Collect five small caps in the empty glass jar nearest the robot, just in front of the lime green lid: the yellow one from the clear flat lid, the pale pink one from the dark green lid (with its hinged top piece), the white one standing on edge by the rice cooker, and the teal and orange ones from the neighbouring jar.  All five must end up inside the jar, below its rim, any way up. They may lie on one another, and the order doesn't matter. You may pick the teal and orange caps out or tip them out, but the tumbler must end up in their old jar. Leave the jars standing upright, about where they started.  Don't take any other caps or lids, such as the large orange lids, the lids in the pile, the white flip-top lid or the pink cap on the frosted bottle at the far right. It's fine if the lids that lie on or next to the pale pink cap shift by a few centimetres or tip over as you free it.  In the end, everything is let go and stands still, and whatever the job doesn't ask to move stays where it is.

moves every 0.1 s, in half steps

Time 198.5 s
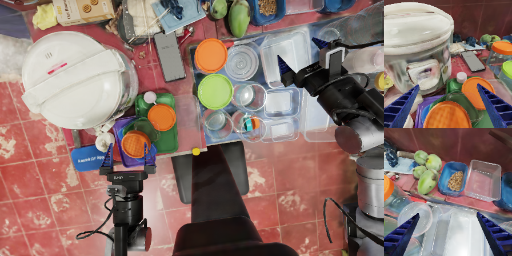C603 R574653274464560571589500545104e614602160 L452649202497525597600501503103e456587083

R493500482493502496493
R487498463487504495493
R473494431477506491480
R468494406468510487484
R454490393464510487474
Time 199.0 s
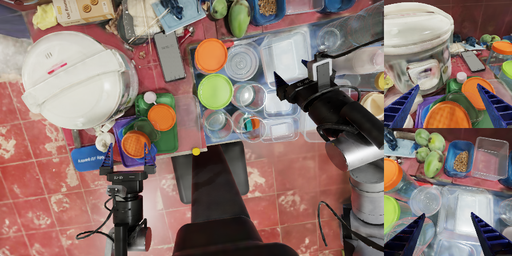C603 R570654258475577559593501538079e611604159 L452649202497525597600501503103e456587083

R453490388462510486482
R451486390462508486473
R453486390462508486481
R453490390462510486467
R453496390462510486476e531460606
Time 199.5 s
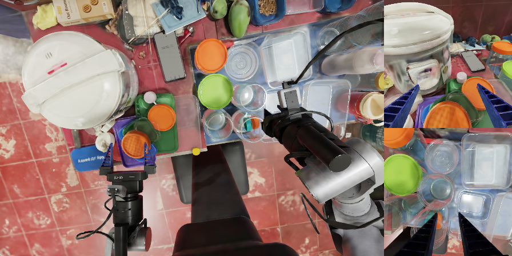C603 R559652228490595528596502527033e605607168 L452649202497525597600501503103e456587083

R457510401467506489487e562432619
R476526405471504484500e540438604
R482530429478502487500
R485528454487500493500
R490516478495500497500e498496512
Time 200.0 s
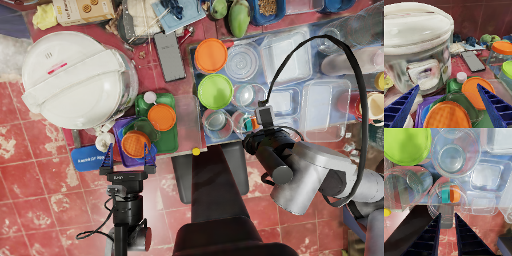C603 R553658209499600509597499523026e610600184 L452649202497525597600501503103e456587083

R498506491e505490513
R501500504
hold
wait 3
R497524504497502504500
R496548507497502505500
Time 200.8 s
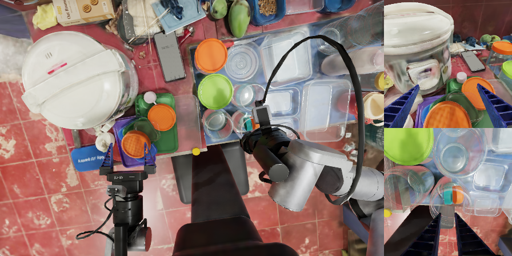C603 R551661210497600509597501523026e610599185 L452649202497525597600501503103e456587083

R501558504497502504500e516488499
R501558504495502503500e515486505
R503532505
R504510501
hold
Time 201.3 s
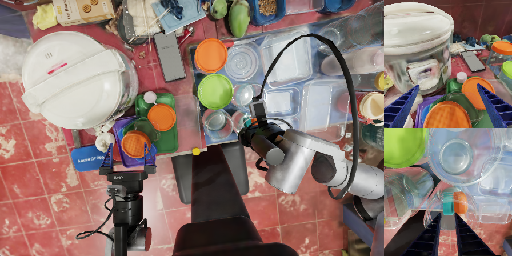C603 R551670211495600507598503521026e612597185 L452649202497525597600501503103e456587083

hold
R500508502498502502500
R500514502496502501500
R500518502
R498518502
R498512500500500500495e502492511
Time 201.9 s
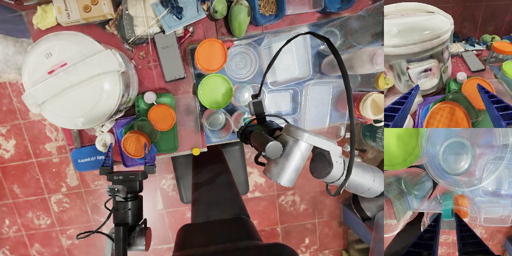C603 R551673211495600505598504520025e612598185 L452649202497525597600501503103e456587083

R500504498500500500495e504490511
R502500500500500500490
R500500500500500500490
R500500500500500500491
R500500500500500500495
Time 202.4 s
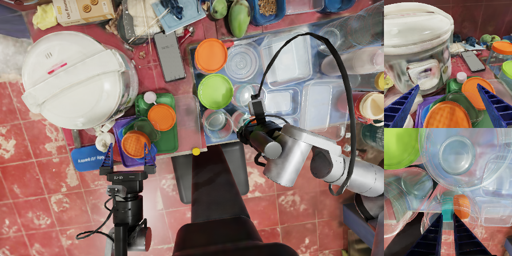C603 R551673211495600505598504520019e612597186 L452649202497525597600501503103e456587083

R500500500500500500495
R500500500500500500495
R500500500500500500505
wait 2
R501484494
R502468488
R502454490
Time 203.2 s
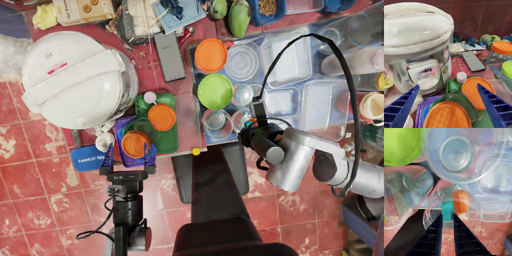C603 R551669209495600504598504520019e613595187 L452649202497525597600501503103e456587083

R502446492
R498424498e514462540
R498408502e513448556
R483424511
R467446510
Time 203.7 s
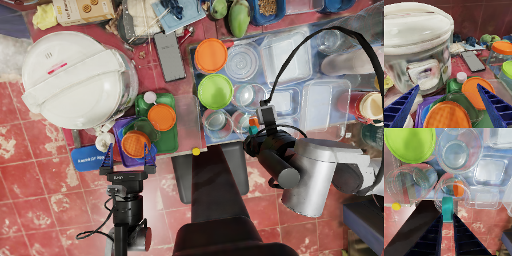C603 R550652209496600504598504520019e612589197 L452649202497525597600501503103e456587083

R433472509502500498500
R410488512503500496500e407502575
R404502509503498496500e403492574
R416506513505496495500
R434514503
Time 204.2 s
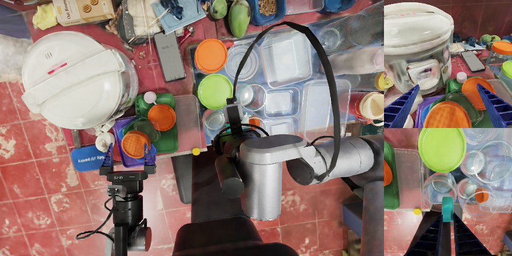C603 R529650211498600507598501520019e593590210 L452649202497525597600501503103e456587083

R451520498
R476516497e478484520
R492506498e494480519
R503500505
hold
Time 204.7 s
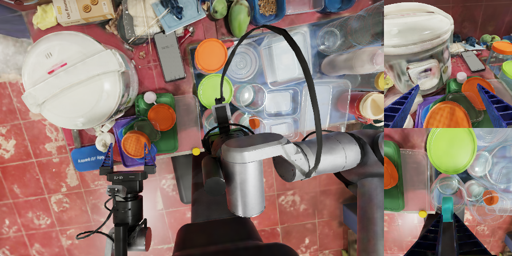C603 R525652211498600507598500520019e588589213 L452649202497525597600501503103e456587083

hold
R500520500
R500540502
R502570500e505502497
R502590502e503506495
R508590510
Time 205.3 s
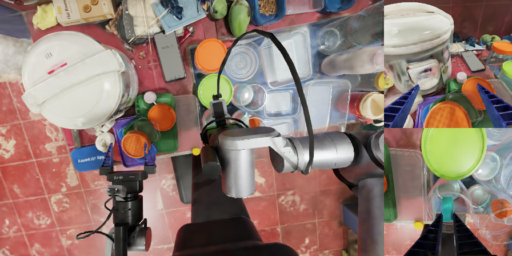C603 R524667213498600508598501521019e588590211 L452649202497525597600501503103e456587083

R505582503
R500562498
R500546498
R500524498498500500514
R503508496498500500509
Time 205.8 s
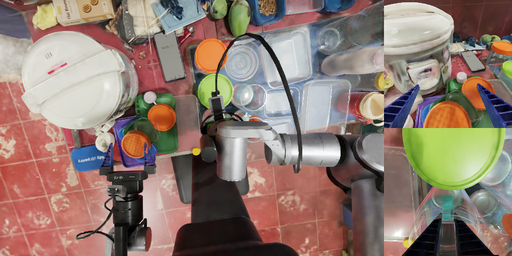C603 R524678213499600507598500520026e587594209 L452649202497525597600501503103e456587083

R499502496500500500505
hold
R499500496
R499500496
hold
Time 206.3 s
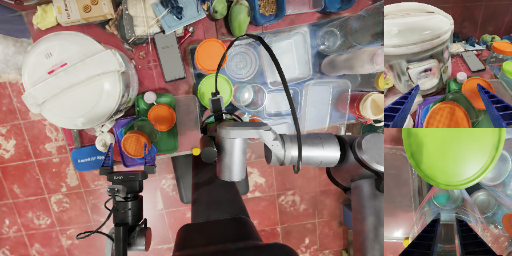C603 R524679213499600507598500520029e587594209 L452649202497525597600501503103e456587083

hold
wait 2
R500478498
R500456498
R500422500
R500400500
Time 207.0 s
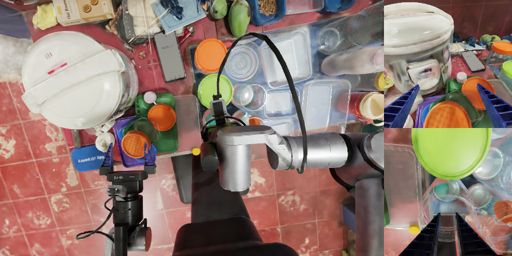C603 R525668211499600506598499520029e588591211 L452649202497525597600501503103e456587083

R512412500503500496500
R529434500504500493500
R562466496509502477500e500456531
R587488495513504466500e489458533
R603502494515502458500
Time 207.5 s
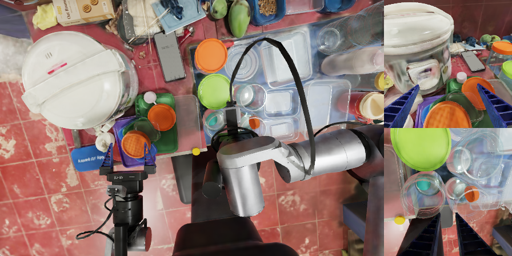C603 R539657210518598512597480516029e588583217 L452649202497525597600501503103e456587083

R604508493513504458500
R578528499508502473500
R555546509505500487500e509484506
R543554511501500494500e511482508
R531552517
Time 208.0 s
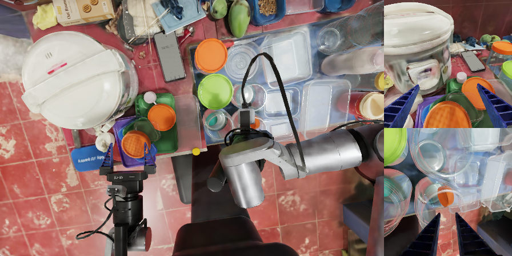C603 R555666210534593517592464514029e588581218 L452649202497525597600501503103e456587083

R523544515
R521536508
R513520507e494488509
R507506504e492486511
R502498509
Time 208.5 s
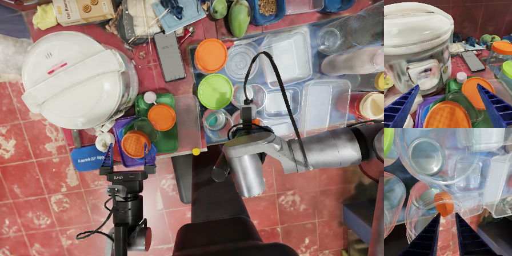C603 R558672211534592517592463514029e589580218 L452649202497525597600501503103e456587083

R503498505
R501500504
R501500504
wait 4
R502504500498500498500
R504506499496498497500
R502508498
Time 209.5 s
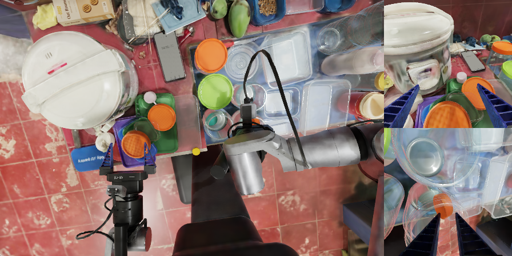C603 R558673212535592516591462515029e588580218 L452649202497525597600501503103e456587083

R502510498e488488510
R500512498e485488511
R498510502
R498506500
R498504498
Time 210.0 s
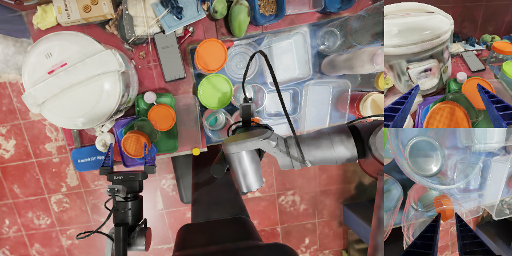C603 R559675212536592516591462515027e587579219 L452649202497525597600501503103e456587083

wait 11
R496502497497498505500
R493502496496498509500
R491502496498498512500
R491502496497496514500
R493500494498496510500
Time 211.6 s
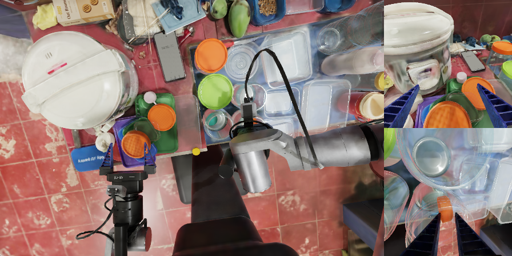C603 R557675212528595515594470518027e591577219 L452649202497525597600501503103e456587083

R495498495498498508500
R497500495497500504495
R498500498498500502495
R498502498500500500492
R499502496500500500492
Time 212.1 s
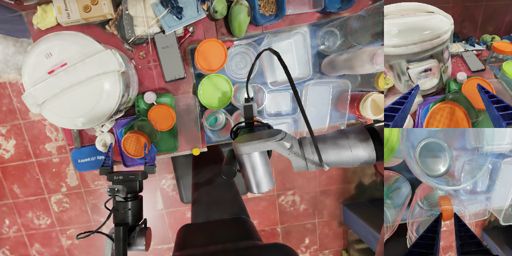C603 R557675212526595515594472518022e592577219 L452649202497525597600501503103e456587083

R499502496498500500492
R499500496498500502495
R501502496500500502495
R500502498500500500506
hold
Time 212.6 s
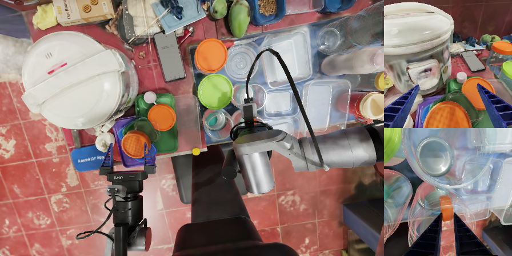C603 R556675212525596515594472519021e593577219 L452649202497525597600501503103e456587083

hold
hold
hold
R499488496499500504500
R493476493498498508500
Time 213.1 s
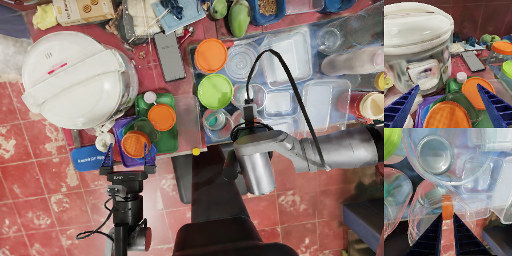C603 R556674210524596514595474519019e595575218 L452649202497525597600501503103e456587083

R486462491494498519500
R480456490492498531506
R488428498494498527500
R495402497496498522500
R480404506498496518500
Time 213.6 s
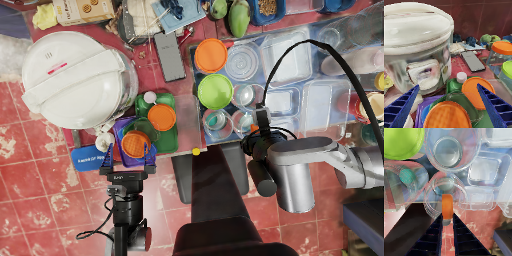C603 R554658208504600507598495521019e607563217 L452649202497525597600501503103e456587083

R474420509499496516500e528456491
R440452514500498510500e479498514
R414478519
R394494521
R393500523
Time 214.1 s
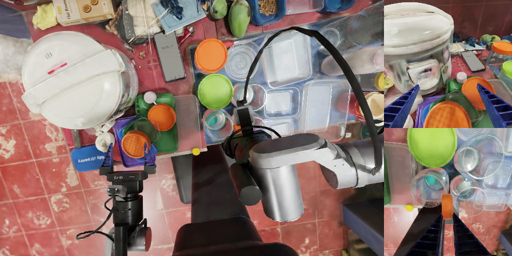C603 R535650210498600506597500522019e598563222 L452649202497525597600501503103e456587083

R416510513
R442518506
R474512505e471522500
R493502505e492512498
hold
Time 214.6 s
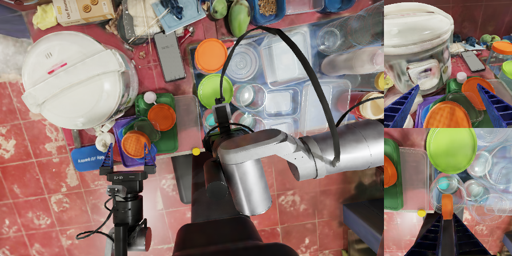C603 R525652211498600506598500522019e587569224 L452649202497525597600501503103e456587083

hold
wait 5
R500520502
R499540504
R502572502
R499592504
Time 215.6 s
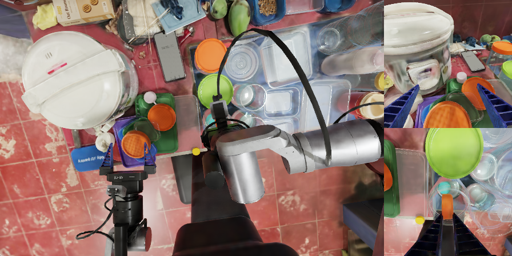C603 R524662212497600507597501523019e586573222 L452649202497525597600501503103e456587083

R504594501
R504584503
R504562503
R504546501e495532483
R502524500500500498514e498522487
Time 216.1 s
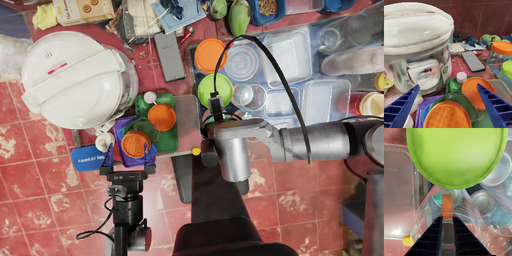C603 R524679213498600507597500523020e584582218 L452649202497525597600501503103e456587083

R500510498498502498508
hold
hold
hold
hold
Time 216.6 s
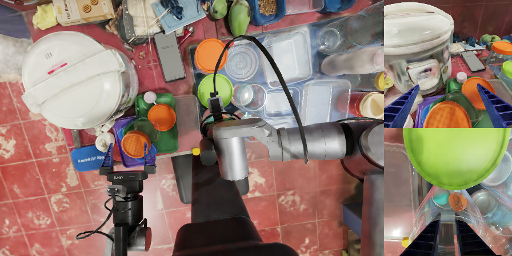C603 R524679213499600506598500522027e584582218 L452649202497525597600501503103e456587083

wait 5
R500476498
R500452498
R500416500
R500396498
R513408507505498505500
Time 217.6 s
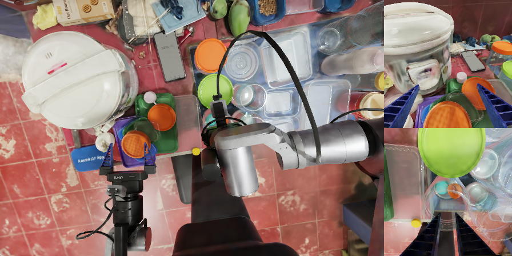C603 R525663212499600506598500522027e588575220 L452649202497525597600501503103e454587083

R528430514507496506500e549468502
R563458529509496506507e585470483 L481504494495512505488
R582476539512494511507 L463510490488522510488
R607486548514496511500 L441512488482532517476
R610486549514494513500 L433512486480538520482
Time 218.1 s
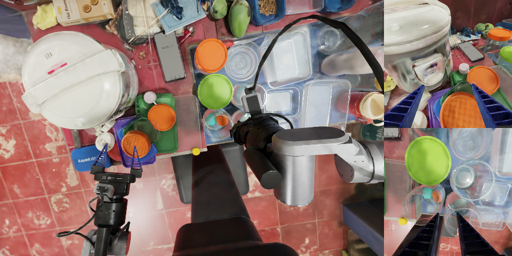C603 R544654222490598516596505527033e611563213 L444651200512534593599508485081e436580086

R616488552514494511513 L429518486479542522473
R616488550516494511513 L431522486480542520481
R616488550516496511508e581420404 L431528490480540520475
R618488551514496511500 L434534493478538520484
R614488552514496511515 L429548496478538520482
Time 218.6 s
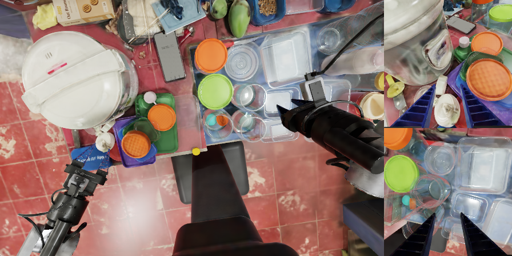C603 R572650236477593529593512536049e632544193 L426658197535555576584517448043e405563106

R610490553514498509514 L422558501480538518490
R583494535509500506508 L434552505485528515494
R556496524505502503500 L451540508489520512500
R525498509 L481522504495510505500
R514502503 L491506502
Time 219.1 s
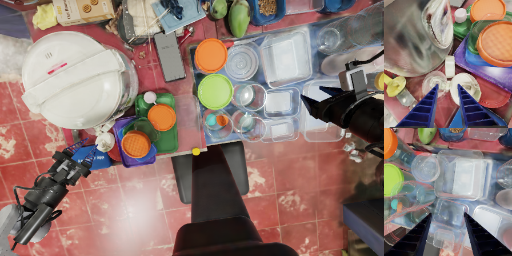C603 R587648243472590534592514537059e635535185 L415668198543566562571519432035e397562124

hold
hold
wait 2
L510512510500502500500
L518524522500506500500
L521528529
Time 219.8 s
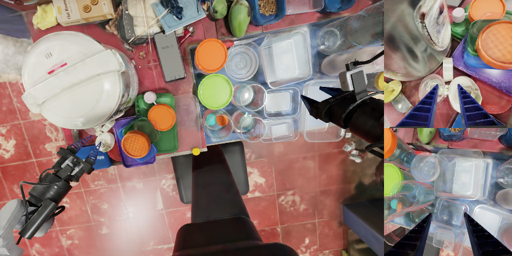C603 R587649243472590534592514537059e635535185 L418671200544566561569518430035e398565126

L517526528502504502500
L518524522
L514522521
L512522519
L512520521
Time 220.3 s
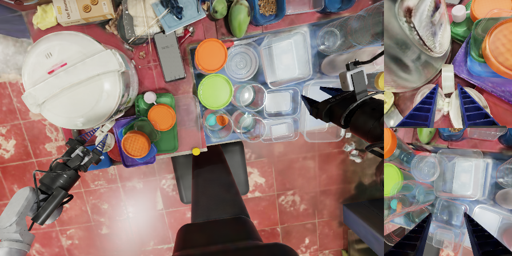C603 R587649243472590534592514537059e635535185 L422677205544566561568519429035e399571129

L508512512500500500494
L501504504500500500494
L498502500498500500488
L500500500500500500488
L500500502500500500488
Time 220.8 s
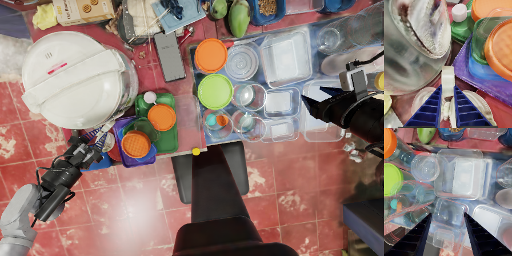C603 R587649243472590534592514537059e635535185 L422678206545566561568519429019e399572130

L500500500500500500488
L500500500500500500490
L500500500500500500491
L500500500500500500495
L500500500500500500495
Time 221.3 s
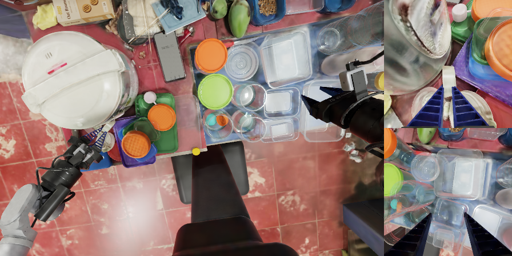C603 R587649243472590534592514537059e635535185 L422678206545566561568519429015e399572130

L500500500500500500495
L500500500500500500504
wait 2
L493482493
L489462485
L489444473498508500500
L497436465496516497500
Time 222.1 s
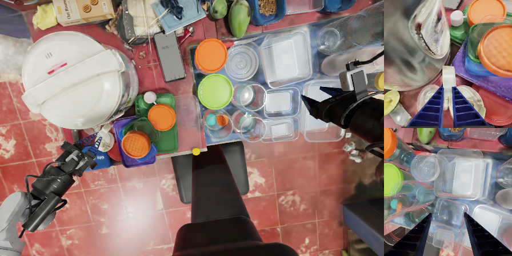C603 R587649243472590534592514537059e635535185 L420669202547566558565518426015e397564129

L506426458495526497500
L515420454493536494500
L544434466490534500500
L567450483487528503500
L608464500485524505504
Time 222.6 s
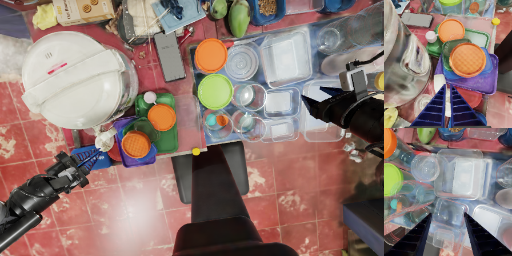C603 R587649243472590534592514537059e635535185 L430654194559571537544510411008e394546134

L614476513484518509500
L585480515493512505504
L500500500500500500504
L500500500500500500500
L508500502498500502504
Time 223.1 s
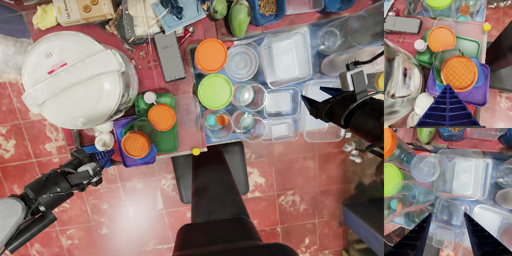C603 R587649243472590534592514537059e635535185 L441652196559575530539506408000e394543137

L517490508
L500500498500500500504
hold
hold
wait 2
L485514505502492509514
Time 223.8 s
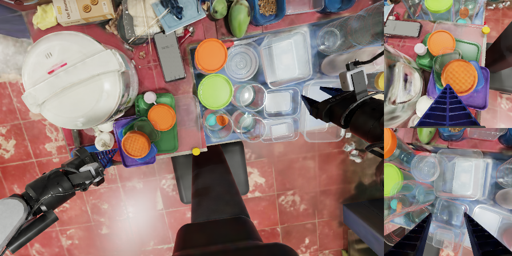C603 R587649243472590534592514537059e635535185 L442652197558576531539507408002e394543138

L467528510504484519512
L455540509507478528526
L455542511507478526518
L472526507505486517510
L467530510506484522519
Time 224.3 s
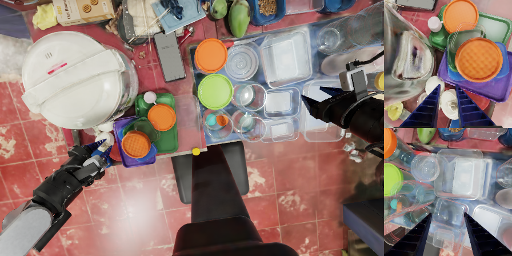C603 R587649243472590534592514537059e635535185 L432660199536583543551521417032e395543141

L450542514508476530519
L441558517507470538524e504532558
L451558512503474533514
L482548519504484519508
L492546521502492513500
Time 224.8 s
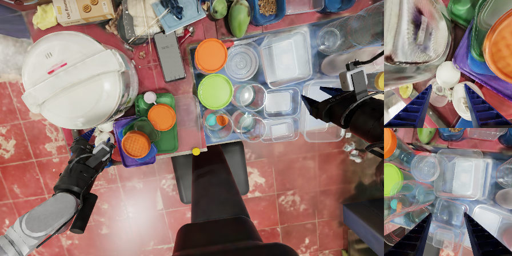C603 R587649243472590534592514537059e635535185 L422672205506585552560539430059e396551153

L498528512501496506500
L497508504e500514490
Le497506483
hold
hold
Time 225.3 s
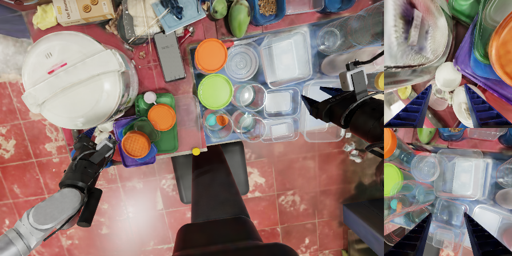C603 R587649243472590534592514537059e635535185 L422675205504585553560540431059e396555154

hold
hold
hold
hold
hold
L501510506503508495500
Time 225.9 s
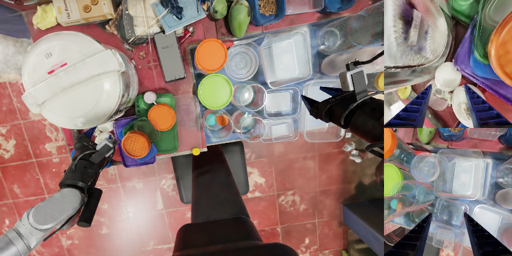C603 R587649243472590534592514537059e635535185 L422675206506585553559540430059e396555153

L501522515506516489500
L495526513504508493500
L496524511
L503520515e503526496
L503520513e503526495
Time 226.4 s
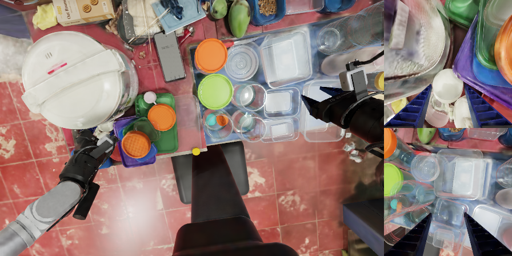C603 R587649243472590534592514537059e635535185 L422680209512583554557539428059e396560152

L500512508500500500494
L500504502500500500494
L498500502500500500488
L500500500500500500488
L500500500500500500488
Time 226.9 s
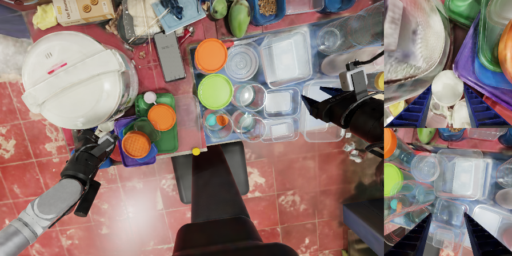C603 R587649243472590534592514537059e635535185 L423682210512583554557539428054e397562152

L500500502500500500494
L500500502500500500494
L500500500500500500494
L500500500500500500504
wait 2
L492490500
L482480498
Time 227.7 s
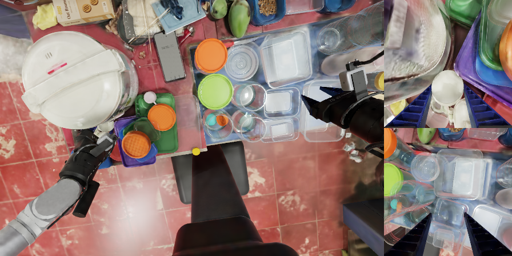C603 R587649243472590534592514537059e635535185 L421680210512583554557539428054e396560151

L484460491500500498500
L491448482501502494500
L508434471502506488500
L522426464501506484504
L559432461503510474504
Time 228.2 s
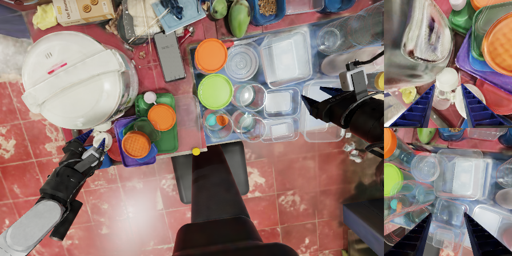C603 R587649243472590534592514537059e635535185 L423665204522580555558535426046e394548142

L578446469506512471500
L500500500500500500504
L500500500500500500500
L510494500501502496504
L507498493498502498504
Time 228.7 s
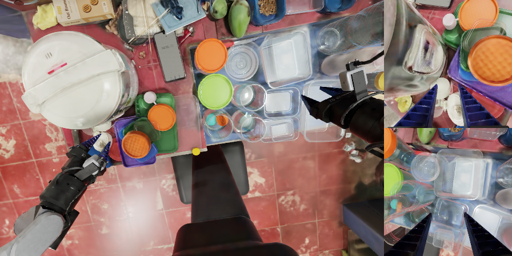C603 R587649243472590534592514537059e635535185 L429661202530578556558531425037e394546138

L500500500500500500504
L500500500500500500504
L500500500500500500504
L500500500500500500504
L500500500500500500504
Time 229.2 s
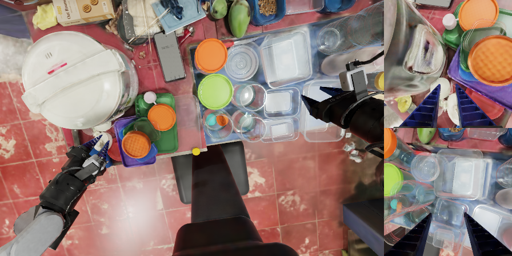C603 R587649243472590534592514537059e635535185 L429661202530578556558531425027e394546138

L500500498500500500504
L500500498500500500504
L500500500500500500504
L500498502500500500504
L500498500500500500504
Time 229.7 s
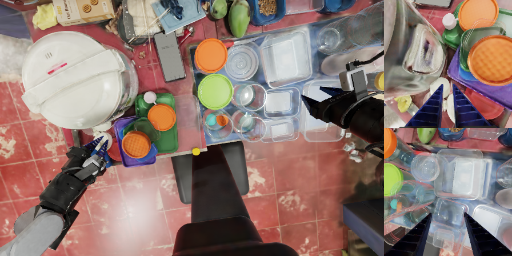C603 R587649243472590534592514537059e635535185 L429661202530578555558531425017e394546138

L500500500500500500504
L500500500500500500504
L500500500500500500504
L500500500500500500504
L500500500500500500504
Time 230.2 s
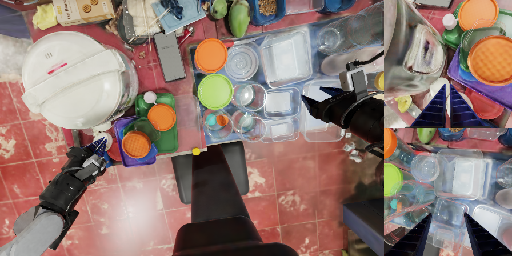C603 R587649243472590534592514537059e635535185 L429661202530578555558531425007e394546138

L500500500500500500504
L500500500500500500504
L500500500500500500504
L500500500500500500504
L500500500500500500504
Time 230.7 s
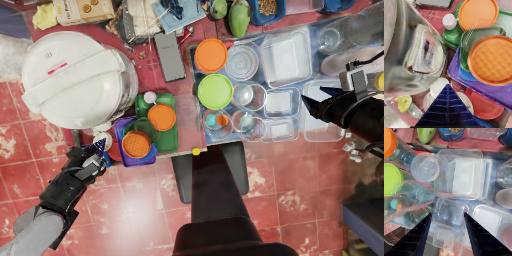C603 R587649243472590534592514537059e635535185 L429661202530578555558531425000e394546139

hold
L493506503500494508516
L492510500500492510516
L492516498497490514512
L484520499498486522519
L485522501497484524518
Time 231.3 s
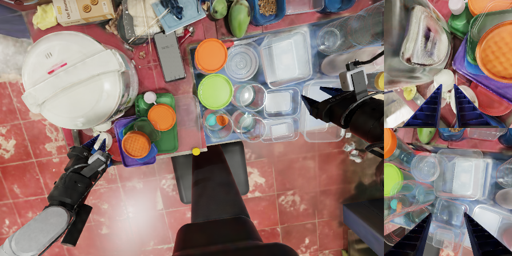C603 R587649243472590534592514537059e635535185 L424665202512581557560540431027e394549142

L486522499495484524527
L485522501497484524519
L489524504498484522524
L489526506498486522515
L489528514499490516508
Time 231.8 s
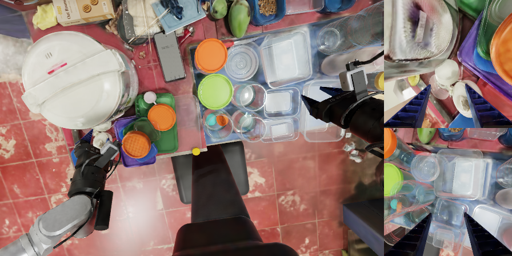C603 R587649243472590534592514537059e635535185 L420671203487583555560550438062e396559150

L490534518498494510500
L491520513499498506500
L495506505
hold
hold
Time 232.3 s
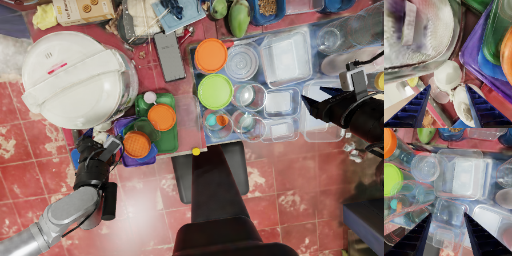C603 R587649243472590534592514537059e635535185 L419674205483582554559552439062e397564153

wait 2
L498512508500502498500
L496524518500504498500
L494526519
L494524519
L494522519
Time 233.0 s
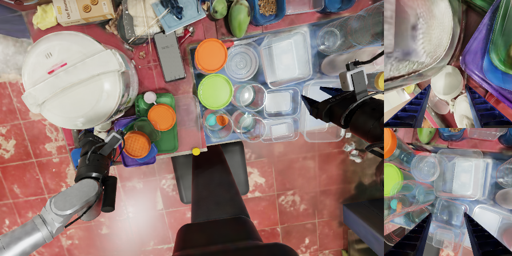C603 R587649243472590534592514537059e635535185 L418680209485583554558552437062e398567154

L494522517
L498512512500500500494
L499504504500500498494
L500500502500500498488
L498500502500498500488
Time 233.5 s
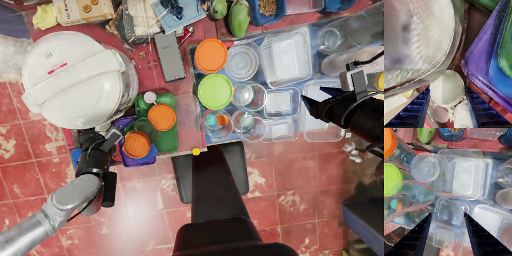C603 R587649243472590534592514537059e635535185 L418682211486583554559551437057e399569155

L498500502500498500494
L500500500500500500494
L500500500500500500494
L500500500500500500504
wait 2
L503494495
L504486489
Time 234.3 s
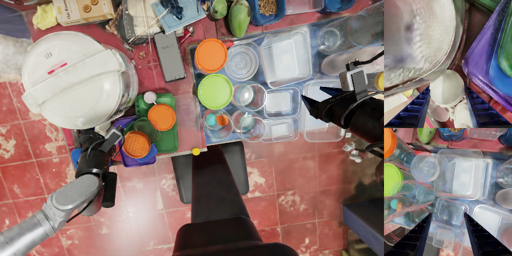C603 R587649243472590534592514537059e635535185 L418681210485583555559551438057e399568155

L507480485
L506478481
L506476481
L504474482
L504484491
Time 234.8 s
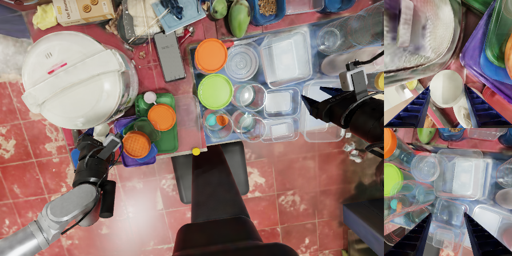C603 R587649243472590534592514537059e635535185 L419676207485583554559551438057e397564153

L503494496
hold
hold
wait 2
R500500500500500500495 L503478486501500496500
R500500500500500500495 L505456476500500492500
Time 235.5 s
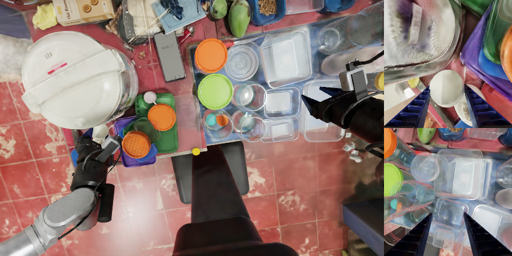C603 R587649243472590534592514537057e635535185 L419672205487583555560551438057e396560151

R500500500500500500492 L526438464496498481500
R500500500500500500492 L547428461496496471500
R500500500500500500492 L581438472496496458500
R500500500500500500492 L606454483494496450500
R482498490497506505492 L616470499494498448500
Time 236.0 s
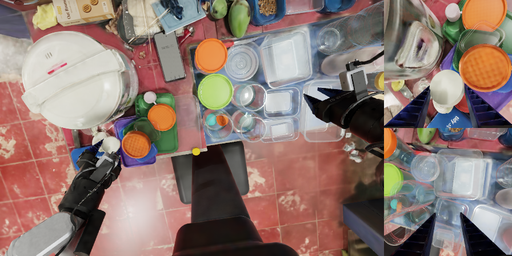C603 R587649242472590534592515536043e635536185 L437659197514585550575524438057e394546144

R465496483494510511492 L615478509494496452500
R430490465488518518493 L617486516494496450500
R405488454483528525500 L620488520494496448500e500542508
R385486444479528531500 L618494522492496447500
R385486442479530531500 L623494527492494447500
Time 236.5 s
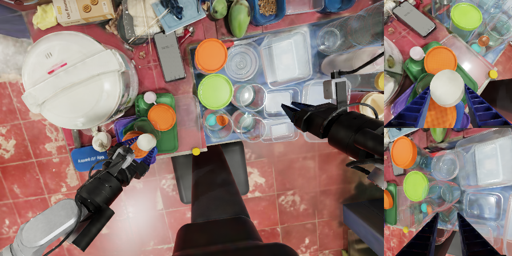C603 R567646233462588530592537511035e635539187 L469655202550573546579483441057e395555146

R383484442481530531500 L623496529494496448500
R384484440479530531500 L623496527494496448500
R384484440479530532500 L619498528492494449500
R385484442481530533500 L620496531492494449500
R399494453482524527500 L616500532493494454500
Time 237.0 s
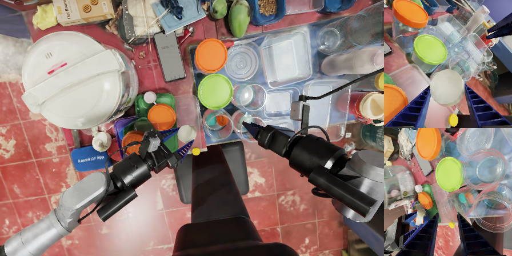C603 R538643219447580528577559477035e634552190 L502654209577545545564446446057e403580149

R411500466485520522500e487604493 L612504531494494460500
R432508484491516514500e484596491 L585504525495496473500
R442512492491512513500 L558504518496498481500
R469508500494506507500 L524504511498498489500
R492502500 L507500506
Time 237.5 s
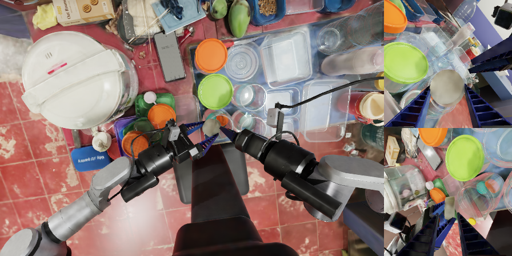C603 R524644216442576528568565465035e630570189 L518654213584531545553432449057e413595151

hold
hold
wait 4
R489520506498502498500
R478538510495506497500
R467546514
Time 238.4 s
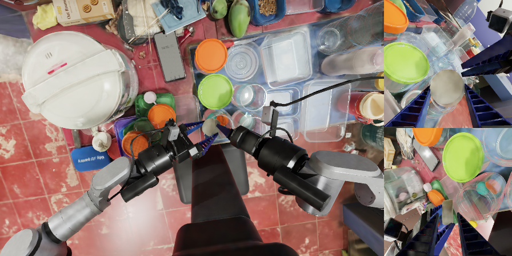C603 R522649217443577528567563462035e627575190 L518654213583531546553432449057e413595150

R465548519
R468544518
R468540516
R480522508502498500494
R493506505502498500494
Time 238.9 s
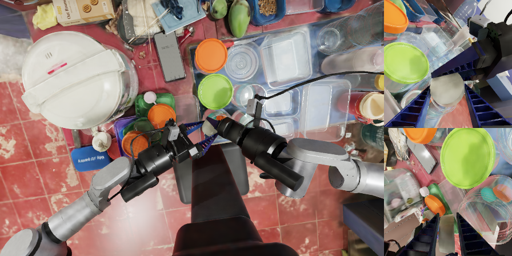C603 R515658220443578528567563461031e620584192 L518654213583531546553432449057e413595150

R498498502500498500488
R500500502500500500488
R500500502502500500488e499506494
R498500500500500500489
R496498499500500500491
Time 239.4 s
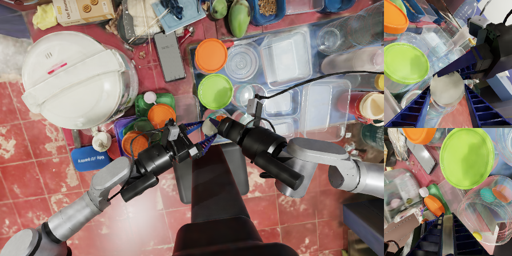C603 R516659220444578528568563461015e620585192 L518654214583531546553432449057e413595150

R496496501500498500492
R496496499502500500495
R498496502502500502495
R498498500500500502504
hold
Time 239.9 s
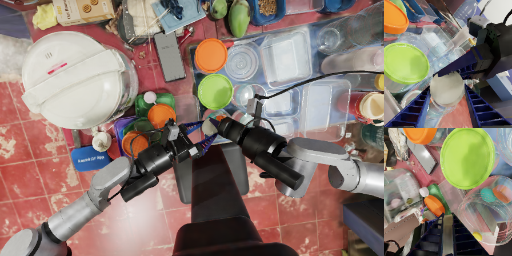C603 R516659221444578528568563462015e620585192 L518654214583531546553432449057e413595150

hold
hold
L500502498500500500514
L500502498500500500511
L500500500500500502507
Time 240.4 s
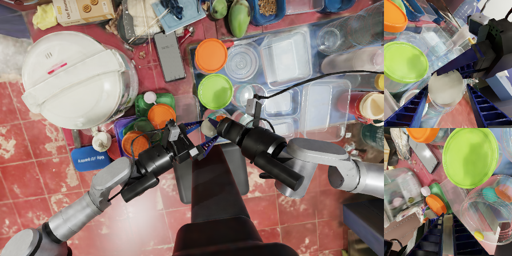C603 R515658220443577528567564462015e620585192 L518654213584531546553432449068e413595150

R504504499
R504504499
R502504498
L476492489
L454484476
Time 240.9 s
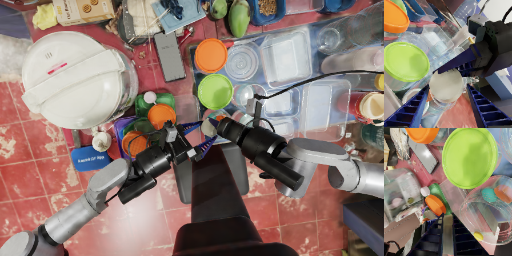C603 R515658221443577528567563462015e619585193 L515653212583531546553433449068e411592150

R513502497500500478500 L439480471503506507500
R522502492503498456500 L434478472505514513500
R514488491504496452500 L433480480509526526500
R516492491504496450500 L435482487511536537500
R518492493506496450500 L436482493514540542500
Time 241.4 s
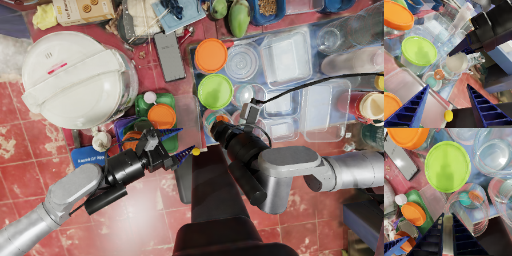C603 R522659218478593530587532464015e604589203 L497649206583547531554448434068e400570156

R518494493504496450500 L434484493514540542500
R520496494504496450500 L440486492513536535500
R521496496505496448500 L448486495512532531500
R513498498504498470500 L472492496507516518500
R499498504502500492500e479490512 L492496500503504507500
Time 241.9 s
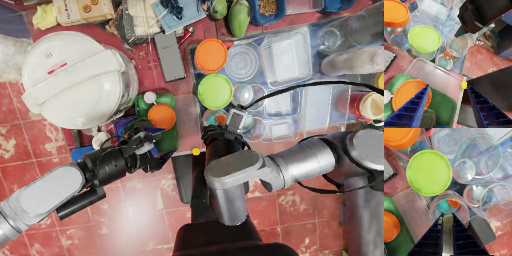C603 R526658216511594532594500467015e581592211 L486646205574565517547467418068e400549168

Re498490510
R501498504
hold
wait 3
R500518500
R500536500
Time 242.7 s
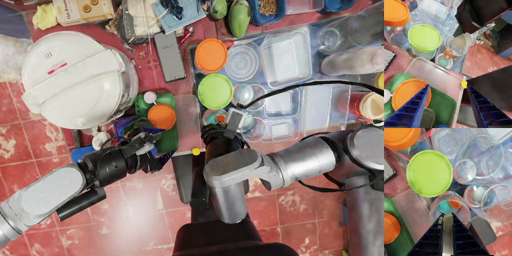C603 R526660217511594532594500466015e581591212 L486646205574565517547467418068e400548168

R505560497
R505572497e498500502
R505568495e495496505
R505552503
R502544500
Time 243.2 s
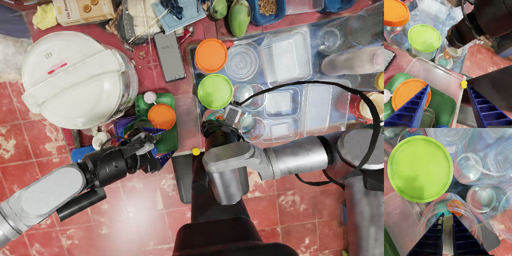C603 R527675217511594532594500466015e581592211 L486646205574565517547467418068e400548168

R501540494
R501524496500500500514
R501508496500500500510
R499502496500500500506
R499502496
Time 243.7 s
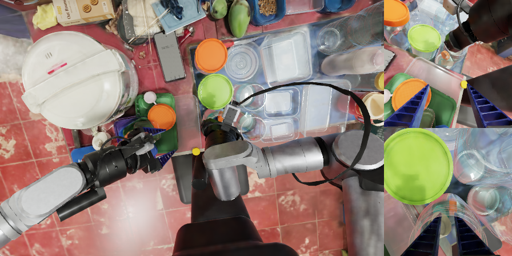C603 R527679217512594533594500466025e581594210 L486646205574565517547467418068e400548168

R499502496
hold
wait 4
R497476495
R496452489
R489416483 L494506509505514515500
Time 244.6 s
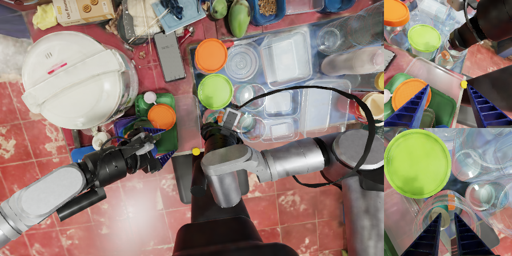C603 R527672214513594532594499466025e581592211 L485647205573566516547468417068e401548169

R490396480 L488512520510528529500
R500408490501494504500e496452538 L484512529513536535500e539460561
R514430501501492504500e514442542 L480516529513536537500
R555456530505486503507 L481516531514538540500
R579474543505478505507 L483514533514538540500
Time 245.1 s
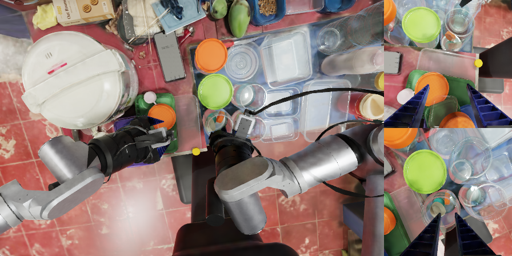C603 R533655216507594534596502473029e589580216 L481651211552585504525489404068e411540183

R606482552505476505511 L483514531513536537494
R612484551505474507508e657400463 L484514529513534537494
R618486553505474507511e652388435 L483514531513534537488
R618486553505474507508 L484514529511536537491e541510537
R619486555505476505511 L482514529513534537495e538520532
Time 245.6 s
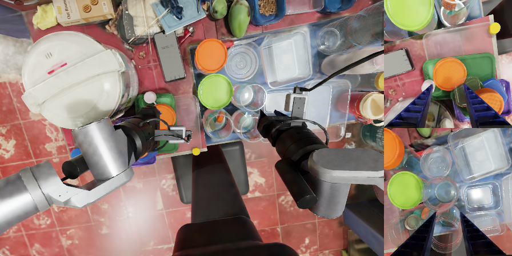C603 R561651230492592538600509498046e624555204 L476654218520598502494504400055e424539195

R619486557505478505508 L486514528511532535500
R615488556505480505512 L487516526511534535500
R613488556505480505509 L484514529513536535500e549526530
R584492540505486503505 L483516525511534537500e542540525
R559492532506494501500 L487520522511534537500
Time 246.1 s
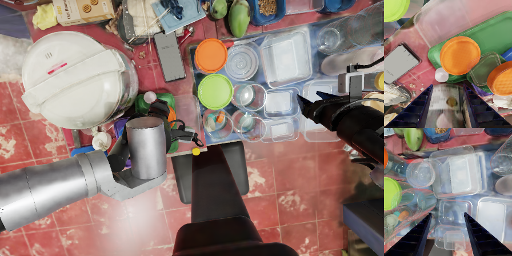C603 R585649241481590539598514517060e634536187 L473658225490599511461506408055e436545203

R522496513 L482528527512532533500
R513496509 L473534531510528531500e533554511
R499496504 L467538530509524528500e518568504
R500496502 L475542521505522524500
R500496502 L485524511503512515500
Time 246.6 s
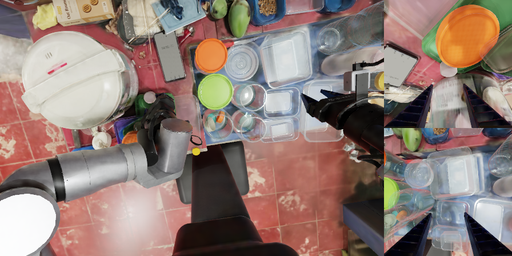C603 R588649242480590539598514517060e634535186 L467666232470592524439501421055e445556206

R500498502 L491508502e500518498
Le491510496
hold
hold
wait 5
L502522500495500493500
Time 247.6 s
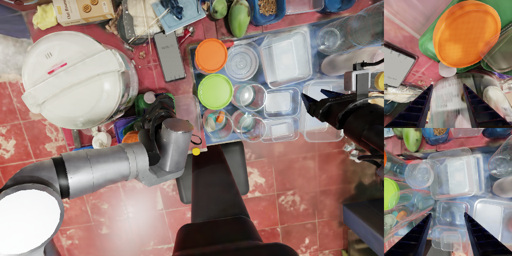C603 R588648242480590539597514518060e634535186 L467668232470592524439501421055e445559205

L504544499491500486500
L498548500494498491500e473550480
L496540501e480558480
L511524486
L527508479
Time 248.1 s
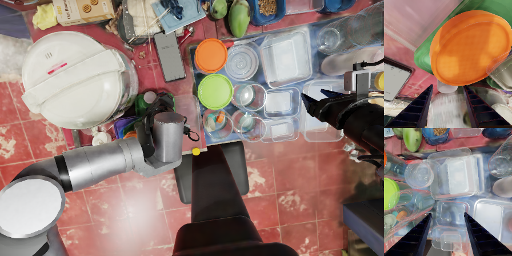C603 R588648242480590539597514518060e634535186 L468676231474594521440501420055e441568202

L535500477e507528493
L533500476e506530491
L522502482
L512502492
hold
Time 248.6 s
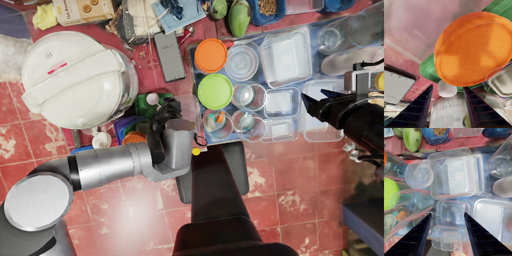C603 R588648242480590539597514518060e634535186 L473676228474594521439501421055e443571201

hold
L510500490
L518500481
L515502485
L505500495
hold
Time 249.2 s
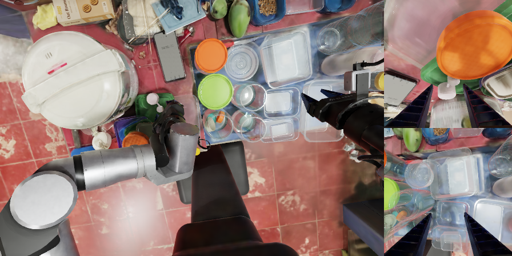C603 R588648242480590539597514518060e634535186 L475676225475595521439501421055e444572201

hold
L487500512
L474500525
L467506534
L467510532
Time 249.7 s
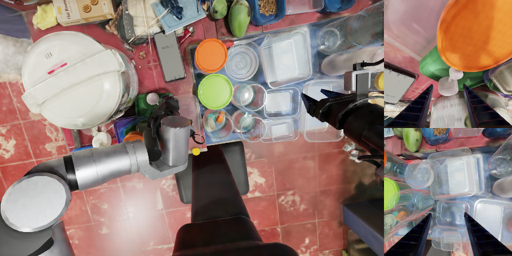C603 R588648242480590539597514518060e634535186 L470677230475595521439501421055e441571201

L469516524
L472518519e485522485
L484512509498500502494e488520487
L493504503498498500494
L502500500500500500488
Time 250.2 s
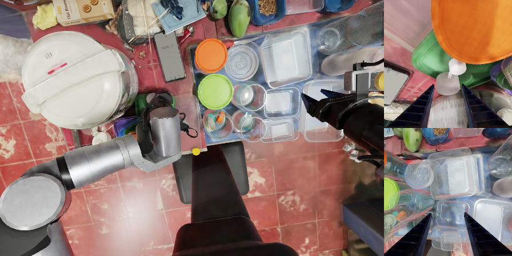C603 R588648242480590539597514518060e634535186 L466679234474594520439500421048e439573199

L500500500500500500488
L502502498500500500488
L502502498500500500488
L500502498500500500494
L500500498500500500494
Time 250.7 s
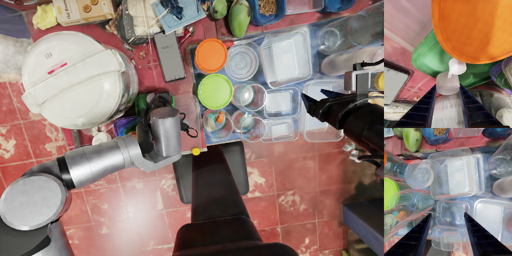C603 R588648242480590539597514518060e634535186 L466679234474594520439500421040e439573199

L500500498500500500494
L500500498500500500504
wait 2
L502478500498498498500
L504456501499494494500
L517422506500492490500
L529404498498488487500
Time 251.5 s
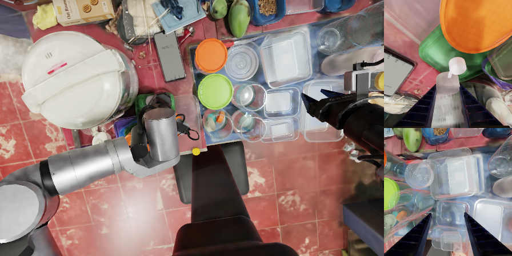C603 R588648242480590539597514518060e634535186 L467669232478596517444502417040e435568199

L551416492496480479500
L563438482492472470500
L577458473491468463500
L588468471493466464500e490488498
L593476462491466463500e496498497
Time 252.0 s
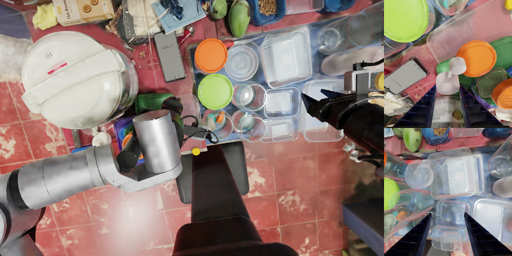C603 R588648242480590539597514518060e634535186 L486657225503600507470507405040e431562199

L595476466491466463500
L593480462489464463500
L593482462489466463500
L595490462491470465500
L597500463494474470500
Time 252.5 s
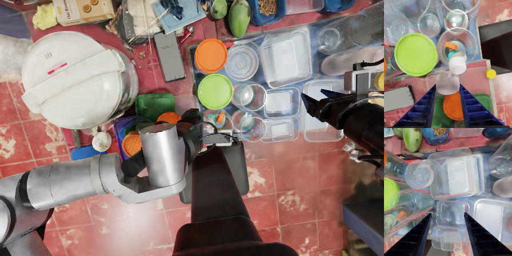C603 R588648242480590539597514518060e634535186 L510654215533594504503503400040e430568196

L578506469494482478500
L556508477497488487500
L526504493499494494500e509526494
L511500498e503516495
L499500504
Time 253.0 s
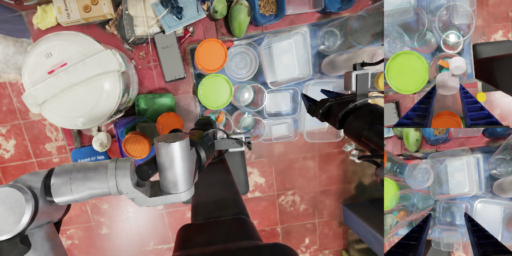C603 R588648242480590539597514518060e634535186 L520655210541591504510500401040e432575195

L499500504
L499498504
L499498504
L499498504
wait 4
L506516501
L512532500
L509548494
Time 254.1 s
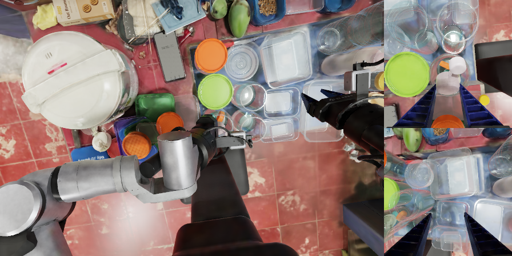C603 R588648242480590539597514518060e634535186 L522659211541591505510501401040e434577195

L503552496
L505546497
L510536500
L508520500500500500514
L502508498500500502505
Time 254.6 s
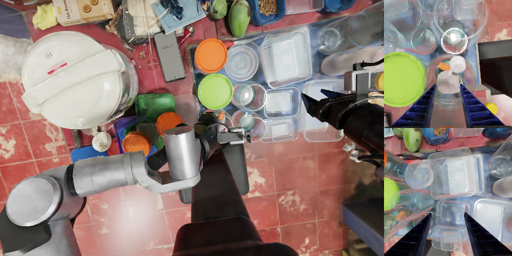C603 R588648242480590539597514518060e634535186 L523667212540591505510501400046e437582194

hold
hold
hold
hold
hold
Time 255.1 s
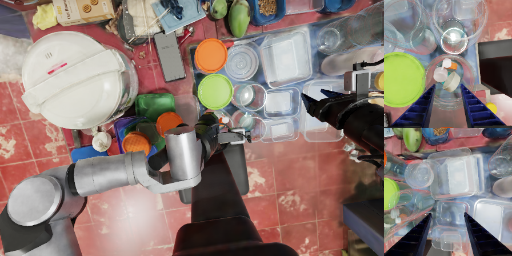C603 R588648242480590539597514518060e634535186 L523667211540592504510500400046e437582194

hold
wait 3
L492480498
L482458498
L473446490500498500500
L470446478500498502500
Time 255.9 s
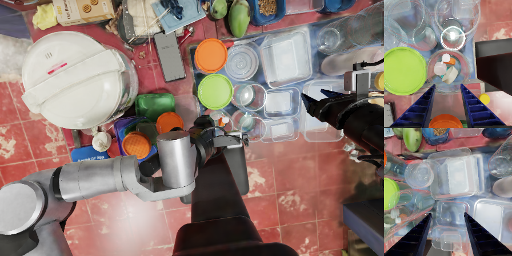C603 R588648242480590539597514518060e634535186 L518660209539592504512500401046e433578194

L466468448499498514500
L462488425500498522500
L460506404497498526500e514514501
L457514401496498528500
L464538417496500518500
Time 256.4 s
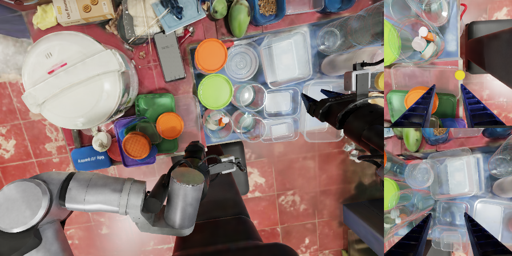C603 R588648242480590539597514518060e634535186 L508660190519598504516501401046e434579194

L468558436498500508500
L472558456e492512488
L482548470e495502497
L489526496
L495510497
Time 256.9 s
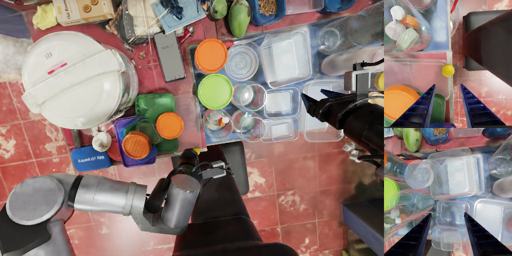C603 R588648242480590539597514518060e634535186 L503670182516599503516500401046e433583192

hold
hold
L504518503
L507538504
L508548502
L508548500
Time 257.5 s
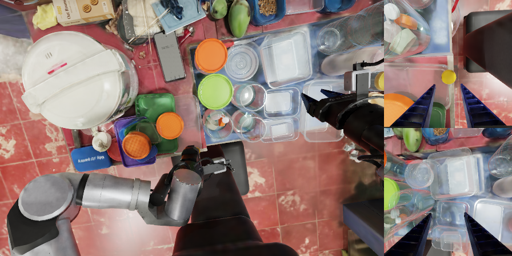C603 R588648242480590539597514518060e634535186 L504678183517599503516501401046e435586190

L506540501
L504534501
L502518500500502500494
L500506498500502500494
L502500500500500498488
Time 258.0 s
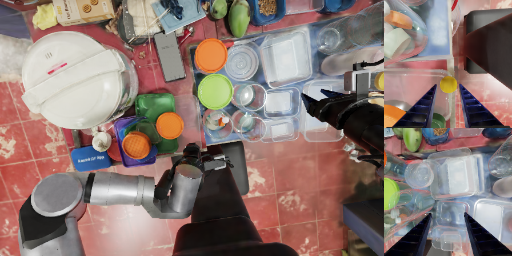C603 R588648242480590539597514518060e634535186 L505683183517599503516500401039e437589189

L502500500500500498488
L500500500500500500488
L500500500500500500488
L500500500500500500488
L500500500500500500494
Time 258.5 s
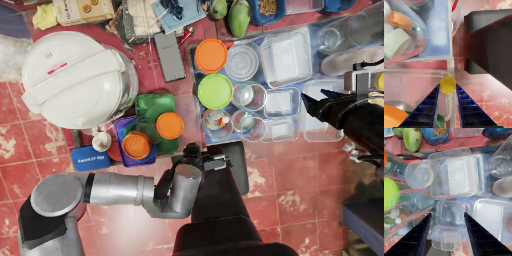C603 R588648242480590539597514518060e634535186 L505683183517599503516500401030e437588189

L500500500500500500494
L500500500500500500494
L500500500500500500504
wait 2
L498480508
L499460516
L499424535
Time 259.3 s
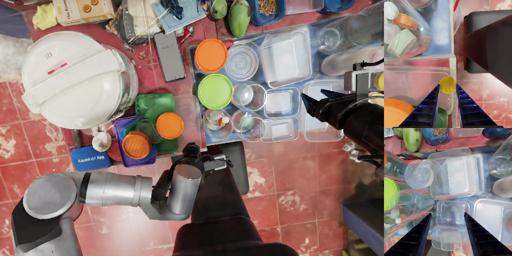C603 R588648242480590539597514518060e634535186 L505677185517599502516500401030e436585191

L497400542
L507394557
L517400559
L538430565501500504500
L552458568500496508500
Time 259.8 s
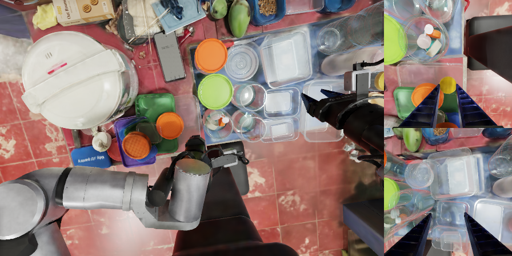C603 R588648242480590539597514518060e634535186 L509656198515599502516499401030e439571200

L570486569500494510500
L575502570500494512500e613468537
L563512554500496508500e592466527
L541514547
L518512520
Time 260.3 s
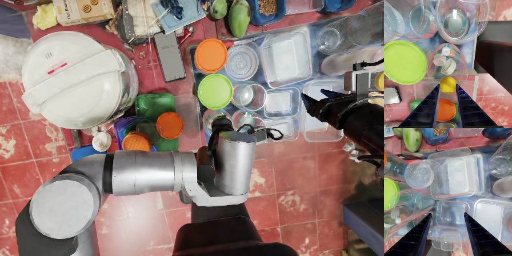C603 R588648242480590539597514518060e634535186 L524657210508600502519500402030e459567206

L507504507
hold
hold
hold
L502520502507500504500
L503540507517500508500
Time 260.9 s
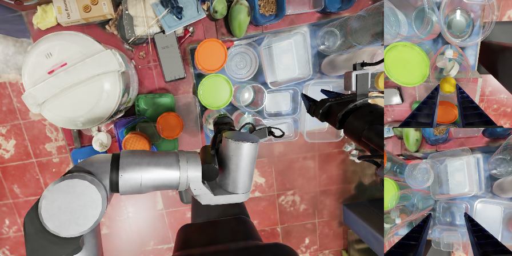C603 R588648242480590539597514518060e634535186 L525660212507600506519505402030e462568206

L501560506522500511500
L500568510526498513500e559522490
L498558508516498509500e545518491
L498542510505500503500
L494524509502498502514
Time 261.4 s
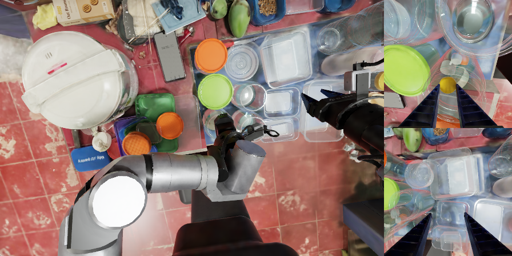C603 R588648242480590539597514518060e634535186 L525673214500598520520519404031e471573204

L498508502500500500505
hold
hold
hold
hold
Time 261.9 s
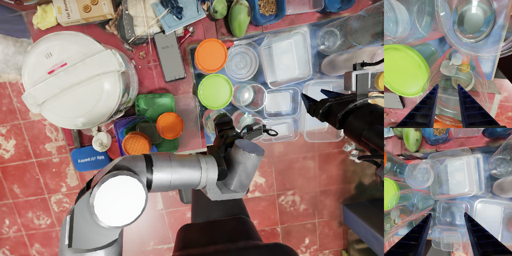C603 R588648242480590539597514518060e634535186 L525673214500598520520519404035e471573204

hold
hold
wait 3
L501480496500500498500
L502458492499500494500
L500430488498500489500
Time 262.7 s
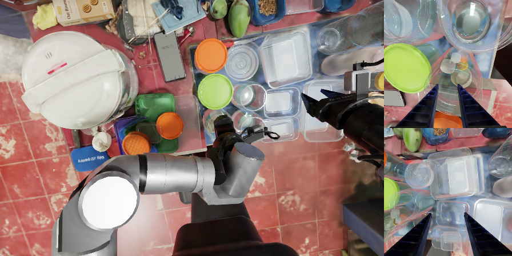C603 R588648242480590539597514518060e634535186 L525667213503598519520518404035e466570205

L498414481499498485500
L480426480498500481500
L462444478497500477500
L428462475496498469518e350470474
L408472469493498462518e314476440
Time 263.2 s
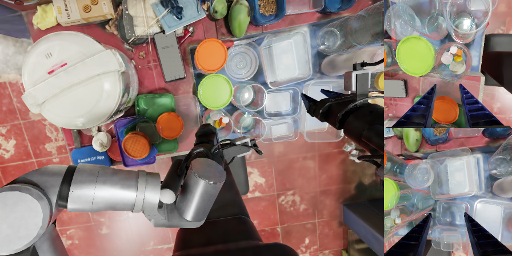C603 R588648242480590539597514518060e634535186 L514652209525595518525511404046e441561202

L393480464491498463528
L399480465493498464518
L424486472495498473510
L449492481495496483500e432480425
L478496489496498491500e469496461
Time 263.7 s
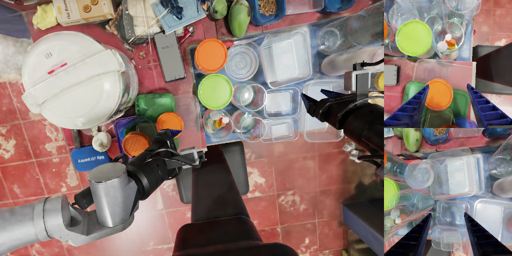C603 R588648242480590539597514518060e634535186 L495648203547587514527501404069e408554181

L492498498
hold
hold
hold
hold
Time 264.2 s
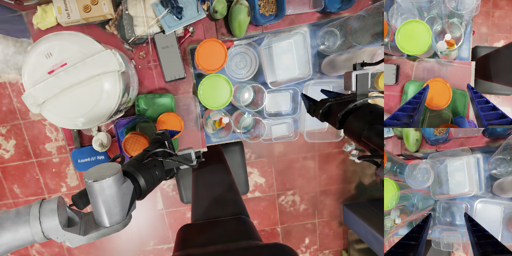C603 R588648242480590539597514518060e634535186 L495648203548587514528500404069e407554180

hold
hold
hold
hold
hold
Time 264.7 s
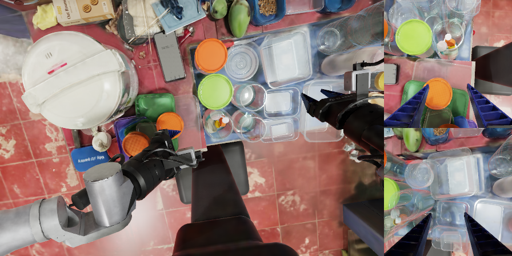C603 R588648242480590539597514518060e634535186 L495648203548587514528500404069e407554180

hold
hold
hold
hold
hold
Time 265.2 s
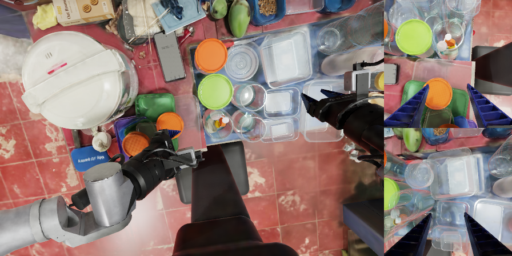C603 R588648242480590539597514518060e634535186 L495648203548587514528500404069e407554180

done
